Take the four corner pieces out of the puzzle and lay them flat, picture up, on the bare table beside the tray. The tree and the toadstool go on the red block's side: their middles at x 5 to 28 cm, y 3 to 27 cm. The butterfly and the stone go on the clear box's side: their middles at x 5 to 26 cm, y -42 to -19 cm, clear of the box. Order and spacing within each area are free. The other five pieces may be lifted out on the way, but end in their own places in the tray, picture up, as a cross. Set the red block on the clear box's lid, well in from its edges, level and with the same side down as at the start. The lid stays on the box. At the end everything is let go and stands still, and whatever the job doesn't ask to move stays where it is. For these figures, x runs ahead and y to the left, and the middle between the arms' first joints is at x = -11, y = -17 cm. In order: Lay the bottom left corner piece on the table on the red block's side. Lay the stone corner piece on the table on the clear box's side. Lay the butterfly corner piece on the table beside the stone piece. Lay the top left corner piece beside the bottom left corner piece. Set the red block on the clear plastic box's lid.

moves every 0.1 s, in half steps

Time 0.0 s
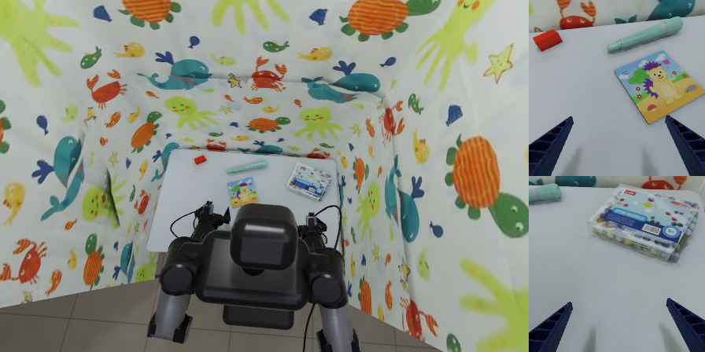C570 R558794307492562578600502508103e568726191 L449790321517555582598500480103e427730203

L504504502492510508460
L507506503483522515460
L509500510483526519463
L510500513485526520482
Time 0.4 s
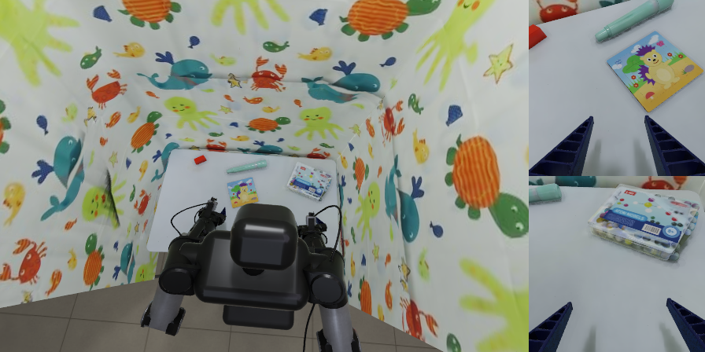C570 R558794307492562578600502508103e568726191 L451792321521567571594507466055e419734210

L514504512484526517493
L515506515482526516500
L516508518484528517500
L520510519484528517500
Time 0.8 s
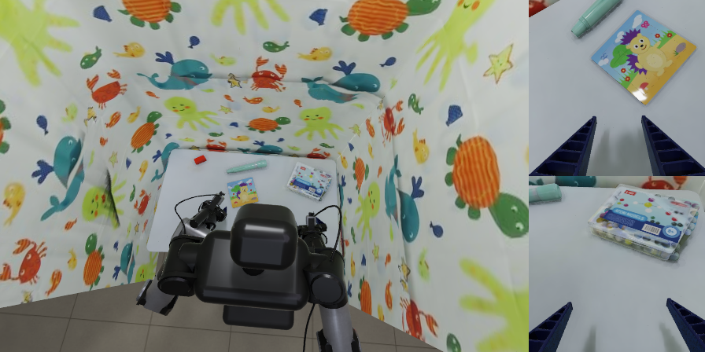C570 R558794307492562578600502508103e568726191 L454794323525578557584512447051e410741227

L525520519482526518500
L528522522483526519500
L530526521482526518500
L530528521482526518500
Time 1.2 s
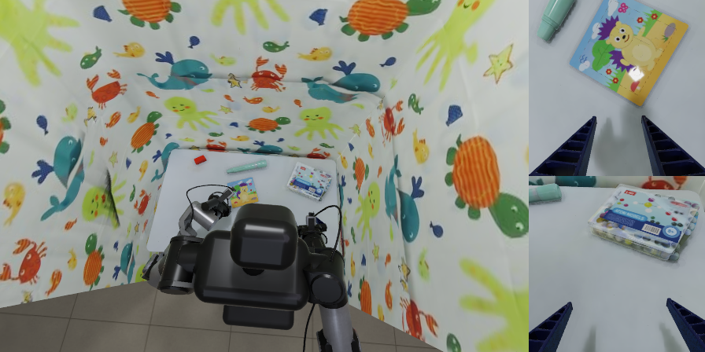C570 R558794307492562578600502508103e568726191 L459800327522589541570514430051e409747248

L528528522482526518500
L527528518482526518500
L524526516482526516500
L521526513482526516500
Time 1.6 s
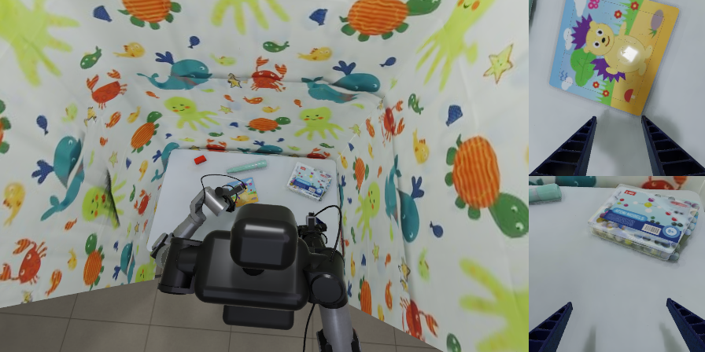C570 R558794307492562578600502508103e568726191 L464805330516596524553512416051e413749267

L511516509489514511500e503488560
L510512506487516510500e503482560
L504516506485522515500
L506510507491514511500
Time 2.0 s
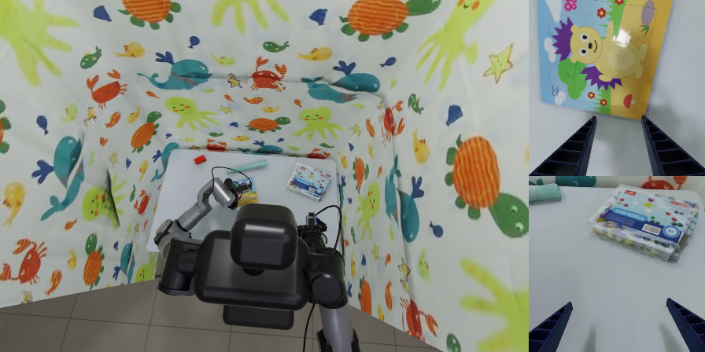C570 R558794307492562578600502508103e568726191 L466808332510599514542508409051e415746280

L506510500489514511500
L503512499486518514500e511476557
L503510503488516512500e505472556
L498510506492512510500
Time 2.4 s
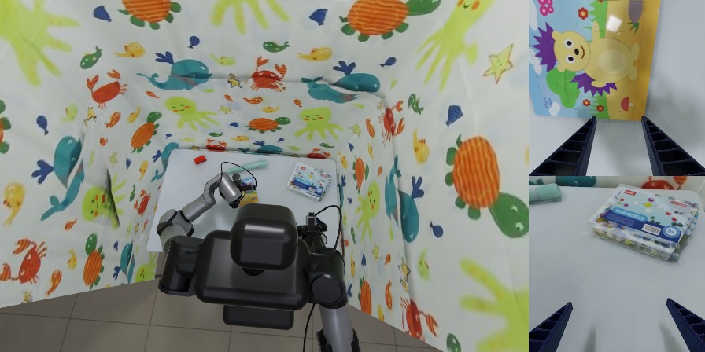C570 R558794307492562578600502508103e568726191 L467810332503600504531503405051e418743289

L501512503492510508500
L502512501493510506500
L503506499497506503500e496480524
Le490482518
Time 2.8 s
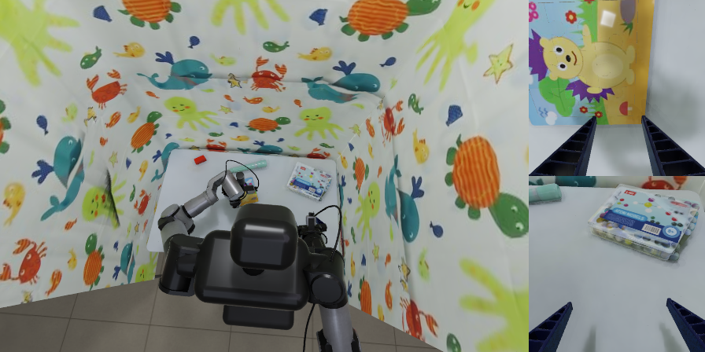C570 R558794307492562578600502508103e568726191 L467812332501600501526501404051e419741293

L495500502
hold
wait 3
L500506500
L500512500
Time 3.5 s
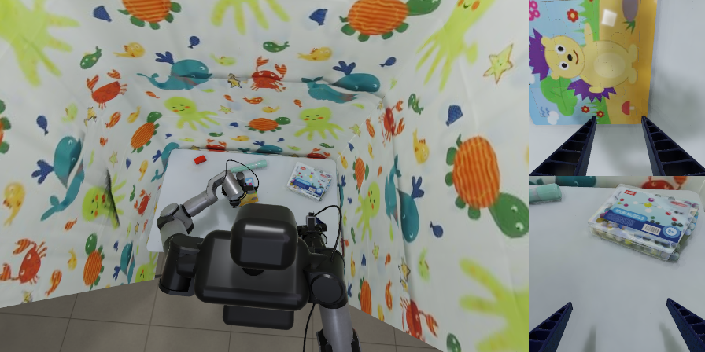C570 R558794307492562578600502508103e568726191 L467813332500600501526501403051e418740293

L497514497
L500514496e494490510
L501508498e494484515
L495506502
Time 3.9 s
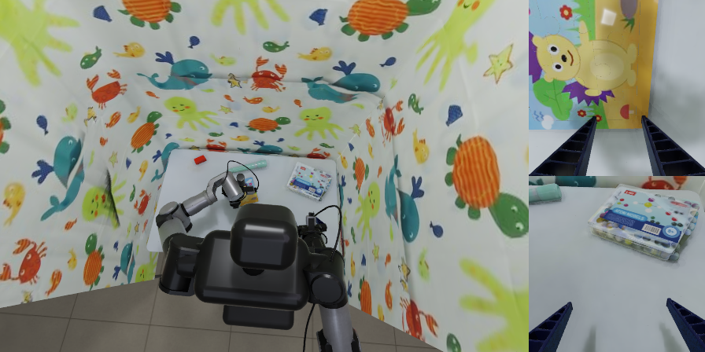C570 R558794307492562578600502508103e568726191 L467815332500600501526501403051e417739294

L498508499
L498506499
L498504499
hold
hold
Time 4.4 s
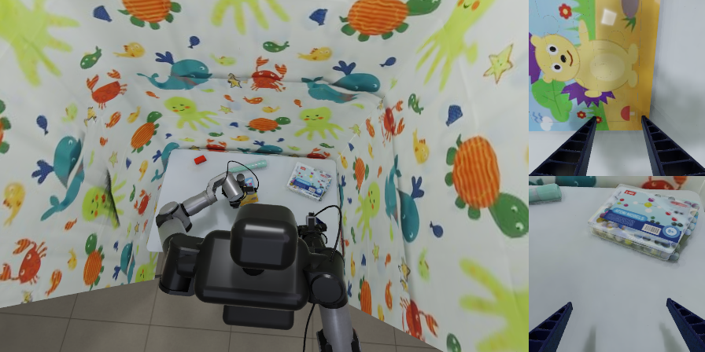C570 R558794307492562578600502508103e568726191 L467815332500600501526501403051e417739294

L500502500499500502485
L500502500497500501485
L500502496498500499492
hold
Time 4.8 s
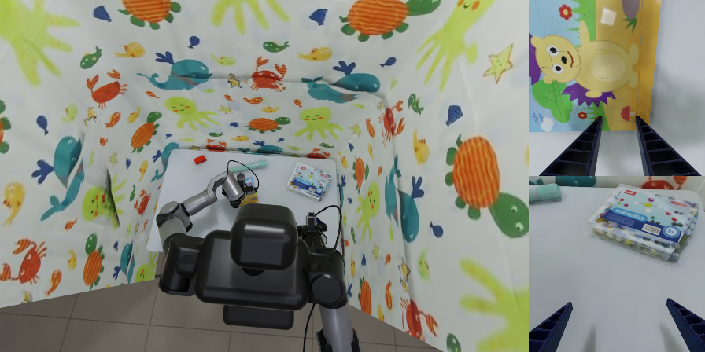C570 R558794307492562578600502508103e568726191 L467815332500600501525501403038e418738295

hold
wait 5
L499502502
L498500504
L498500504
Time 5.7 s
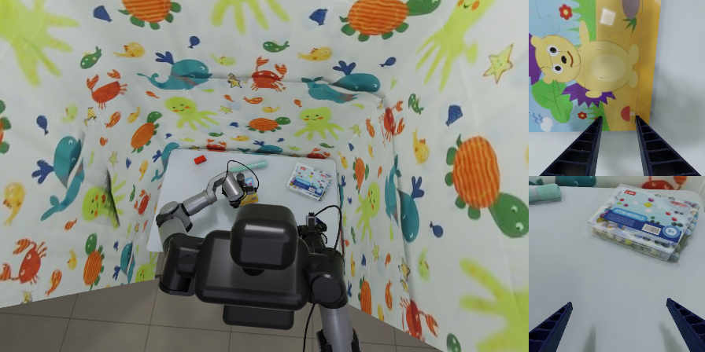C570 R558794307492562578600502508103e568726191 L467816332500600500526500403038e418738295

L498500506
L497500507e496486514
L498500506e496484516
L498502506504500502500
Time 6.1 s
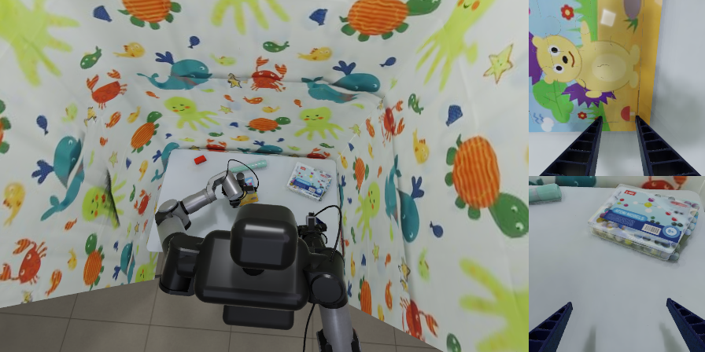C570 R558794307492562578600502508103e568726191 L467815333501600501526500403038e417737296

L498506504506500502500
L499504502
hold
L498502499496500500500
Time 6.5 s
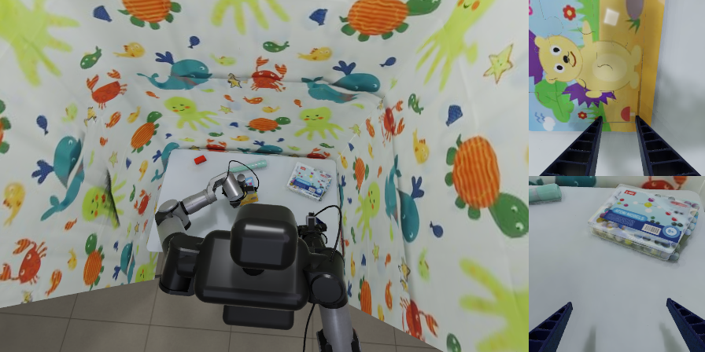C570 R558794307492562578600502508103e568726191 L467816333500600502526502403038e417737296

L498500499490500498500
L498498499488500497500
L498498499488500497500
L498498499487500499500e503484519
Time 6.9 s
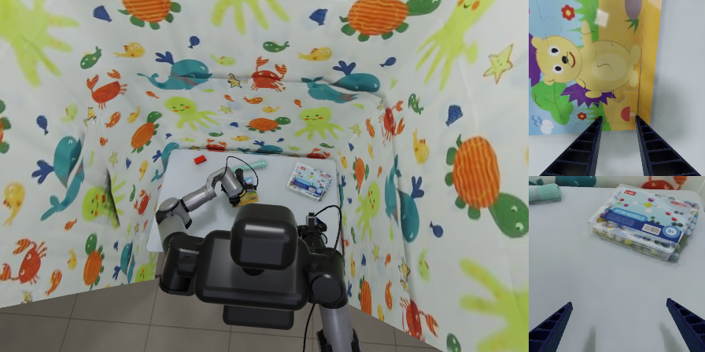C570 R558794307492562578600502508103e568726191 L467815333502600494526494404038e418735298

L499498497489500500500e503484519
L498494499
L498490499
L497478501
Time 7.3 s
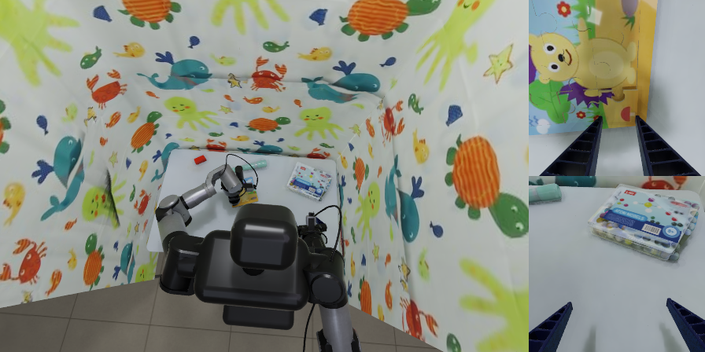C570 R558794307492562578600502508103e568726191 L466814332502599490526490404038e418733301

L501468503
L504476506
L504490506e494488508
L501496503e495490507
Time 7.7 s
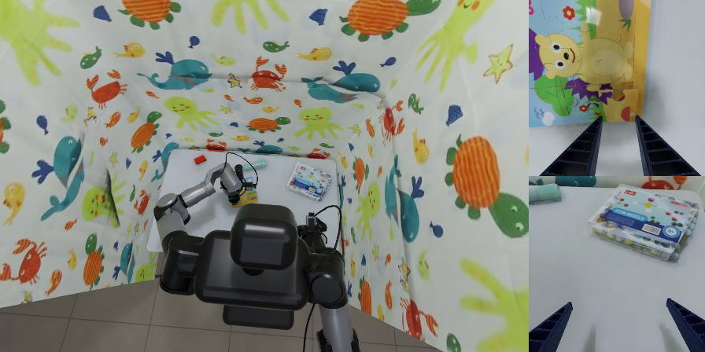C570 R558794307492562578600502508103e568726191 L466811332502599490526490404038e417732302

L500498504
L501498503
L502496501
L502498501
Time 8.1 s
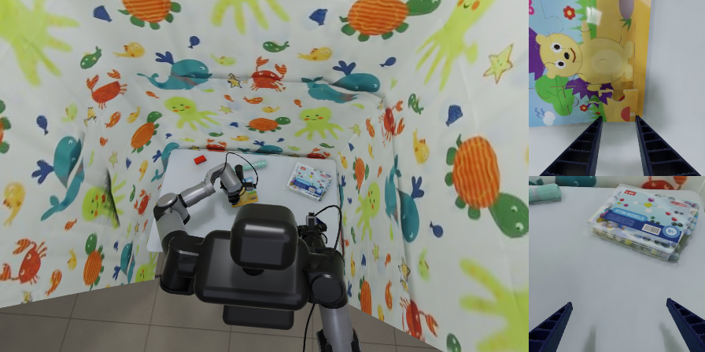C570 R558794307492562578600502508103e568726191 L466811332502599490525490404038e416731302

hold
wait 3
L481492494503500499500
L460486486506500500500
L447492476
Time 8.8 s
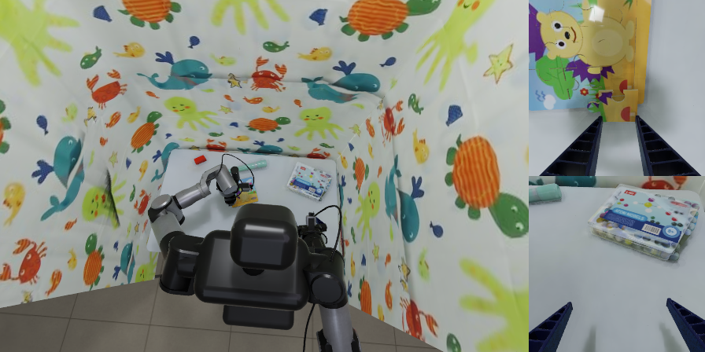C570 R558794307492562578600502508103e568726191 L461809331502600493526493404038e411730299

L444502474504500500500
L445504477
L456510480504500502500e461484475
L468512484
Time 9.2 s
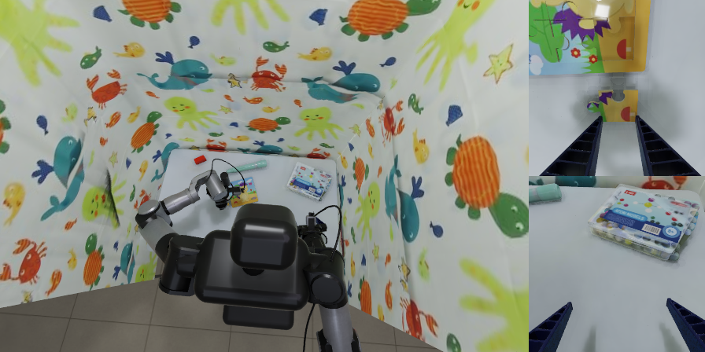C570 R558794307492562578600502508103e568726191 L450810327501600496526496404038e401727293

L473514482502502501500
L479512487
L489506491502502501500
L493508495
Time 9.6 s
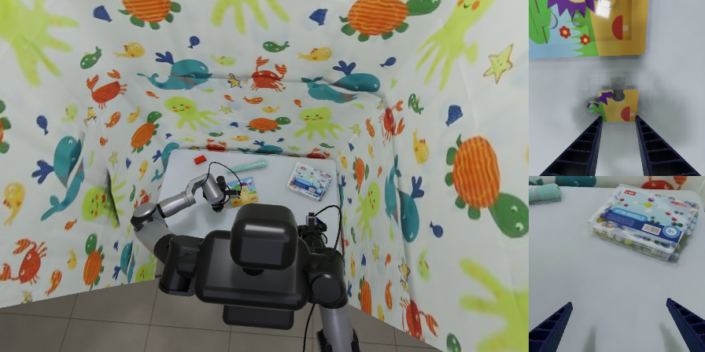C570 R558794307492562578600502508103e568726191 L446812325500600498525498403038e398726290

L493512495503500499500
L492514494504500502500
L492512492
L499508493
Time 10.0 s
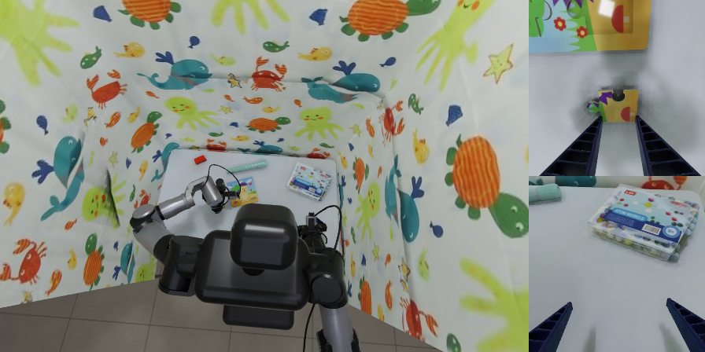C570 R558794307492562578600502508103e568726191 L445814325500600500526500403038e397726289

L500510496
L499512497
L499510497
L502506496
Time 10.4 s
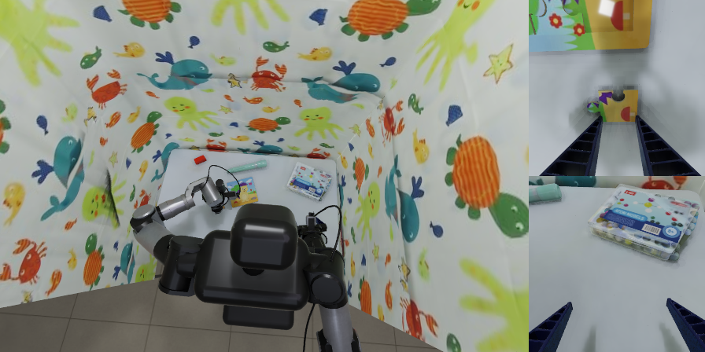C570 R558794307492562578600502508103e568726191 L444815325500600500526500403038e398727288

L502504496
L502504496
hold
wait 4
L507488503500500500513
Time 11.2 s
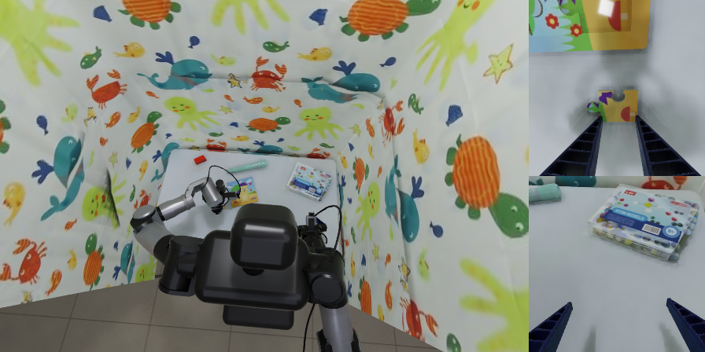C570 R558794307492562578600502508103e568726191 L444816324500600499526500403040e398727289

L515478506500500500513
L540472514503500499507
L559472520
L543480516
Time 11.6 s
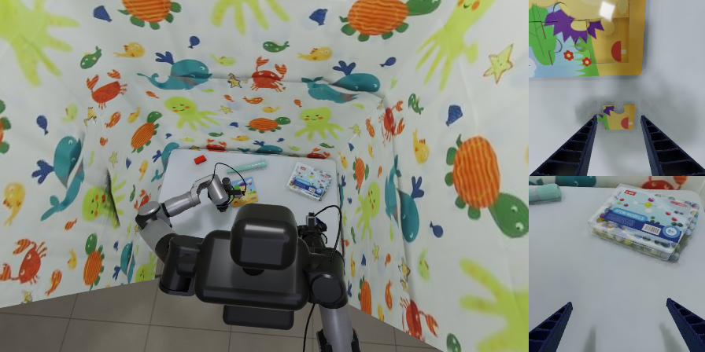C570 R558794307492562578600502508103e568726191 L453811327500600500525500403050e403729293

L541488517
L555492519
L568488524
L562492524
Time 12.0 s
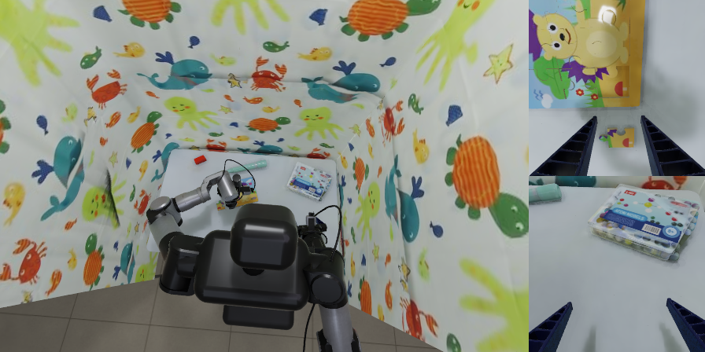C570 R558794307492562578600502508103e568726191 L464809330500600500525500403050e412731299

L564496524
L564498522
L564500524
L560502523e558490533
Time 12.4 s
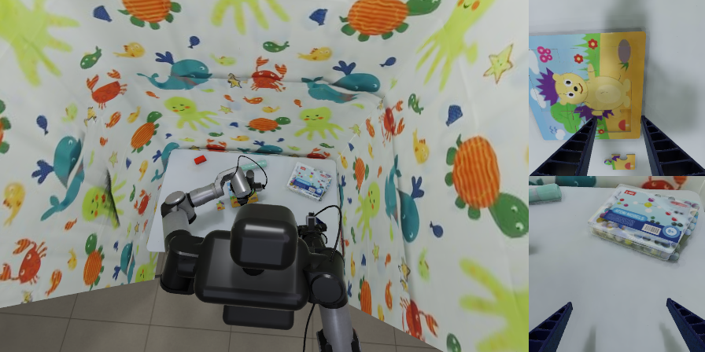C570 R558794307492562578600502508103e568726191 L478809335500600500525500403050e424733304

L552504520e550486530
L534502516
L528504512
L526506511
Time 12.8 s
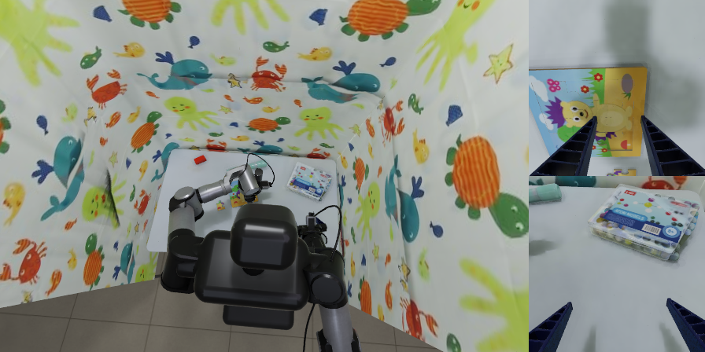C570 R558794307492562578600502508103e568726191 L486811337500600500526500403050e432731308

L527506509
L518506508
L515504506
L510502506
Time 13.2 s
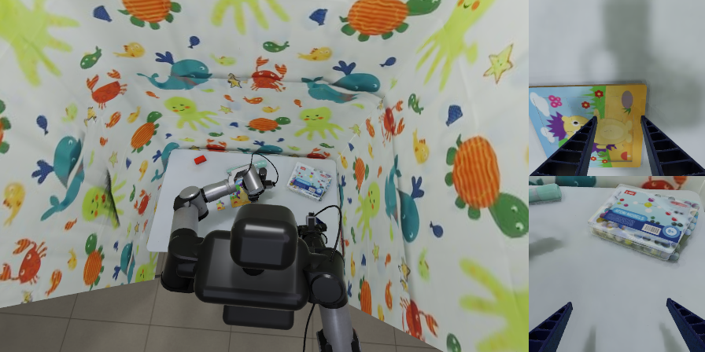C570 R558794307492562578600502508103e568726191 L490812339500600500526500403050e437731309

L508504506
L507506505
L507508503e508492508
L507508503e508492508
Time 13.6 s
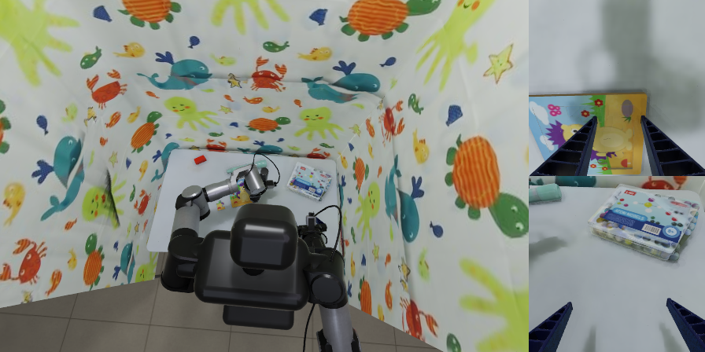C570 R558794307492562578600502508103e568726191 L492813339500600500525500403050e439731309

L502506505
hold
hold
hold
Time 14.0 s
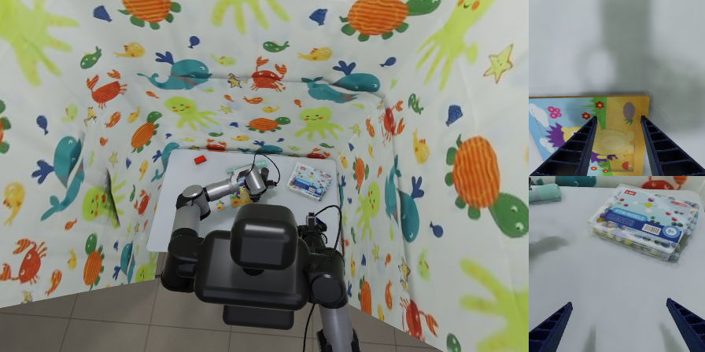C570 R558794307492562578600502508103e568726191 L492814340500600500526500403050e439731310

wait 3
L500502500
L500506500
L500510500
L499512497
L499508497
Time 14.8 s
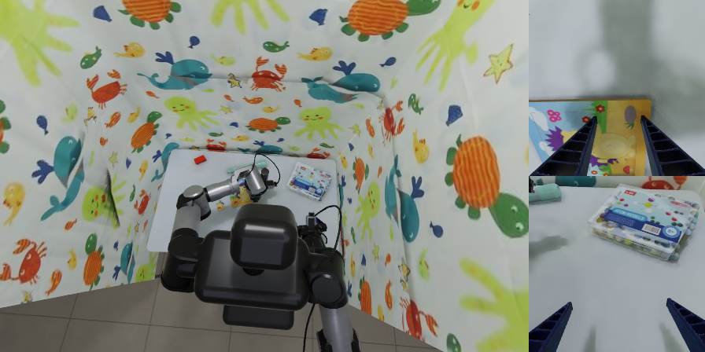C570 R558794307492562578600502508103e568726191 L492815340500600501525501403050e440731310

L499504497
hold
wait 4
L498502499500500500485
L498502499500500500485
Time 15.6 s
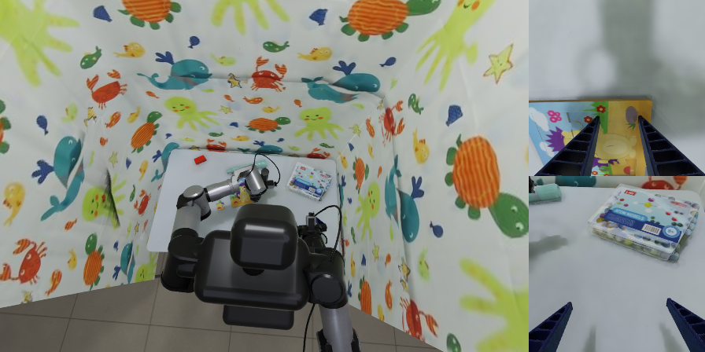C570 R558794307492562578600502508103e568726191 L492815340500600501525501403042e440731309

L499502497500500500492
L498502499500500500495
hold
hold
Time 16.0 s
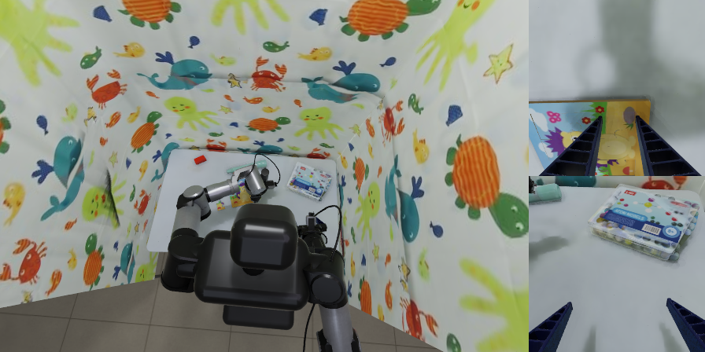C570 R558794307492562578600502508103e568726191 L492816340500600501525501403038e440731309

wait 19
L497500503
L496500505
L496500505
L495500507
L495502507
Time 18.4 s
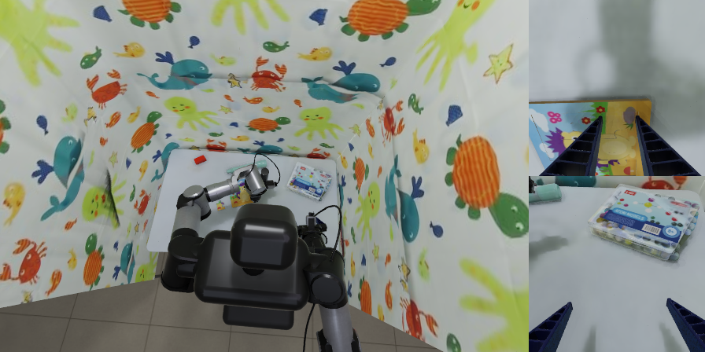C570 R558794307492562578600502508103e568726191 L492816340500600501525500403038e440731309

L496504505504498502500
L497504503506498502500
L497504501
L496504498
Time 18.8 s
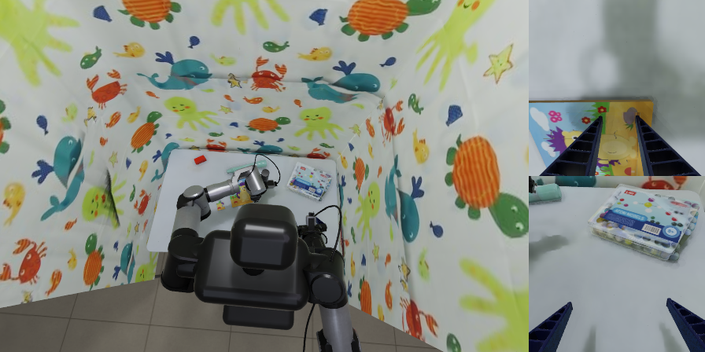C570 R558794307492562578600502508103e568726191 L492816341500600503526503403038e440731309

L496502498496500500500
L496500498490500498500
L496500500486498496500
L496498500486498496500
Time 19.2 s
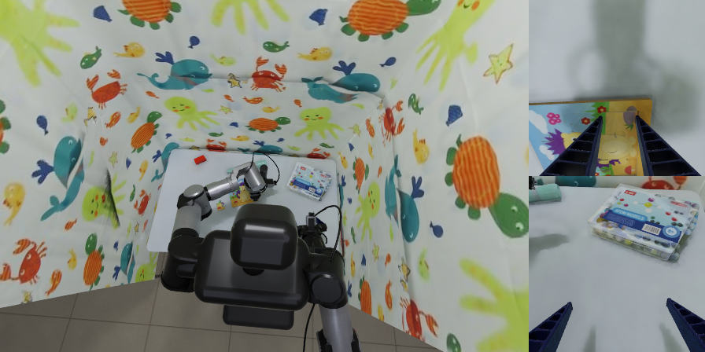C570 R558794307492562578600502508103e568726191 L492815341502600496525496403038e441730310

L496498498490498498500
L496498498489498500500
L496494498494500500500
L496490498
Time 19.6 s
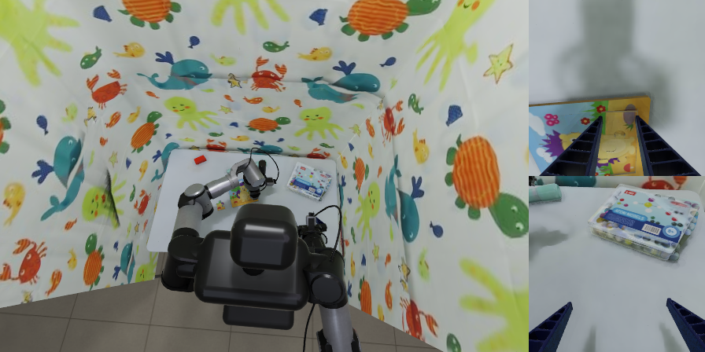C570 R558794307492562578600502508103e568726191 L492815340503600491525490404038e442729311

L498478499
L501468503
L502476505
L501490503
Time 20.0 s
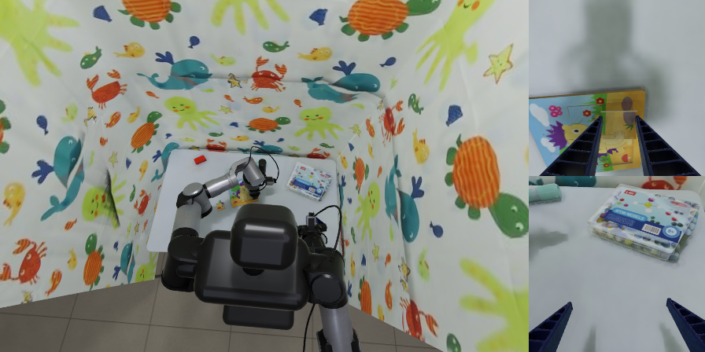C570 R558794307492562578600502508103e568726191 L492811340503600491525490404038e441728312

L499496502
L499496502
L499496502
L499496502
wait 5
L517494485502500501500
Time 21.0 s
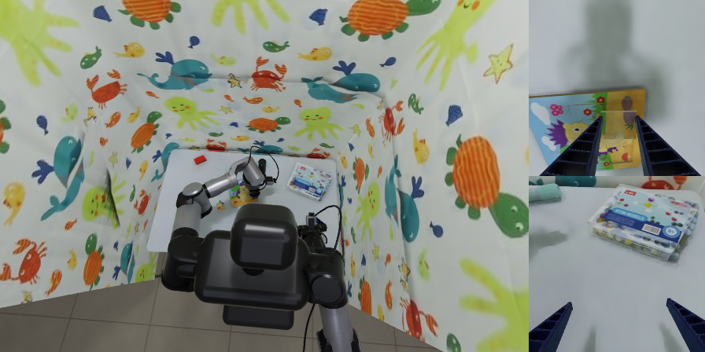C570 R558794307492562578600502508103e568726191 L492810340503600491526491404038e441728312

L534488471504500502500
L548492457504502502500
L552498452504502502500
L549500455
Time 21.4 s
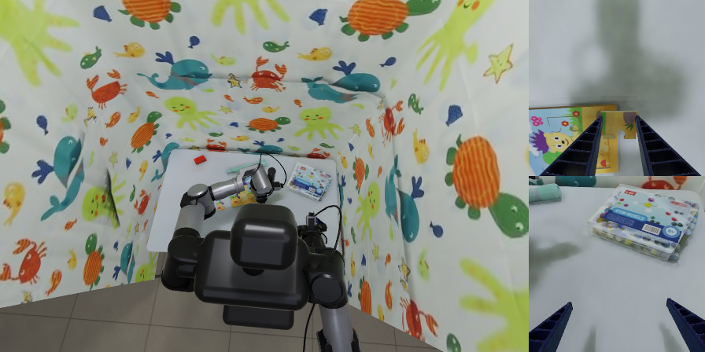C570 R558794307492562578600502508103e568726191 L501809332502600494527493404038e445730311

L549504455504502502500
L550508454e535498499
L550510452504502502500e534494501
L540512467506502500500
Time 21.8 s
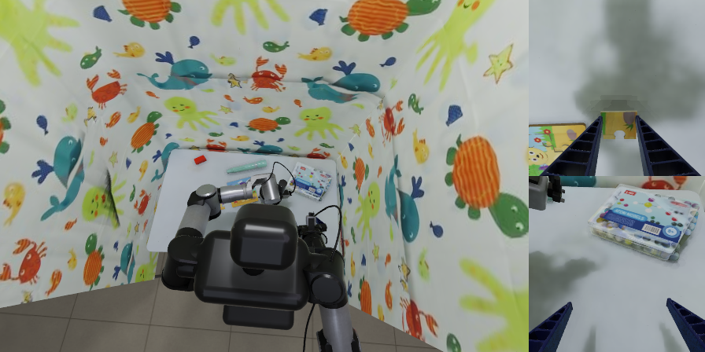C570 R558794307492562578600502508103e568726191 L511810323501600497527497404038e452730310

L535514469
L526512474502502501500
L519512480
L511508489e512488507
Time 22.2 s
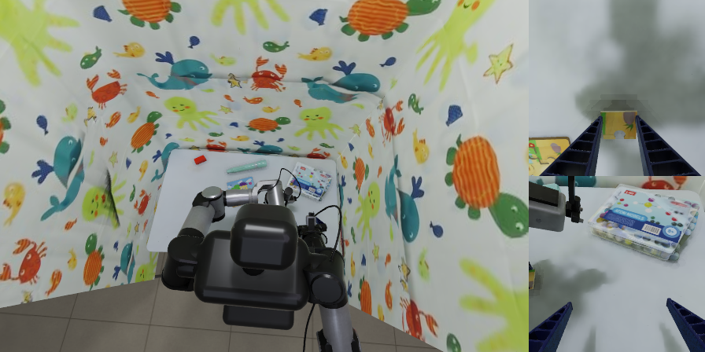C570 R558794307492562578600502508103e568726191 L517812318501600498526497404038e456731308

L508510492502500501500e510486508
L505512498
L505512493504500502500
L508510492
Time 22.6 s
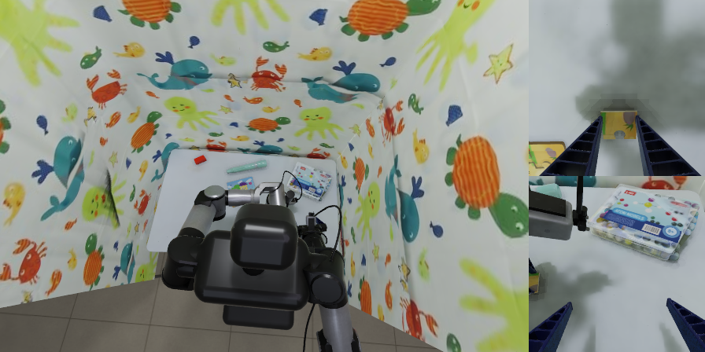C570 R558794307492562578600502508103e568726191 L518813318500600500527500404038e458730309

L508510492
L505512493
L502514496e507492505
L502512496e506490507
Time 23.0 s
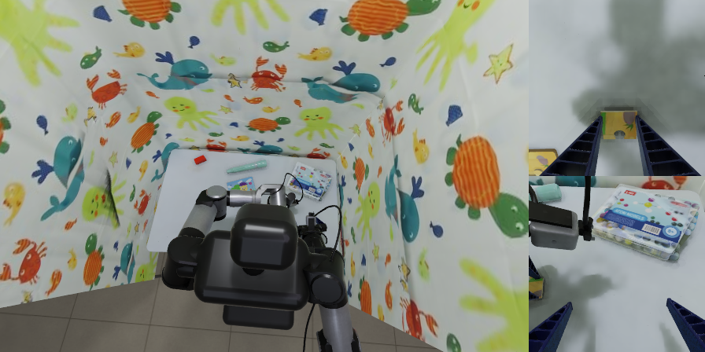C570 R558794307492562578600502508103e568726191 L519815316501600500526499404038e459730309

L498506504
L497504501
hold
hold
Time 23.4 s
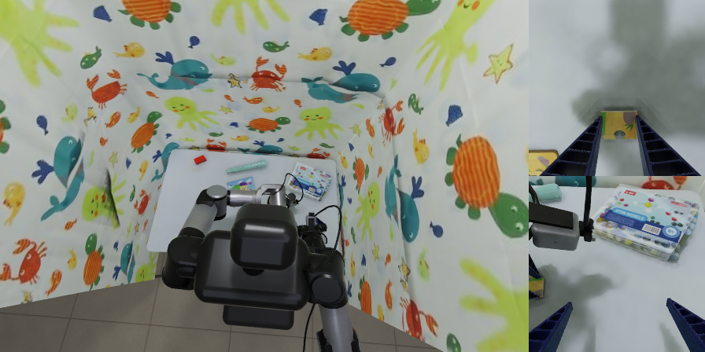C570 R558794307492562578600502508103e568726191 L519816317500600500526500404038e459729309

L495490507500500500513
L490478513500500500513
L477474534500502500507
L467476549
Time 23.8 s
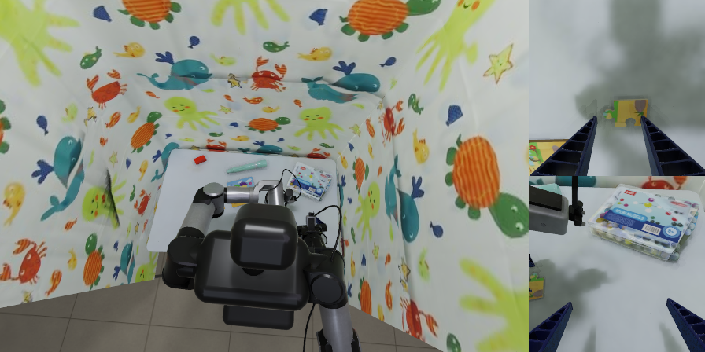C570 R558794307492562578600502508103e568726191 L515812321500600500526500403050e456727312

L472482540
L473486539
L465490548
L459490561
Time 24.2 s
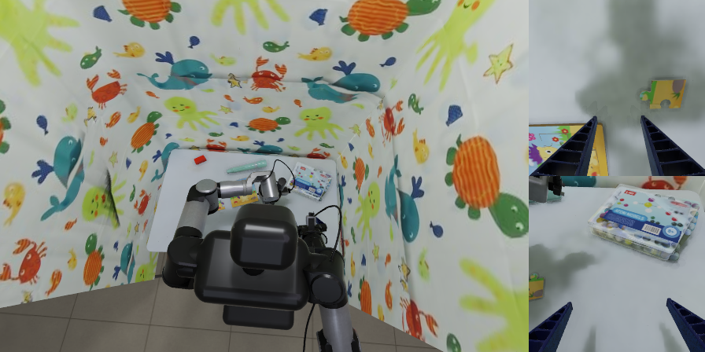C570 R558794307492562578600502508103e568726191 L508810331500600500525500403050e451724314

L476494536
L476496536
L467498547
L457496562
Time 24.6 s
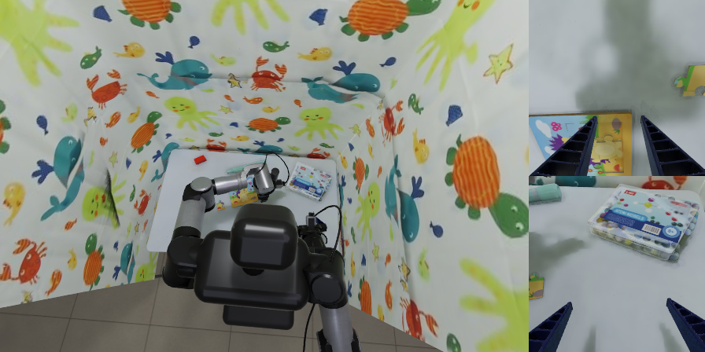C570 R558794307492562578600502508103e568726191 L501809340500600499525500403050e447722316

L476496538
L474500537
L467504547
L460504555
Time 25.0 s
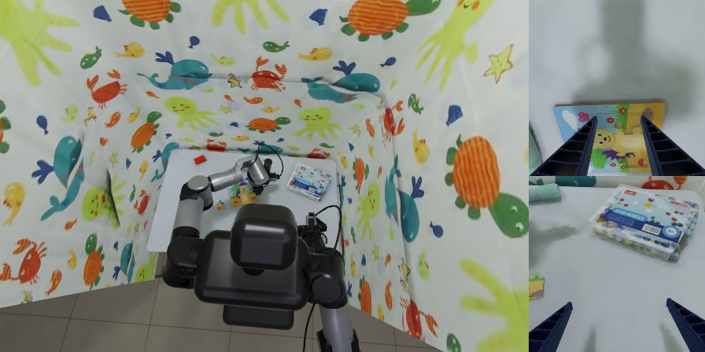C570 R558794307492562578600502508103e568726191 L494810349500600500525500403050e445720317

L474502537
L480504528
L482508527
L485508526
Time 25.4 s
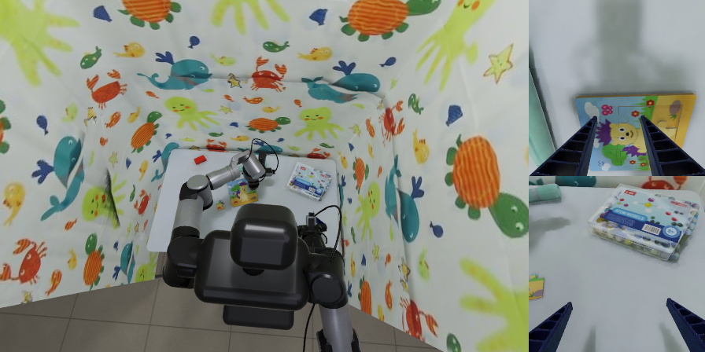C570 R558794307492562578600502508103e568726191 L489811355500600500526500403050e445720317

L490506520
L494504515
L496502509
L500504506
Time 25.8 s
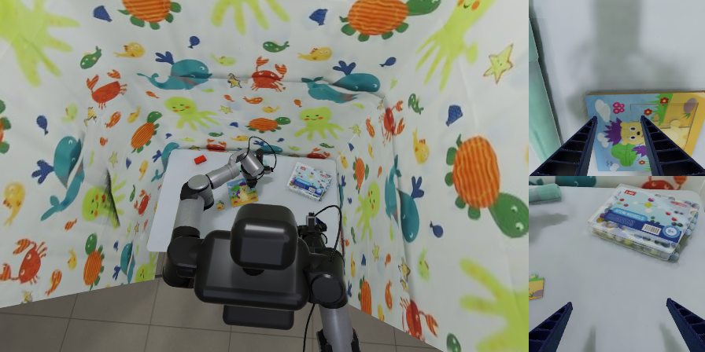C570 R558794307492562578600502508103e568726191 L487812358500600500526500403050e446720317

L500506506
L500508506
L500508506
L500508504
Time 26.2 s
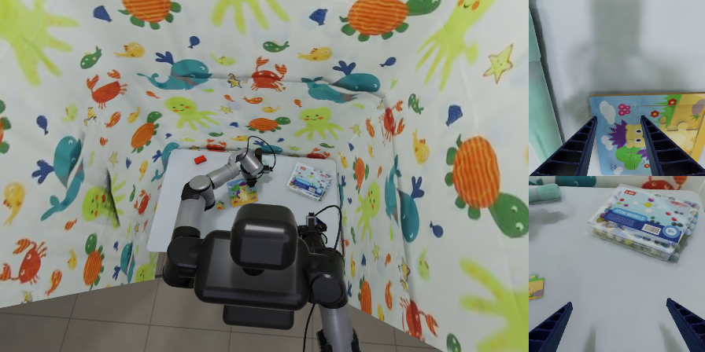C570 R558794307492562578600502508103e568726191 L486814360500600500526500403050e447720317

L501504503
hold
L503500497
L503500497
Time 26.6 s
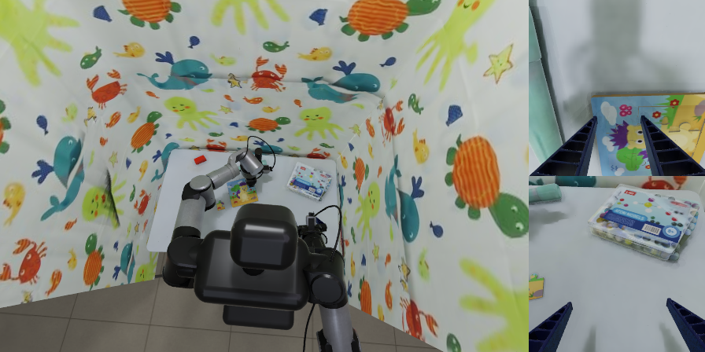C570 R558794307492562578600502508103e568726191 L486814360500600500526500403050e447720317

hold
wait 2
L501504498
L499506497
L499510497
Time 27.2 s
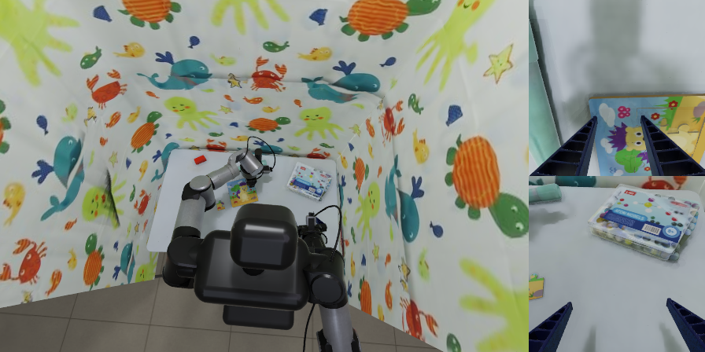C570 R558794307492562578600502508103e568726191 L486815359500600500526500403050e447720316

L498512499
L498510499
L498506499
L498504499
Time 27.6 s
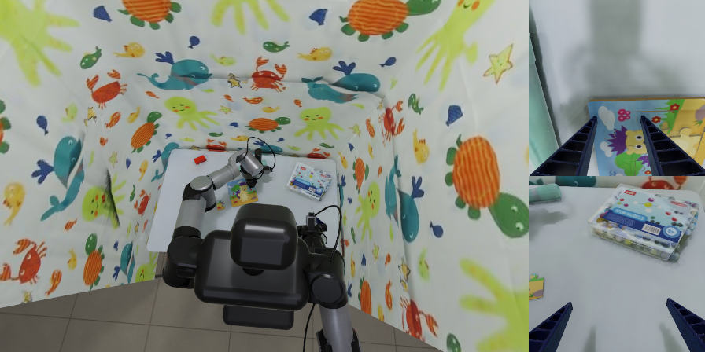C570 R558794307492562578600502508103e568726191 L487816360500600500526500403050e448721316

L498504499
L498504499
L498504499
L498504499
L498504499
L498504499
L498504499
L498504499
L498504499
L498504499
L498504499
L498504499500498500485
L498504499500498500485
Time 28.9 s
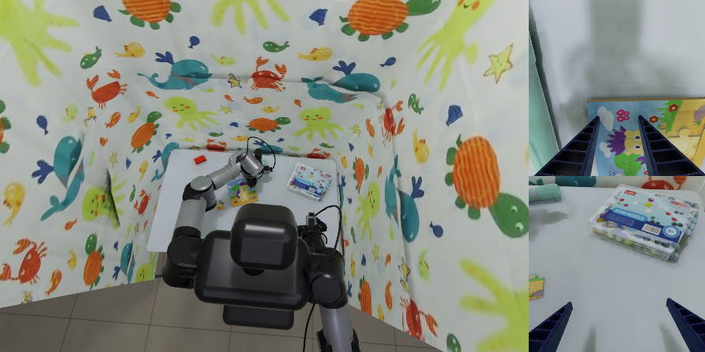C570 R558794307492562578600502508103e568726191 L487815360501600500526500404042e448721316

L496504498500500500492
L496504498
L497506497
L497504497
L497504497
L497504497
L497504497
L497504497
L497504497
L497504497
L497504497
L497504497
L497504497
L497504497
L497504497
L497504497
L497504497
L497504497
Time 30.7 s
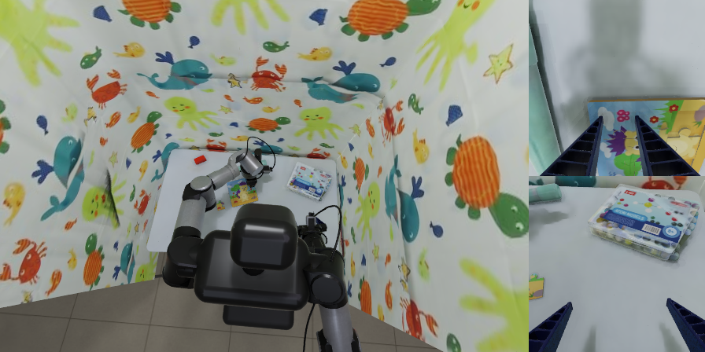C570 R558794307492562578600502508103e568726191 L487815360501600500526500404037e448721316

L495498496499500502514
L493492495499500502514
L494494498499500502507
hold
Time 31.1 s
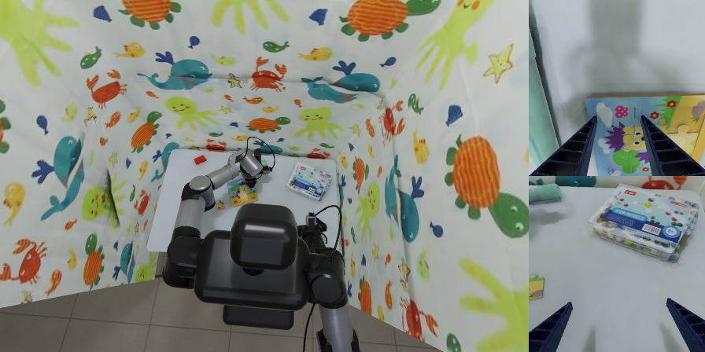C570 R558794307492562578600502508103e568726191 L486815359500600500527499404050e447721316

hold
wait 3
L501498503
L500498504
L501504503
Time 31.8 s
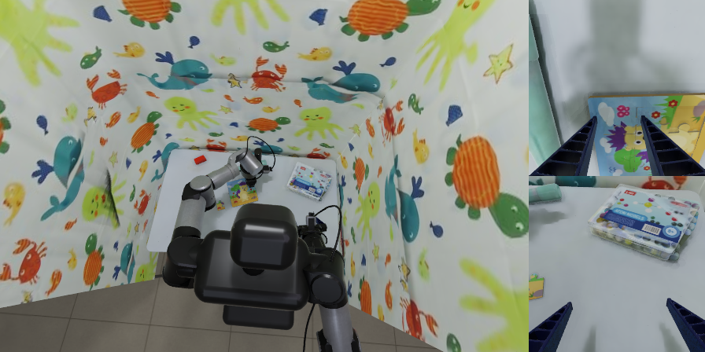C570 R558794307492562578600502508103e568726191 L486815360500600499526500404050e448720316

L502510501
L502508501
L498504499
hold
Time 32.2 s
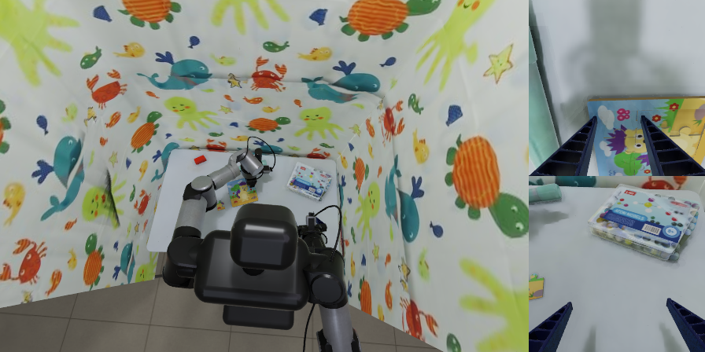C570 R558794307492562578600502508103e568726191 L486815360500600499526499404050e449721316

hold
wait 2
L498502499500500500485
L498502499500500500485
L497502501500500500492
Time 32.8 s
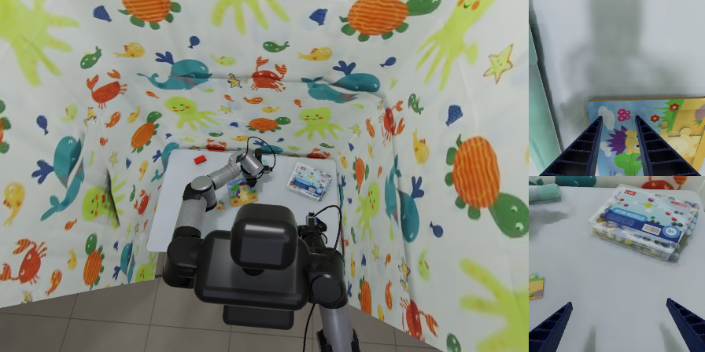C570 R558794307492562578600502508103e568726191 L487815360500600500526500403038e448721316

hold
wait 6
L500500496
L500498494
L501498492
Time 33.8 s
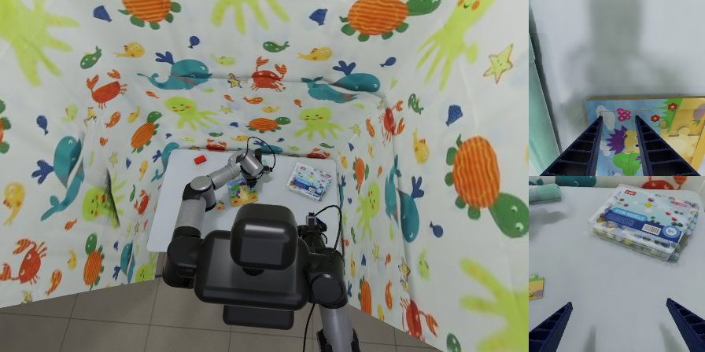C570 R558794307492562578600502508103e568726191 L487815359500600500526499404037e448721316

L502498494
L502498494
L502498496
L501502498498500499500
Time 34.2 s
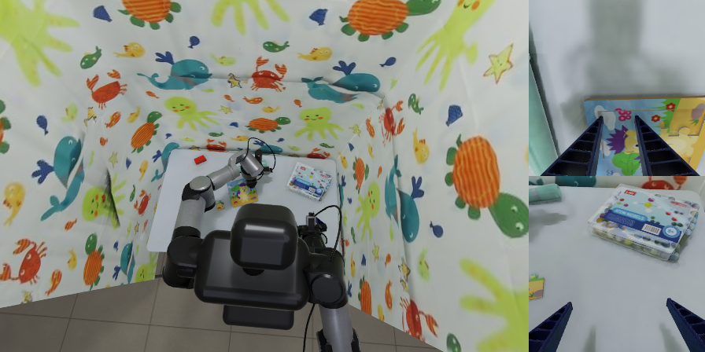C570 R558794307492562578600502508103e568726191 L487815358500600499526499404036e447721316

L500504500496500498500
hold
hold
L502500501504500502500
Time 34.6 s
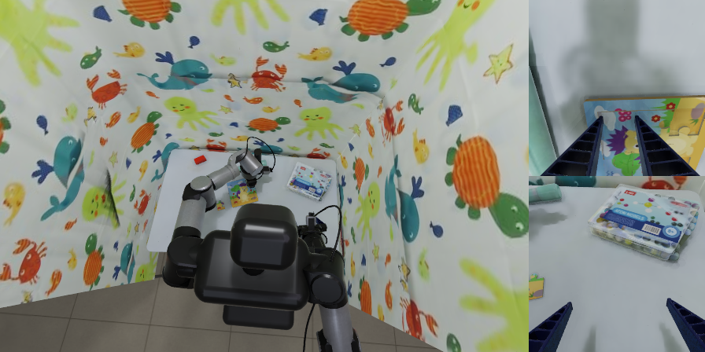C570 R558794307492562578600502508103e568726191 L487816358501600498527498404036e448721316

L502498501510500502500
L502496501512502503500
L502496501512502503500
L502496501512500503500
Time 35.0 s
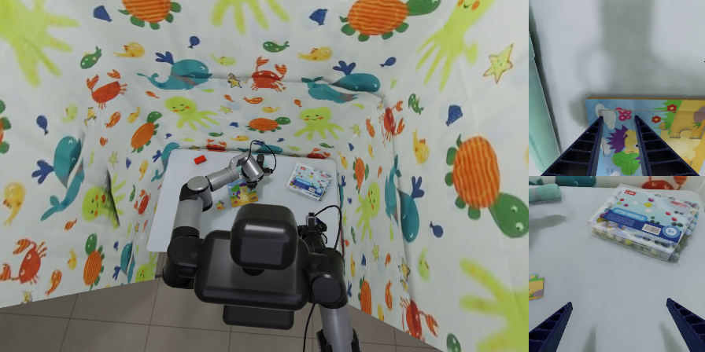C570 R558794307492562578600502508103e568726191 L487815358498600506527507404036e444721316

L501496503510502502500
L501492503506502500500
L502486501
L502476501
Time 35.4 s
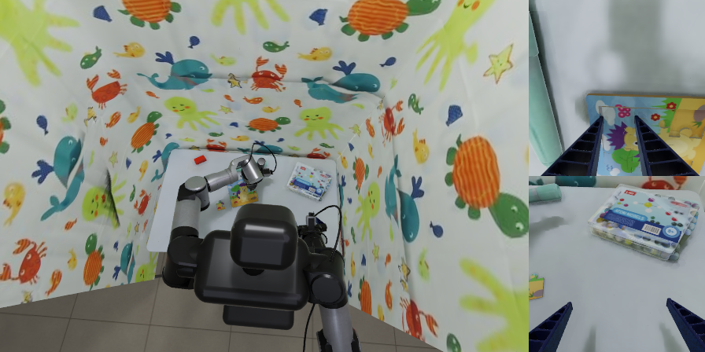C570 R558794307492562578600502508103e568726191 L486814358497599510527510404036e442721316

L503468503
L506474507
L507486505
L505494504
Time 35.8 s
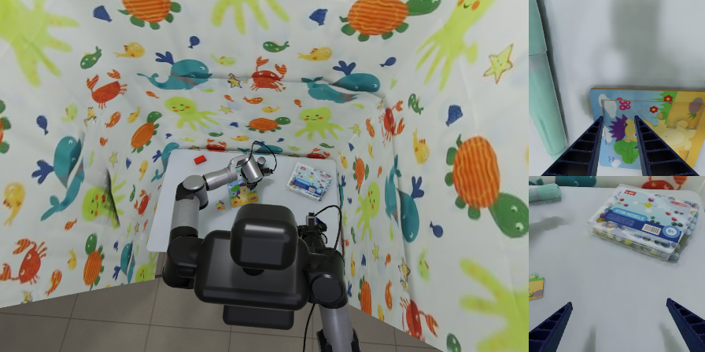C570 R558794307492562578600502508103e568726191 L486811358497599510526510404036e441720317

L505494504
L505494504
L505494504
L503496503
hold
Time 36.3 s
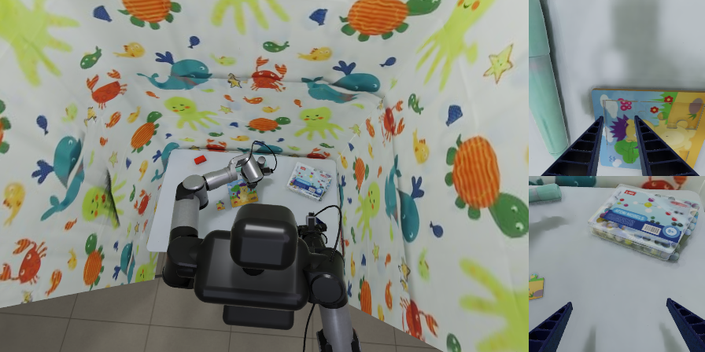C570 R558794307492562578600502508103e568726191 L486810358497599510527510404036e441720317

hold
hold
L500506500494500500515
L500510500490500498515
L500510504491500496508
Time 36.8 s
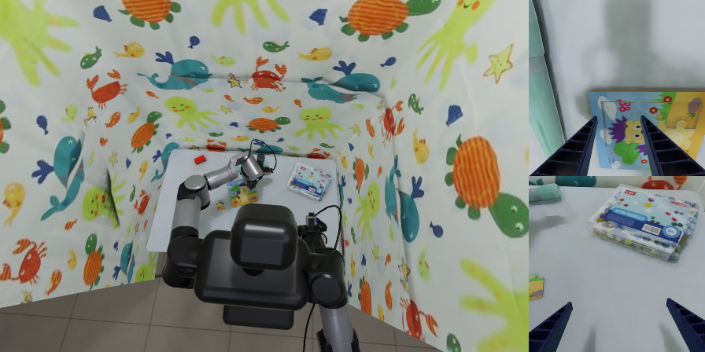C570 R558794307492562578600502508103e568726191 L486811358498600505526505404050e443720317

L500512504493500497500
L501512503492498499500
L502512501492500499500
L501506503
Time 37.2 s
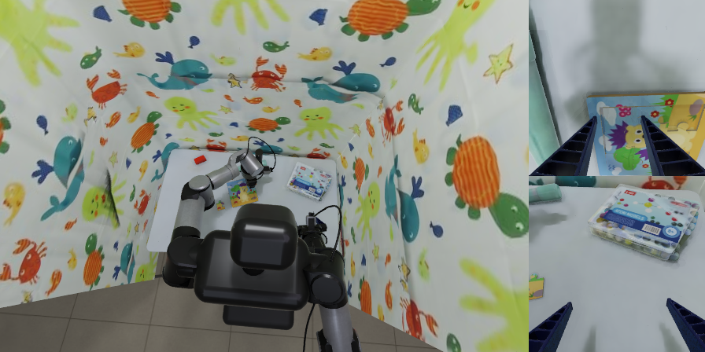C570 R558794307492562578600502508103e568726191 L486814359500600499526500403050e447720317

hold
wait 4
L501502498
L499506497501498498500
L499510497
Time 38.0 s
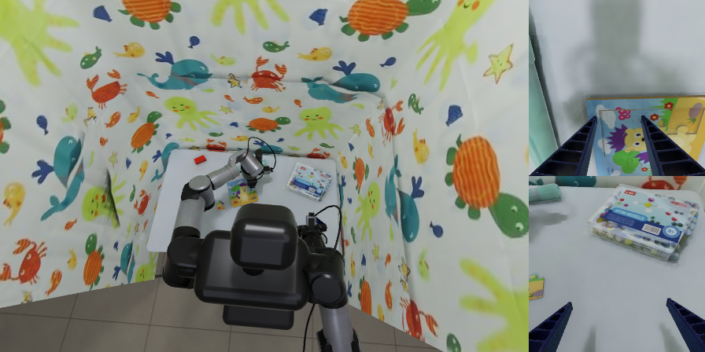C570 R558794307492562578600502508103e568726191 L487814358501600500526500404050e447721316

L496512498
L496510500
L496506498
L496504498
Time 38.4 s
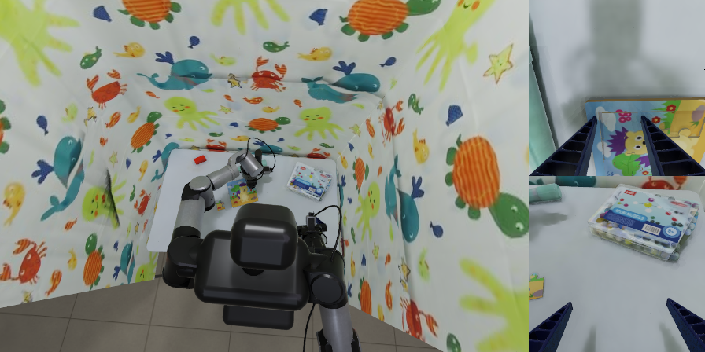C570 R558794307492562578600502508103e568726191 L487815359501600500527500404050e447721316

L496504498
L496504498
L496504498
L496502498
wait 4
L498502499499500502485
L498502499499500502485
L498502499500500500491
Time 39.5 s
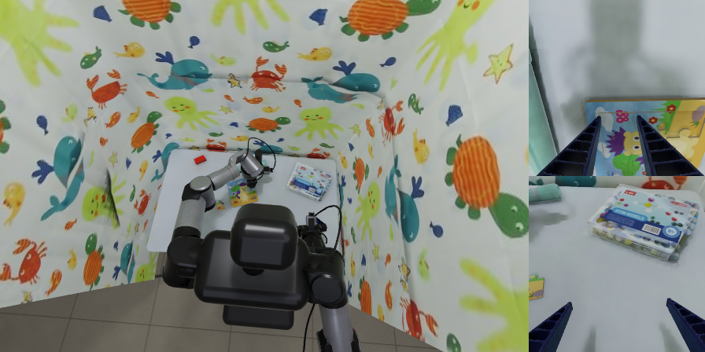C570 R558794307492562578600502508103e568726191 L487815359501600500527500404041e447721316

L498502499500500500495
hold
L497502497
L497502497
L499502497
L499502497
L497502497
L497502497
L499502497
L499502497
L497502497
L497502497
L499502497
L499502497
L497502497
L497502497
L499502497
L499502497
L497500497
L500500496
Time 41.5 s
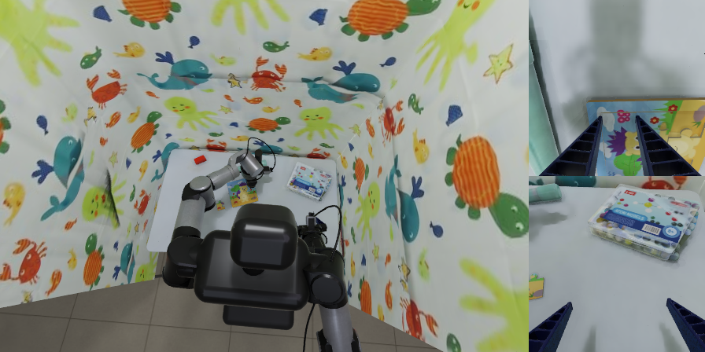C570 R558794307492562578600502508103e568726191 L487815359501600500526500404038e447721316

L500500494
L499500493
L500500494
L500500494
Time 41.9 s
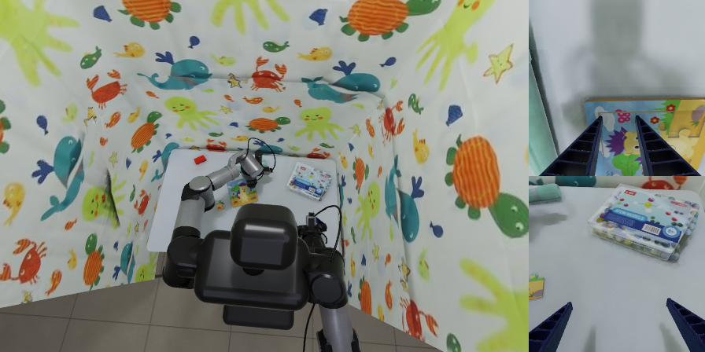C570 R558794307492562578600502508103e568726191 L487815358501600500527500404038e447721316

L500502496496500498500
L499504497494500500500
hold
hold
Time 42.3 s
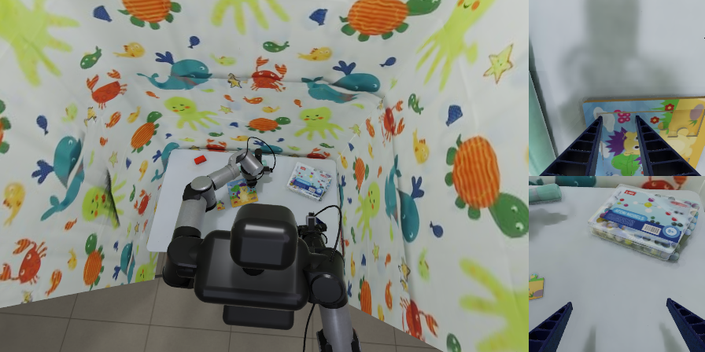C570 R558794307492562578600502508103e568726191 L487816358501600498526498404038e448721316

L499500497504500500500
L499498497510500502500
L501498498512500503500
L501498498512500503500
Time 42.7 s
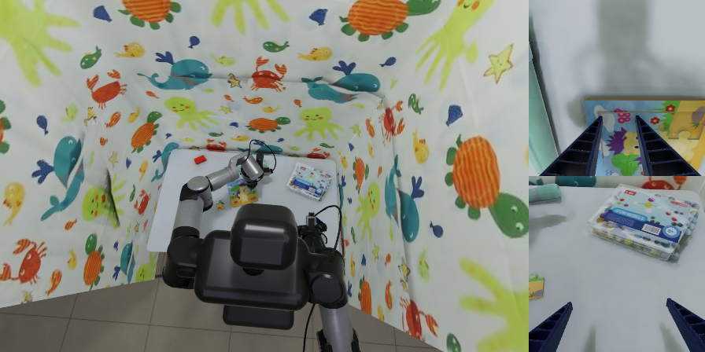C570 R558794307492562578600502508103e568726191 L487815358499600505527505404038e445721316

L501498498512502503500
L500496500509502504500
L500492500
L500488500
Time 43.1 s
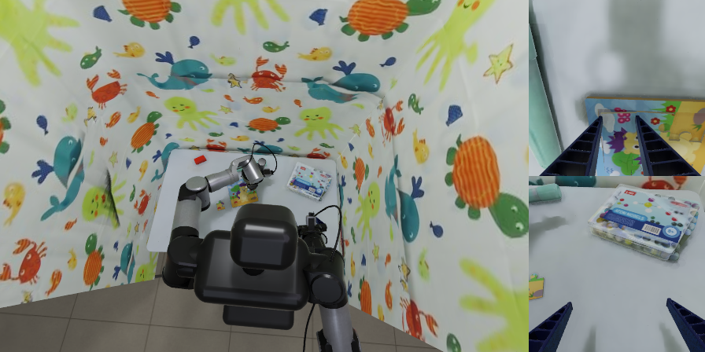C570 R558794307492562578600502508103e568726191 L487815358497599510526510404038e442721316

L500476500
L503466503
L505476504
L505488504
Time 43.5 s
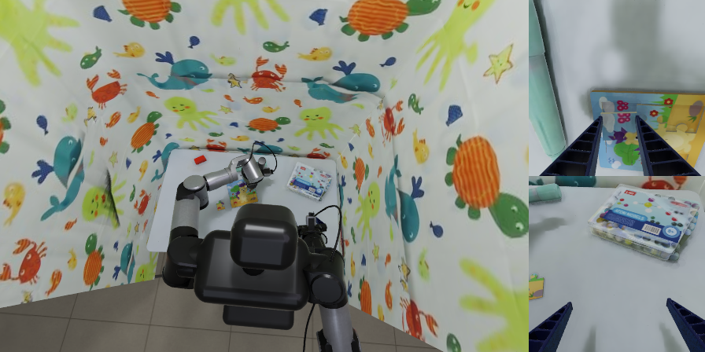C570 R558794307492562578600502508103e568726191 L486811358497599510526510404038e441720317

L503494503
L503494503
L503494503
L503494503
L502496501
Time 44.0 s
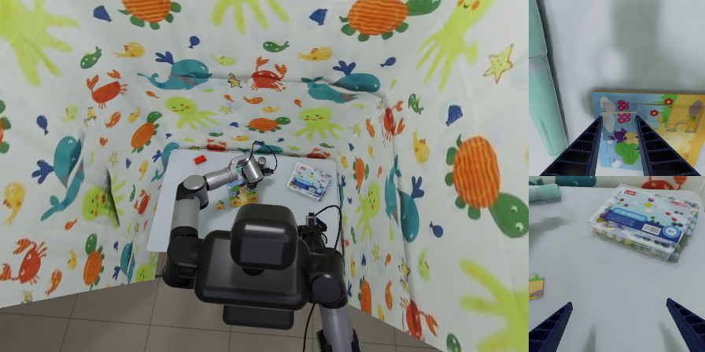C570 R558794307492562578600502508103e568726191 L487810358497599510526510404038e441720317

hold
hold
hold
L520494489499500497500
L538486477496500494500
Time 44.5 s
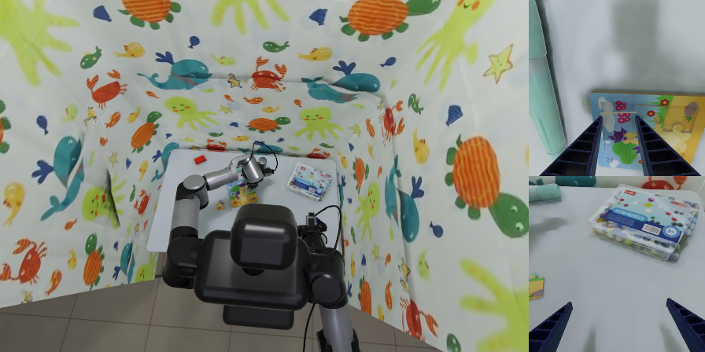C570 R558794307492562578600502508103e568726191 L489810356498600509527509404038e442720317

L556488465497502492500
L561494463498502495500
L558498464497504497500
L555502467497502497500
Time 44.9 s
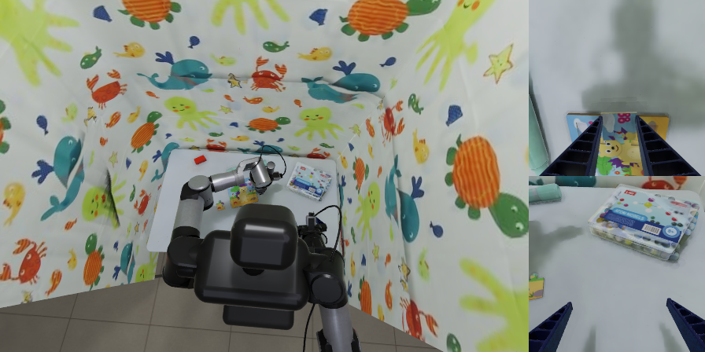C570 R558794307492562578600502508103e568726191 L501808349503600507527506404038e447720316

L557506463497500497500
L554508464497502497500
L545512471497502497500
L533514479
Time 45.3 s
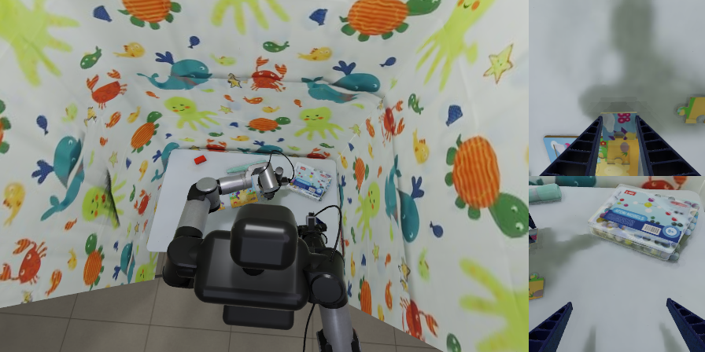C570 R558794307492562578600502508103e568726191 L511810343505600505526503404038e453722315

L527512483499500497500
L523510486
L513508490
L510510491499500497500
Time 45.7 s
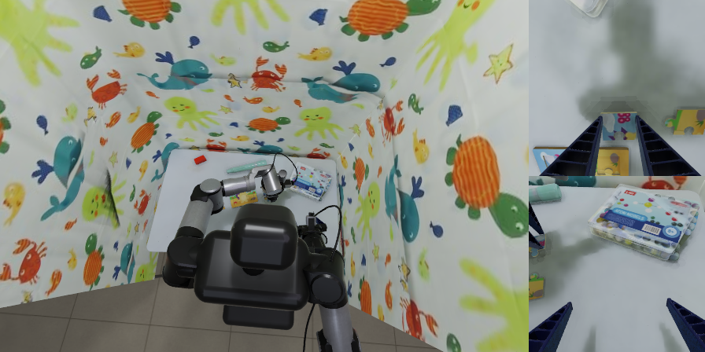C570 R558794307492562578600502508103e568726191 L515811340507600504526502404038e456723314

L509514493
L508514492497502497500
L508512492
L505510493
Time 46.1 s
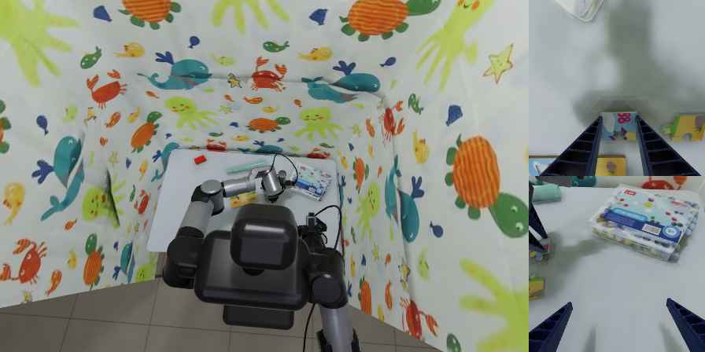C570 R558794307492562578600502508103e568726191 L517813339509600503526500403038e456724313

L506510496
L503512497
L502512496
L501508498e505492504
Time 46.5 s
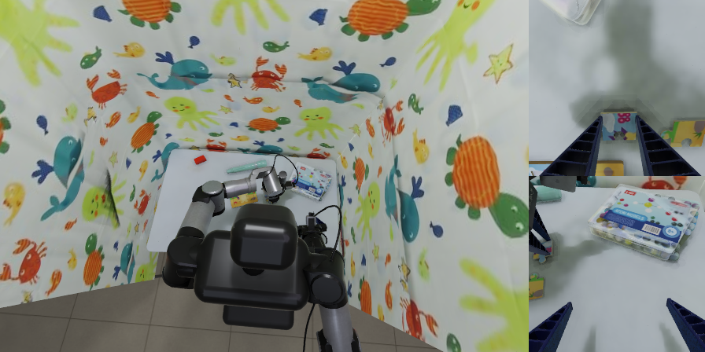C570 R558794307492562578600502508103e568726191 L518815338509600502526500403038e457725313

L501504498e502490505
L498502504
L497502501
hold
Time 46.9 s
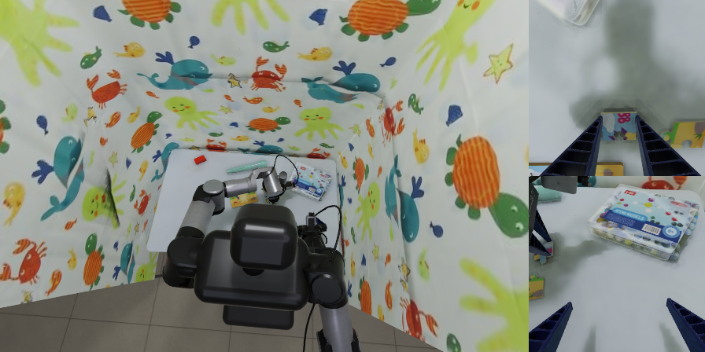C570 R558794307492562578600502508103e568726191 L518815339509600503526500403038e457724313

hold
hold
L493492501500500500513
L485480505500500500513
L462476508499500502507
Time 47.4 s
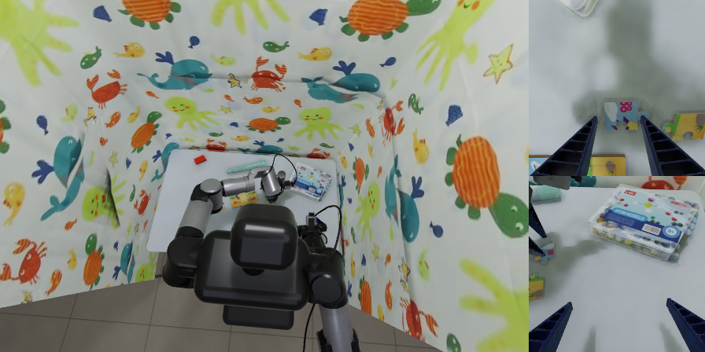C570 R558794307492562578600502508103e568726191 L515813339508600502526500403050e454723314

L447476513498500504500
L435482516
L436488514
L436492512499500502500
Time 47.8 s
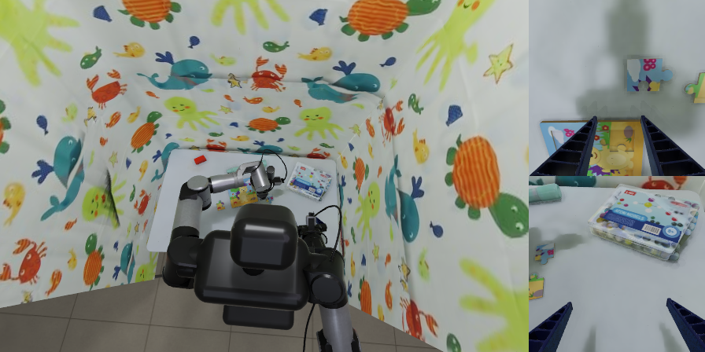C570 R558794307492562578600502508103e568726191 L501809343506600502526500403050e443720316

L439494511
L436496512498500504500
L438498513
L438498513
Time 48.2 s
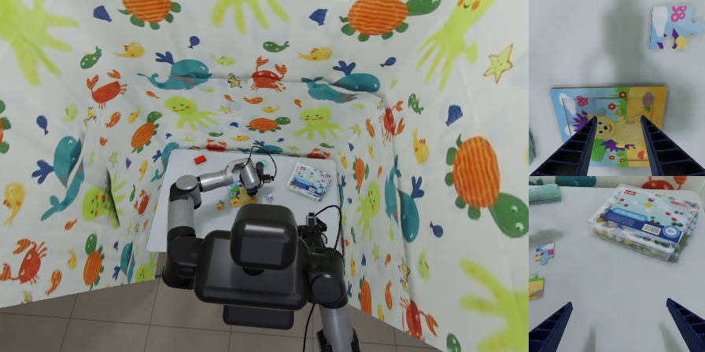C570 R558794307492562578600502508103e568726191 L487809346504600501526500403050e433719316

L436500514497500501500
L438502513
L439506516499500502500e464504487
L440508514e467506486
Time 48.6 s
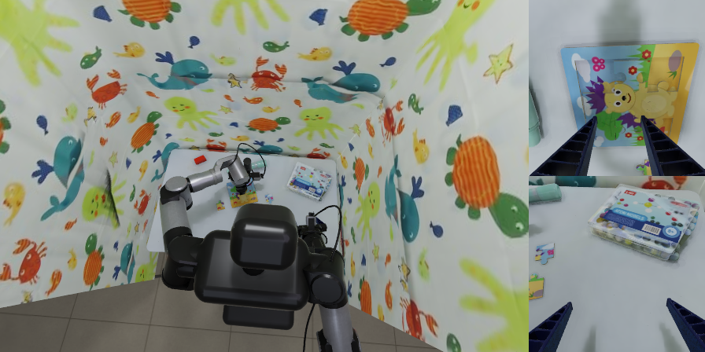C570 R558794307492562578600502508103e568726191 L474810349503600500525500403050e425718314

L448508511499498502500
L464504509
L474506506
L474508506499500502500
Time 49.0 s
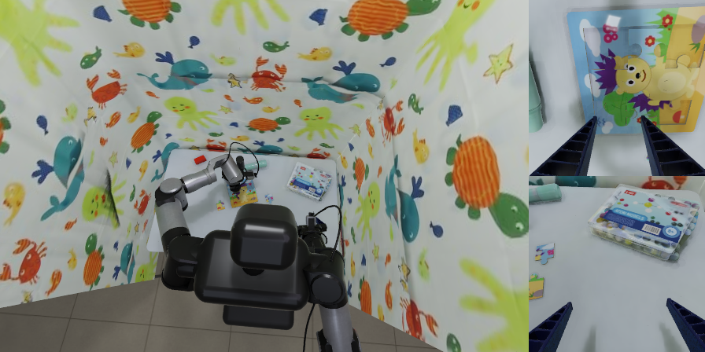C570 R558794307492562578600502508103e568726191 L466811350502600500525500403050e420718313

L475508507
L481506505
L483506504
L488504502
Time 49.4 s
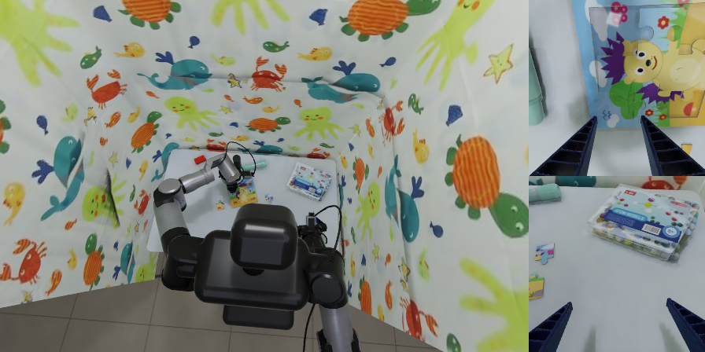C570 R558794307492562578600502508103e568726191 L462812351501600500526500403050e419718312

L493506501
L493508501
L493510501
L493510501
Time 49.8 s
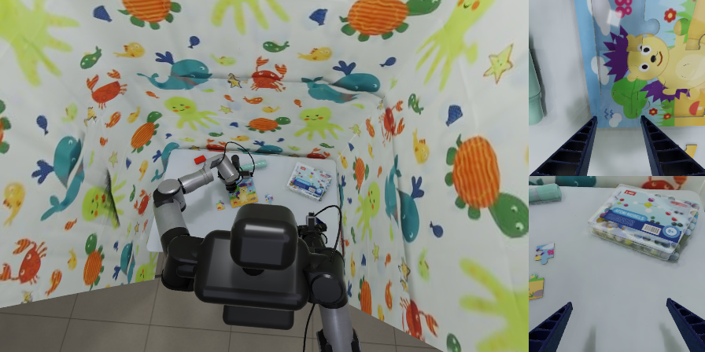C570 R558794307492562578600502508103e568726191 L461814352501600500526500403050e419718312

L494508500
L498504499
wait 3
L501504498
L500506496
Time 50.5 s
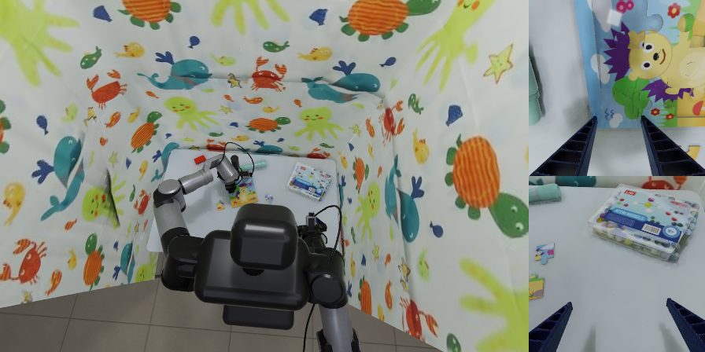C570 R558794307492562578600502508103e568726191 L460815352501600500526500403050e419719312

L500508496
L501510498
L503508499
L501506498
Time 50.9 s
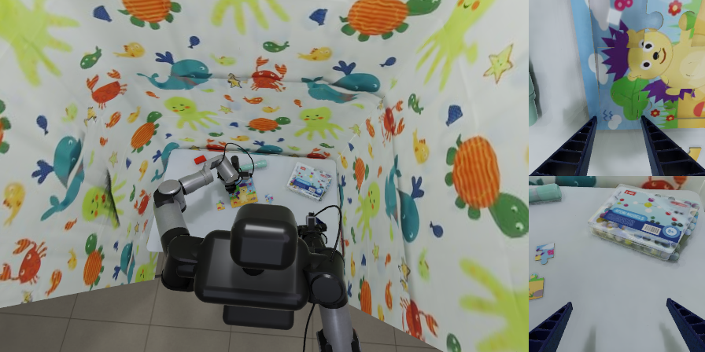C570 R558794307492562578600502508103e568726191 L460816351501600500526500403050e419719312

L501506498
L501506498
L501506498
L501506498
L501506498
L501506498
L501506498
L501506498
L501506498
L501506498
L501506498
L501506498
L501506498500500500485
L501506498500500500485
L499504497499500502491
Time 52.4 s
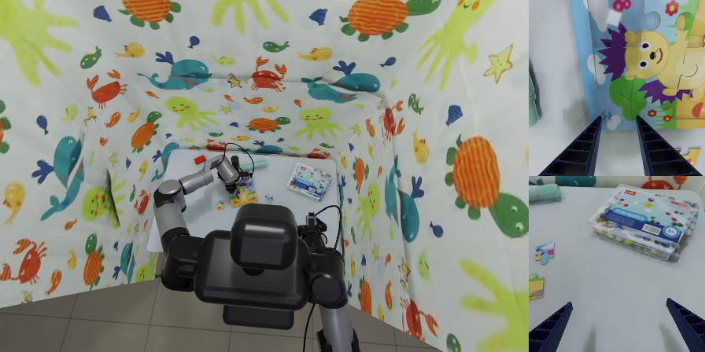C570 R558794307492562578600502508103e568726191 L461815351501600500526500403039e419719312

hold
L499504497
L499504497
L499502497
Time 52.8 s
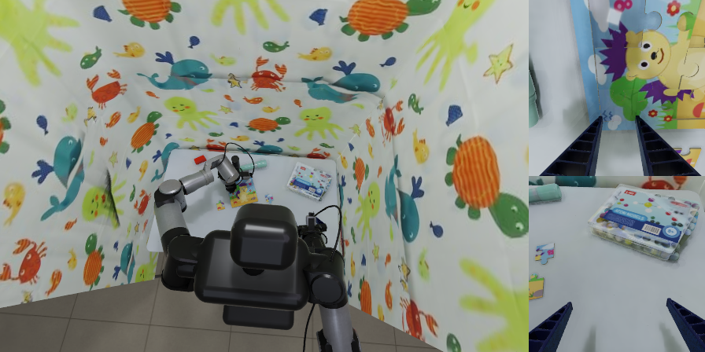C570 R558794307492562578600502508103e568726191 L460815352500600500526500403038e419719312

L499502497
L499504497
L499504497
L499502497
L499502497
L499504497
L499504497
L499502497
L499502497
L499504497
L499504497
L499502497
L499502497
L500504496
L500504496
L499502497
L499502497
L500502496
L500502494
L501500492
L500500489
L499502491
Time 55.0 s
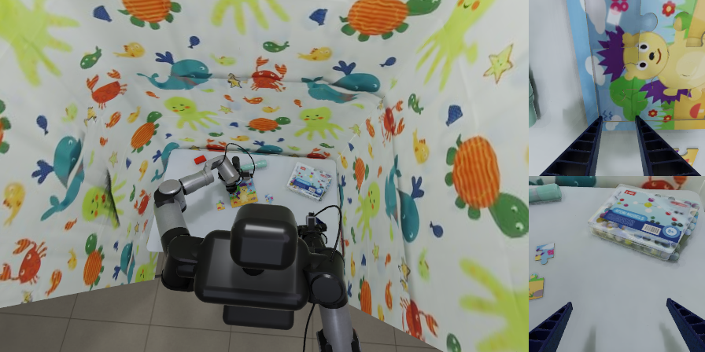C570 R558794307492562578600502508103e568726191 L461815351500600500526500403038e419719312

L499502493
L498504495498500499500
L498506495494500498500
L498506495
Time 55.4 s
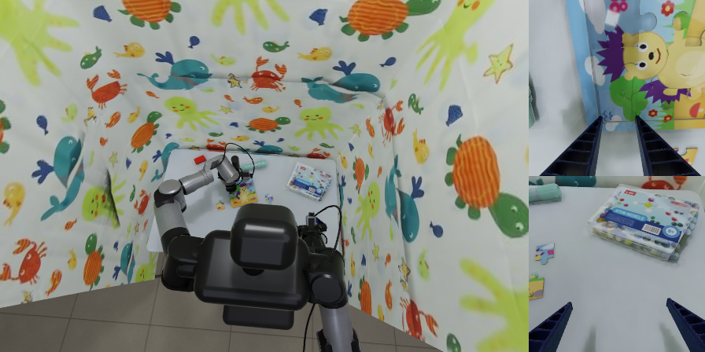C570 R558794307492562578600502508103e568726191 L461816351501600498525498403038e419719312

L497504497
L498502495503500503500
L498502495509500504500
L498500495512500503500
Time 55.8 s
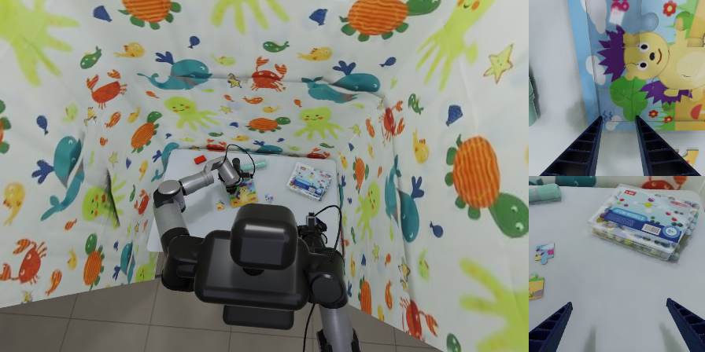C570 R558794307492562578600502508103e568726191 L461815351500600503526503403038e418719311

L498500495512500503500
L497500497509500504500
L497498497507500503500
L497494497
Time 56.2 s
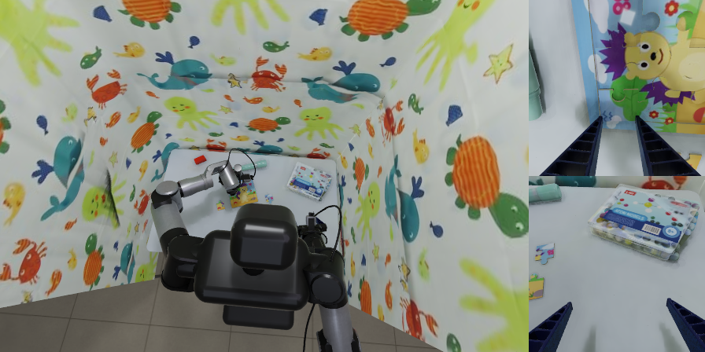C570 R558794307492562578600502508103e568726191 L461815351498600510526510404038e416719310

L497490497
L498480499
L500470500
L503478503
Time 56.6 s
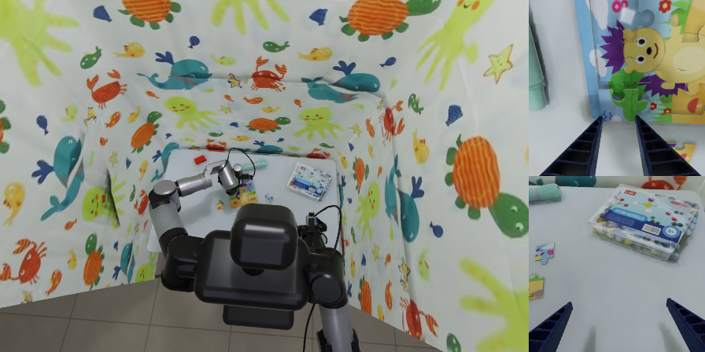C570 R558794307492562578600502508103e568726191 L460811350497600510526510404038e415717310

L504492502
hold
hold
L474490496498500499500
L448482489494500498500
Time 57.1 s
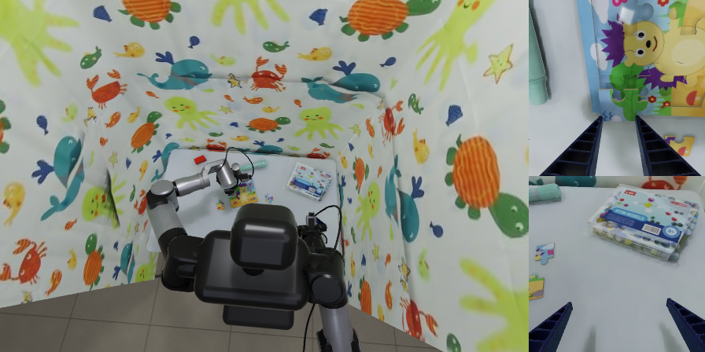C570 R558794307492562578600502508103e568726191 L457810349498600508526509404038e412716310

L437494491492500499500
L447506491494500498500
L454510492
L462508493496498498500
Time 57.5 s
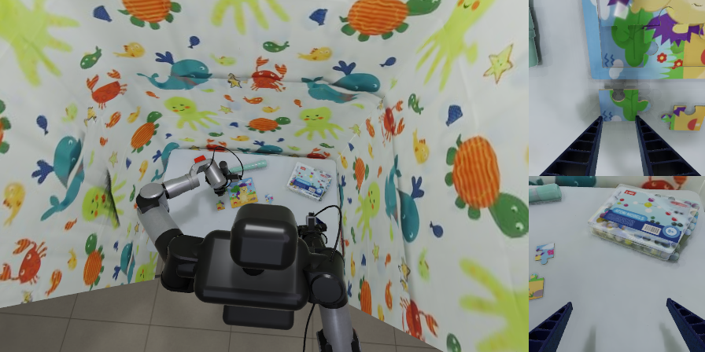C570 R558794307492562578600502508103e568726191 L446810347499600505526505403038e405713306

L483504495
L485508500
L486514498496500498500
L484514498
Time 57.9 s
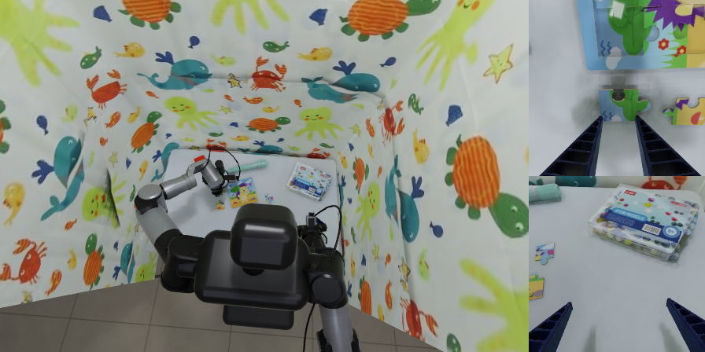C570 R558794307492562578600502508103e568726191 L443812347500600502526502403038e404714305

L487512499
L492510499496500498500
L494506500
L498508499
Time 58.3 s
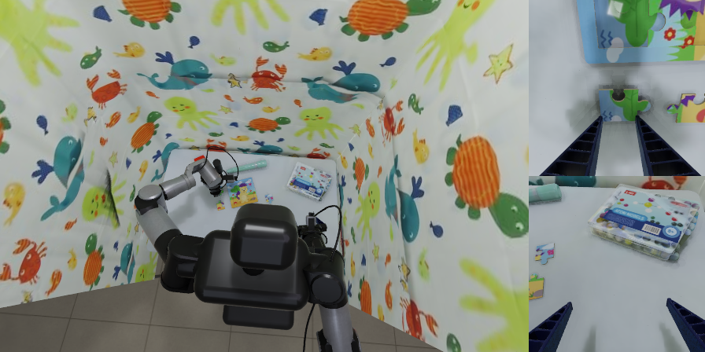C570 R558794307492562578600502508103e568726191 L441814347500600501526501403038e404714305

L501510498
L498512499
L498510499
L498504499
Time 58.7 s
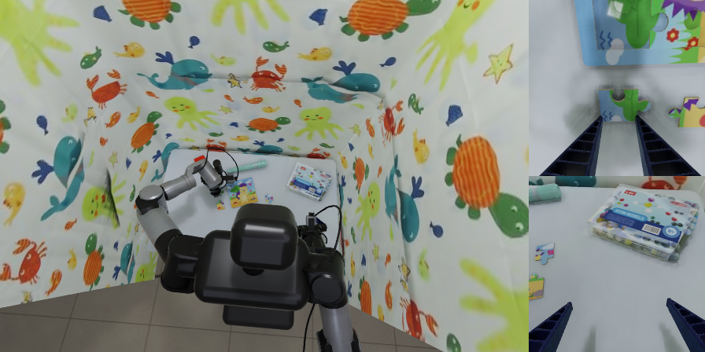C570 R558794307492562578600502508103e568726191 L441816347500600501526501403038e404715305

hold
hold
hold
L499492502503494499540
L498482504505490498540
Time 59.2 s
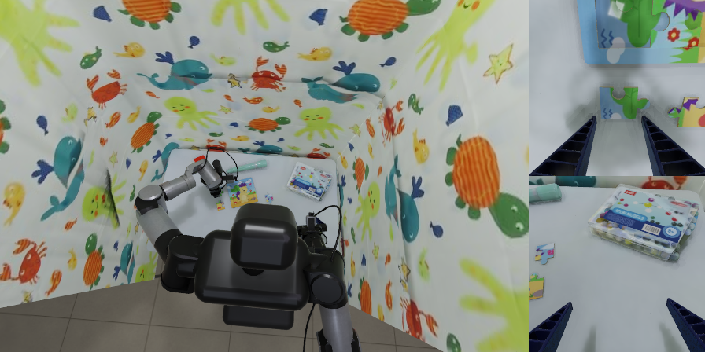C570 R558794307492562578600502508103e568726191 L441815347501600502529501404061e403714304

L500478506513482495540
L499480508519474491532
L497480507519472491519
L495478511519472491507
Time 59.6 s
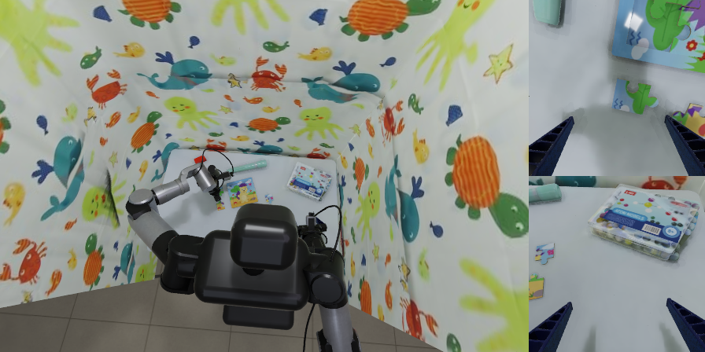C570 R558794307492562578600502508103e568726191 L440811349504599515547512413102e397712299

L492476518519474491500
L489476521519472491500
L487478527519472491500
L483480530519472491500
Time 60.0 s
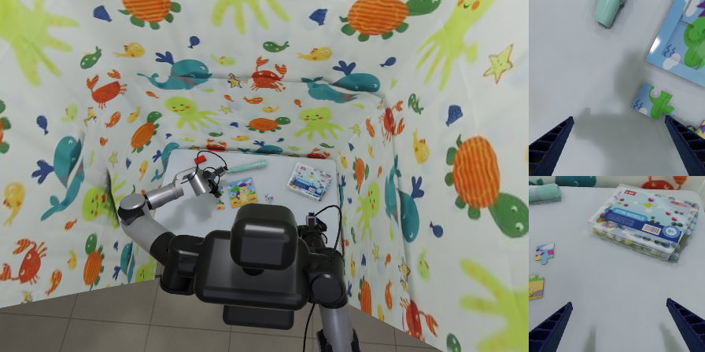C570 R558794307492562578600502508103e568726191 L437806354506595531566520427102e392710294

L482482534519472491500
L482484532519472491500
L480486533519472491500
L480488533519472491500
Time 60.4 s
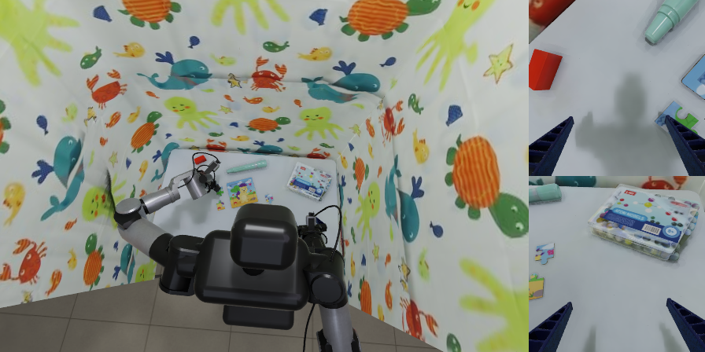C570 R558794307492562578600502508103e568726191 L432803362504589545581524447102e389711290

L479490535521472491500e495524476
L482492534519472491500e499530476
L482496532517470490500
L477496534519470491500
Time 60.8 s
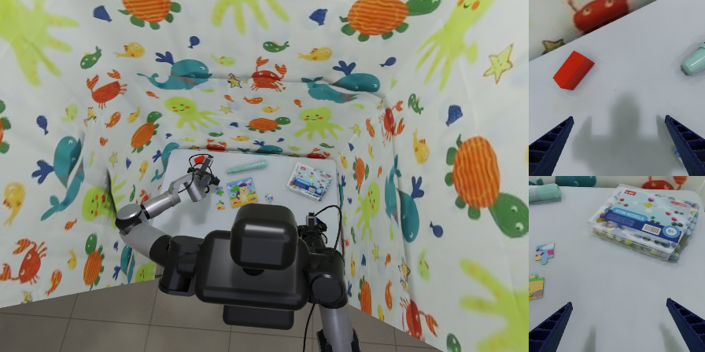C570 R558794307492562578600502508103e568726191 L428801369498581558592524469102e390717286

L477498534519470491500
L477500534519470491500
L477500534519470491500
L475504533518470492500
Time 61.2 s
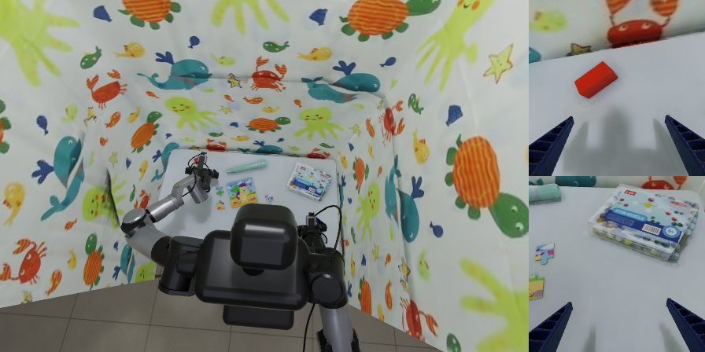C570 R558794307492562578600502508103e568726191 L423801377489572569598521494102e392724284

L475506535518470492500
L477506534519470491500
L484504517511482494500
L488508514509484495500
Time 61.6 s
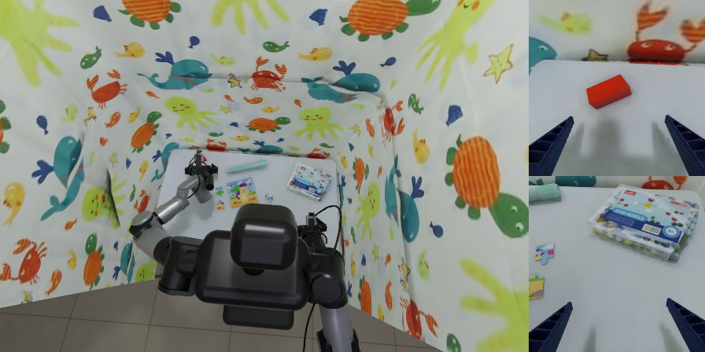C570 R558794307492562578600502508103e568726191 L420802382481565574598515512102e397731283

L484506522513478495500
L489508517511482494500
L488508512511482494500
L489506511511482494500
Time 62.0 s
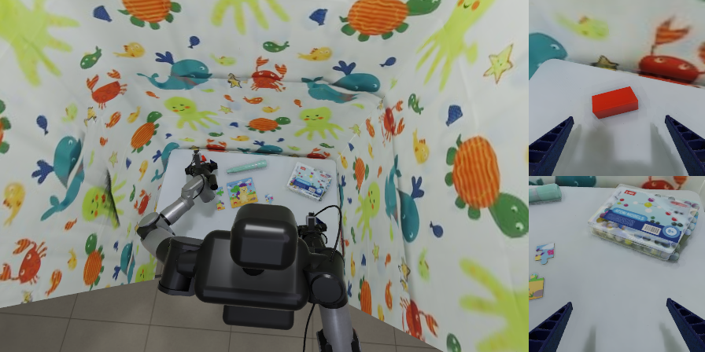C570 R558794307492562578600502508103e568726191 L418803386473559576596509527102e403736283

L492508508510484496500
L491504507508486497500e524522495
L494508504508484497500
L491506507510482496500
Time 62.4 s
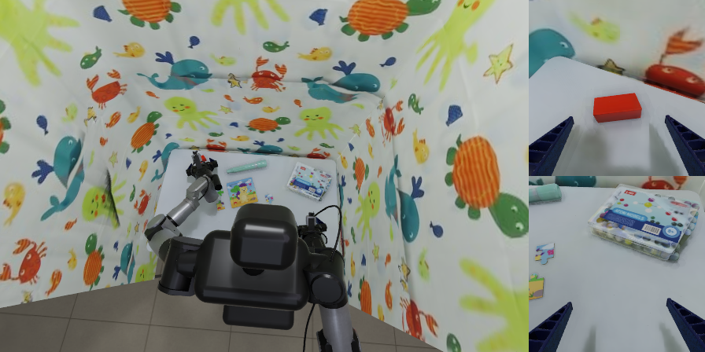C570 R558794307492562578600502508103e568726191 L416805388466554577593504538102e408741282

L493510506511482494500
L493504506508486497500
hold
L498496504
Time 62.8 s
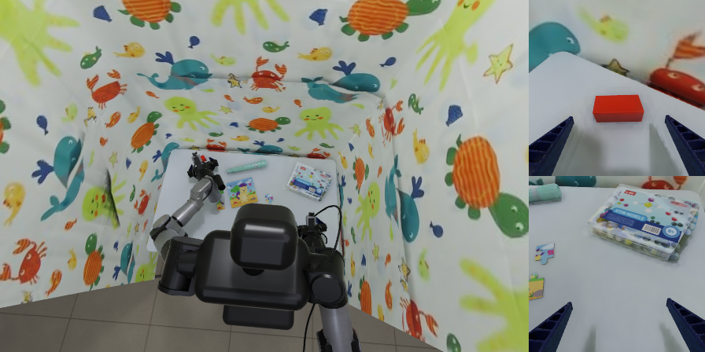C570 R558794307492562578600502508103e568726191 L416806388462552577590501544102e412743282

L499498502
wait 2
L494512508
L490526513
L492520508
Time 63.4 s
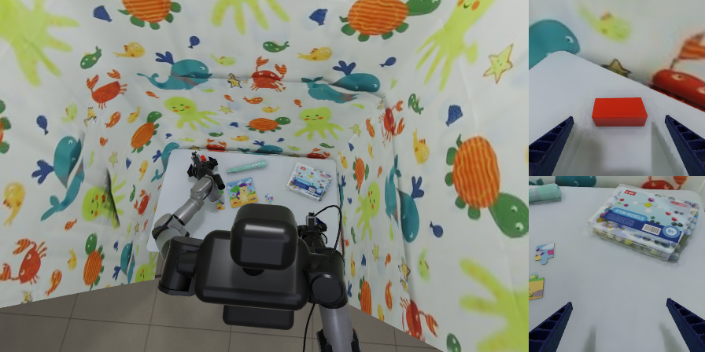C570 R558794307492562578600502508103e568726191 L414808390461551576589500545102e414743284

L494516508
L496516516
L496516514500502500500
L496514509
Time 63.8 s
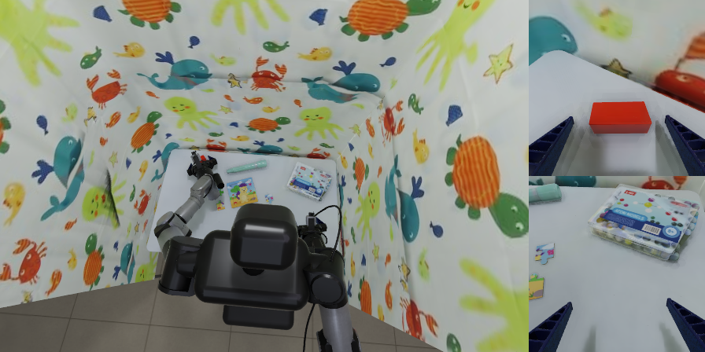C570 R558794307492562578600502508103e568726191 L413811393462551577589500545102e415743286

L497512507
L499508508
L499508508
L499508508
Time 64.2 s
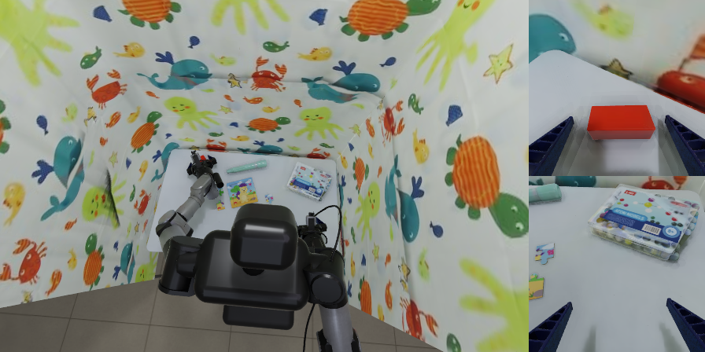C570 R558794307492562578600502508103e568726191 L412813394462551577589500545102e417743287

L499508508
L500504504
hold
hold
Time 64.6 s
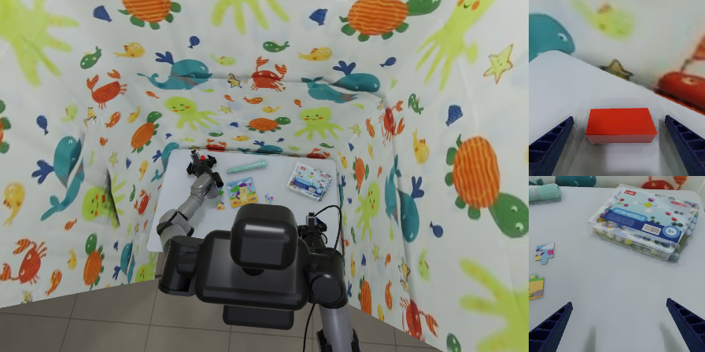C570 R558794307492562578600502508103e568726191 L412813395462551577589500545102e418743288

hold
hold
L502502501500502500460
L502502501500500500460
L498500499500500500468
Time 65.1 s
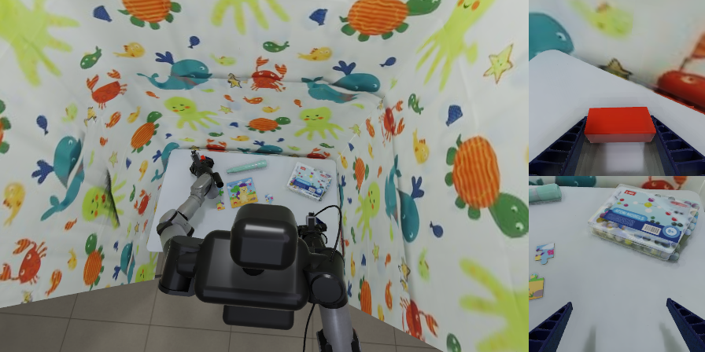C570 R558794307492562578600502508103e568726191 L412814395462551577590500544066e418743288

L500500500500500500487
L500500500500500500493
L500500500500500500493
L500500500500500500493
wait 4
L504478495
L510454491
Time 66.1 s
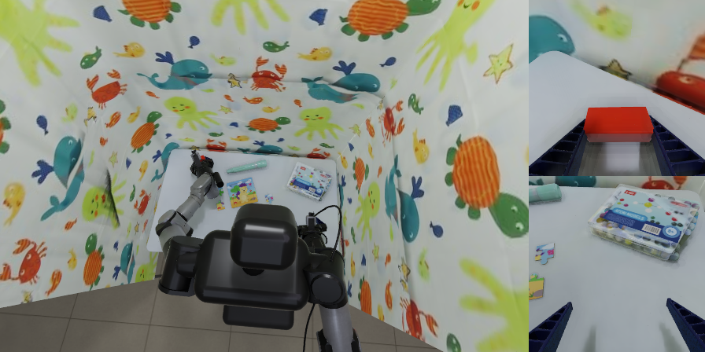C570 R558794307492562578600502508103e568726191 L412811394462552577590501544064e416743287

L538434486501512498490
L566424482501522498490
L573444481503524499490
L574466483503526499490
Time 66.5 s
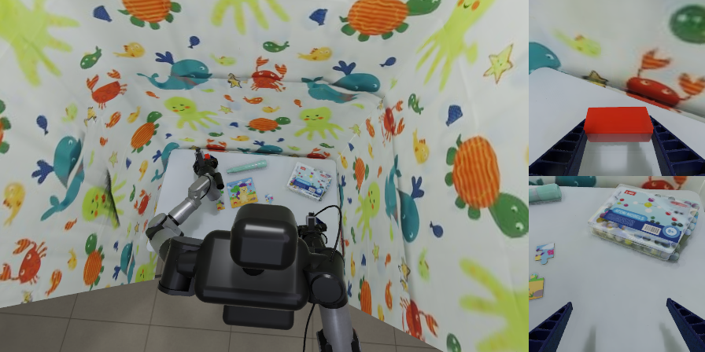C570 R558794307492562578600502508103e568726191 L425799391473551582595500531063e408740283

L569480481500524500504
L545484491500514500500
L547490491500516500490
L559488488500520500490
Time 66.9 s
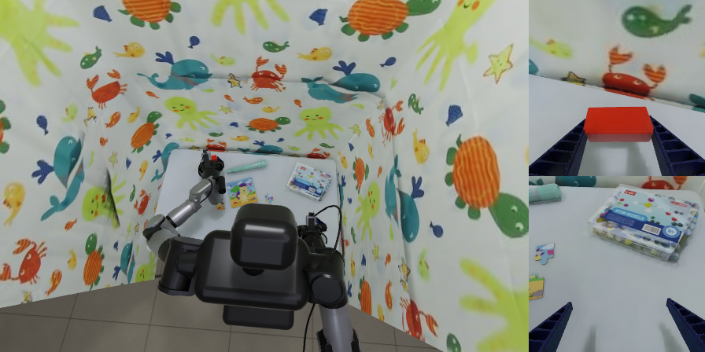C570 R558794307492562578600502508103e568726191 L436796388484551585598500518063e406740282

L572488484500524500490e503508488
L546492489500516500490e505508489
L545494491499514497504
L563492489501520498490
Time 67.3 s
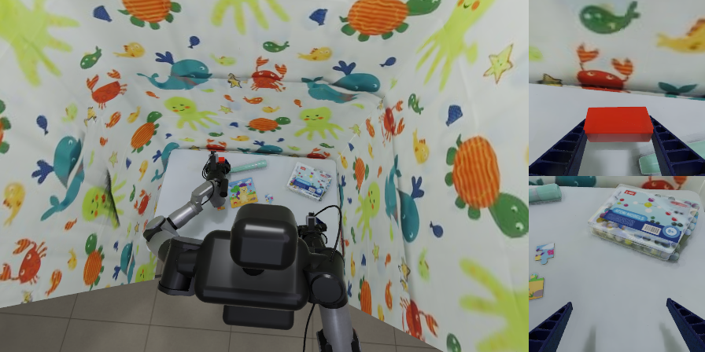C570 R558794307492562578600502508103e568726191 L447794386496552586600500504063e406740280

L574490488501522498493
L547494491500514500493
L549494492500516500493
L566496488500522500490
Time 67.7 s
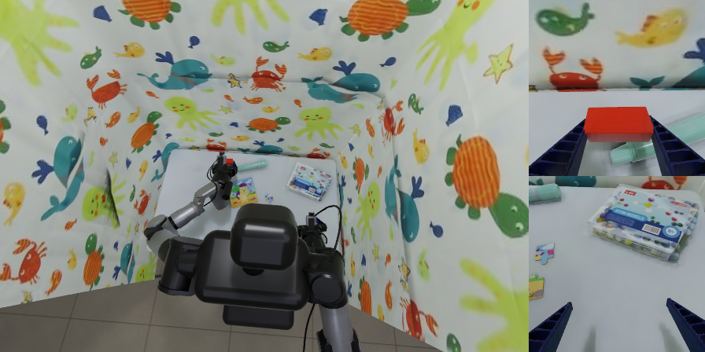C570 R558794307492562578600502508103e568726191 L459794384507552585600500491064e407740281

L574492488503524499490
L547494491500514500490e509506499
L550496490500514500490
L562494491501520498490
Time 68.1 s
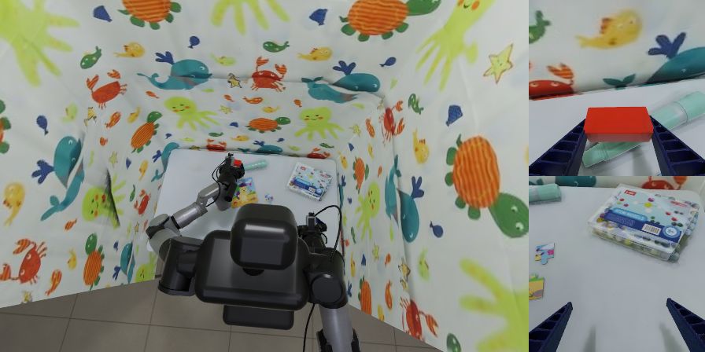C570 R558794307492562578600502508103e568726191 L471793381518552584598500478064e409741282

L574496488501524498490
L546496493500514500490
L547500491500514500490
L563498489500520500490
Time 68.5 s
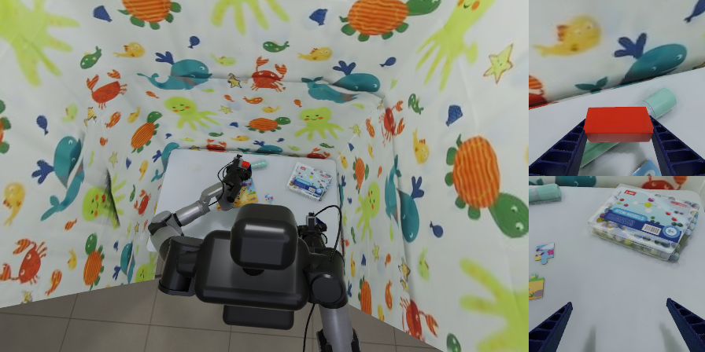C570 R558794307492562578600502508103e568726191 L482792379530552580594500465064e410740285

L575498486500524500490
L546498493502514501490
L547500491500514500490e514504508
L561502489500520500490
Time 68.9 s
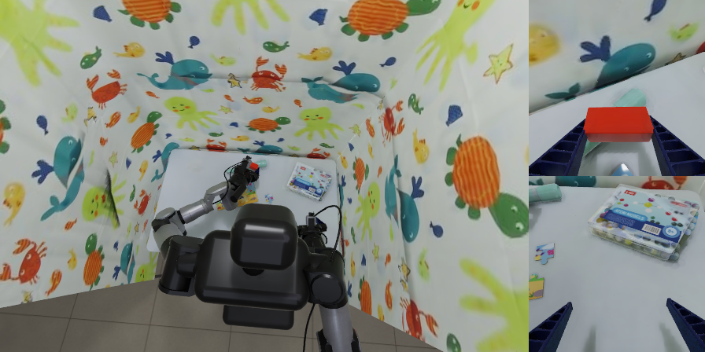C570 R558794307492562578600502508103e568726191 L494792377540552576588501453064e413740289

L574498488501524498490
L544500492500514500490
L544498492500514500490
L561502489500520500490
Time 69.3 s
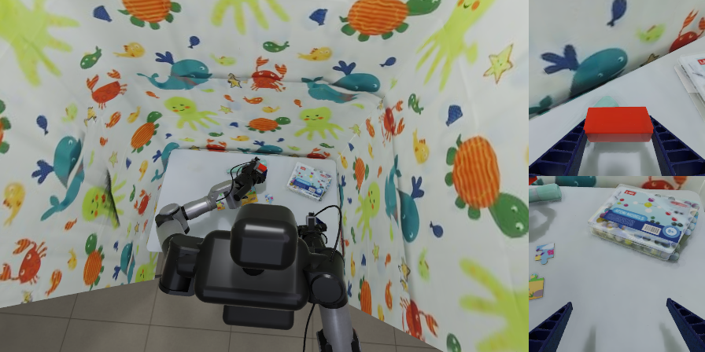C570 R558794307492562578600502508103e568726191 L506793375550552570581500442064e417739293

L574500488500524500490
L546500493500514500490
L545500495502514501490e522500514
L561504489500520500490
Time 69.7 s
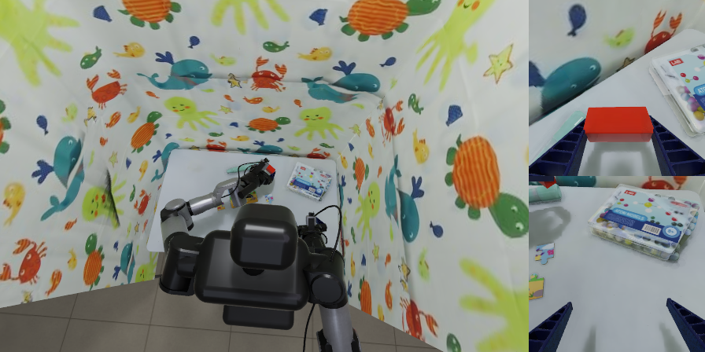C570 R558794307492562578600502508103e568726191 L518793372559552562573500431064e422738298

L573500487501522498490
L544500494502514501490
L544504492500516500490
L561506489500520500490
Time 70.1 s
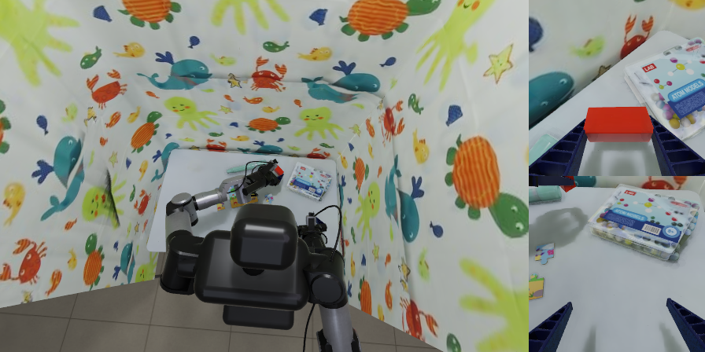C570 R558794307492562578600502508103e568726191 L530794370567551554563499422064e428735303

L572502489502522501490
L544502492502514501490
L543504496502512501490
L558510490499516502490
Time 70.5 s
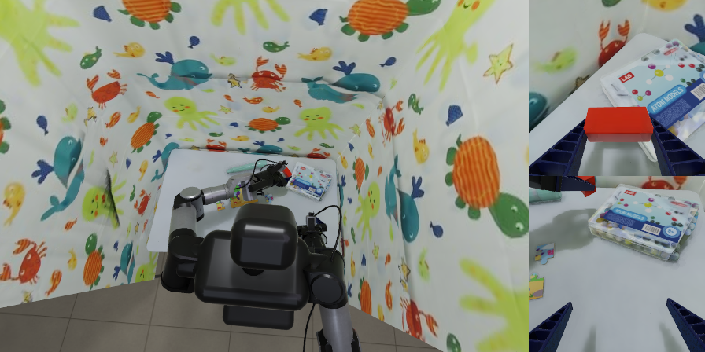C570 R558794307492562578600502508103e568726191 L541795368573551546553499415064e436732308

L573506487502520501490
L543504496502512501490
L538512496
L544518494
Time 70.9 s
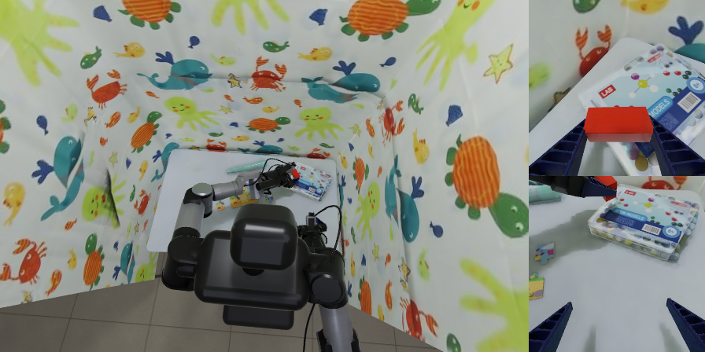C570 R558794307492562578600502508103e568726191 L552797366576551541547500412064e446729311

L548514488
L536512498
L522506500
L513510501
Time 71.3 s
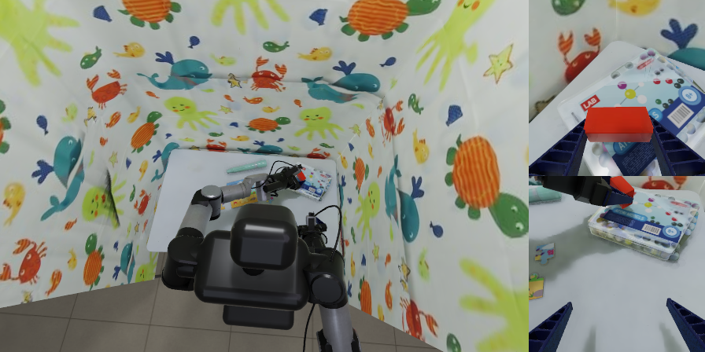C570 R558794307492562578600502508103e568726191 L559799365576551541547500412064e454731309

L511516500
L512514496
L509512499
L507510499
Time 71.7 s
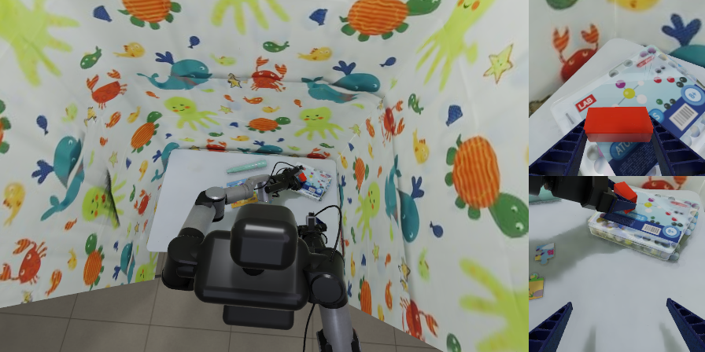C570 R558794307492562578600502508103e568726191 L561802365576551541547500412064e458731308

L505506498
L503508499
L503510499
L503512499
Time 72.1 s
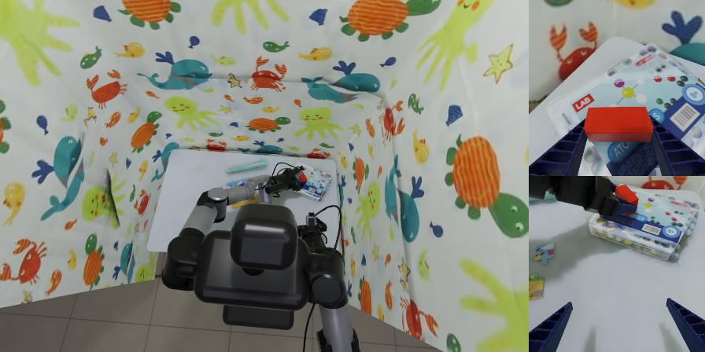C570 R558794307492562578600502508103e568726191 L561804365576551541547500412064e459732307

L503508499
L501504498
hold
hold
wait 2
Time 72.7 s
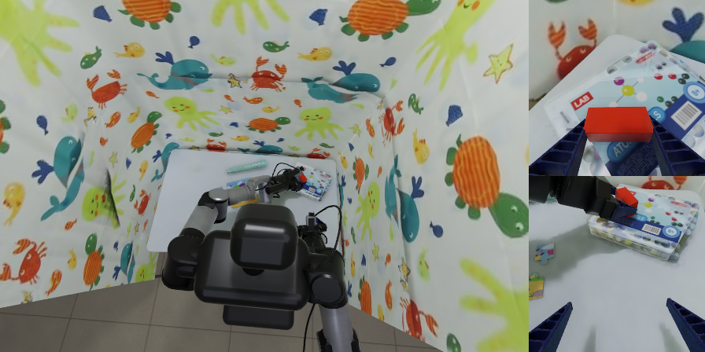C570 R558794307492562578600502508103e568726191 L561805365576551541547500412064e459732307

L495494496500500500530
L488490493500500500530
L476480490500500500519
L469474485
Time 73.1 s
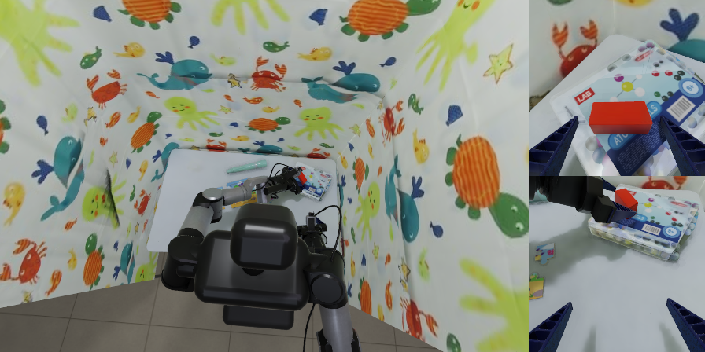C570 R558794307492562578600502508103e568726191 L558802363575552541547501412091e453733307

L462454478
L454438470
L460432472
L467436475
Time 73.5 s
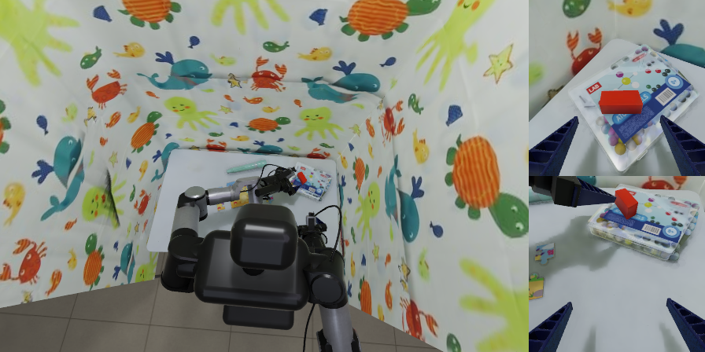C570 R558794307492562578600502508103e568726191 L549790358575552541547501412091e438732309

L484464487
L498488495
hold
hold
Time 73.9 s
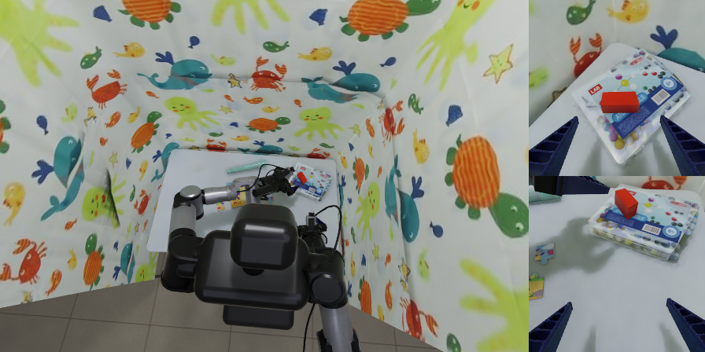C570 R558794307492562578600502508103e568726191 L547787357576551541547501412091e435731309

hold
hold
hold
hold
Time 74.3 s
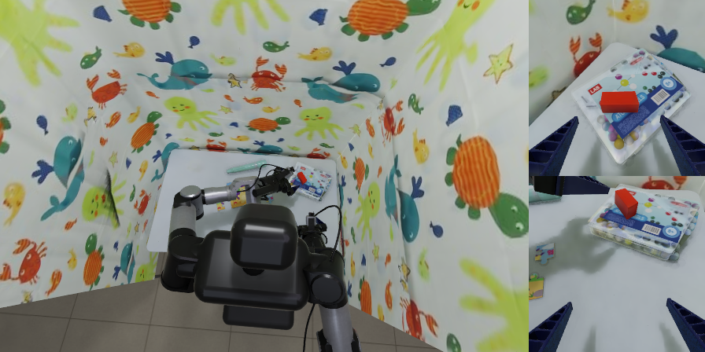C570 R558794307492562578600502508103e568726191 L547787357576551541547500412091e435731309

hold
hold
hold
hold
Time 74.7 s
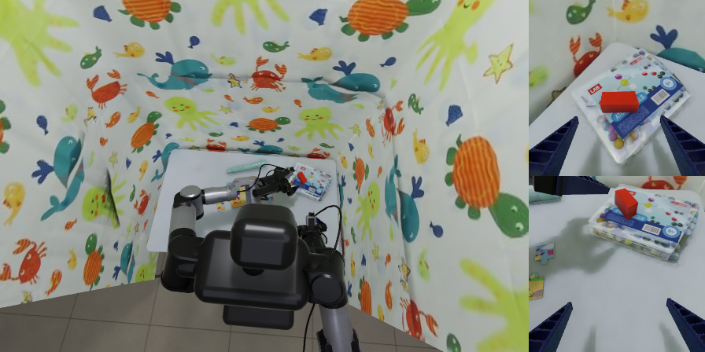C570 R558794307492562578600502508103e568726191 L547787357576551541547500412091e435731309

hold
hold
hold
hold
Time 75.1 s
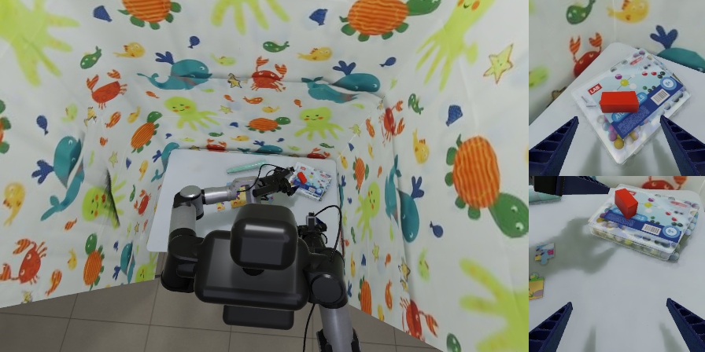C570 R558794307492562578600502508103e568726191 L547787357576551540547500412091e435731309

done
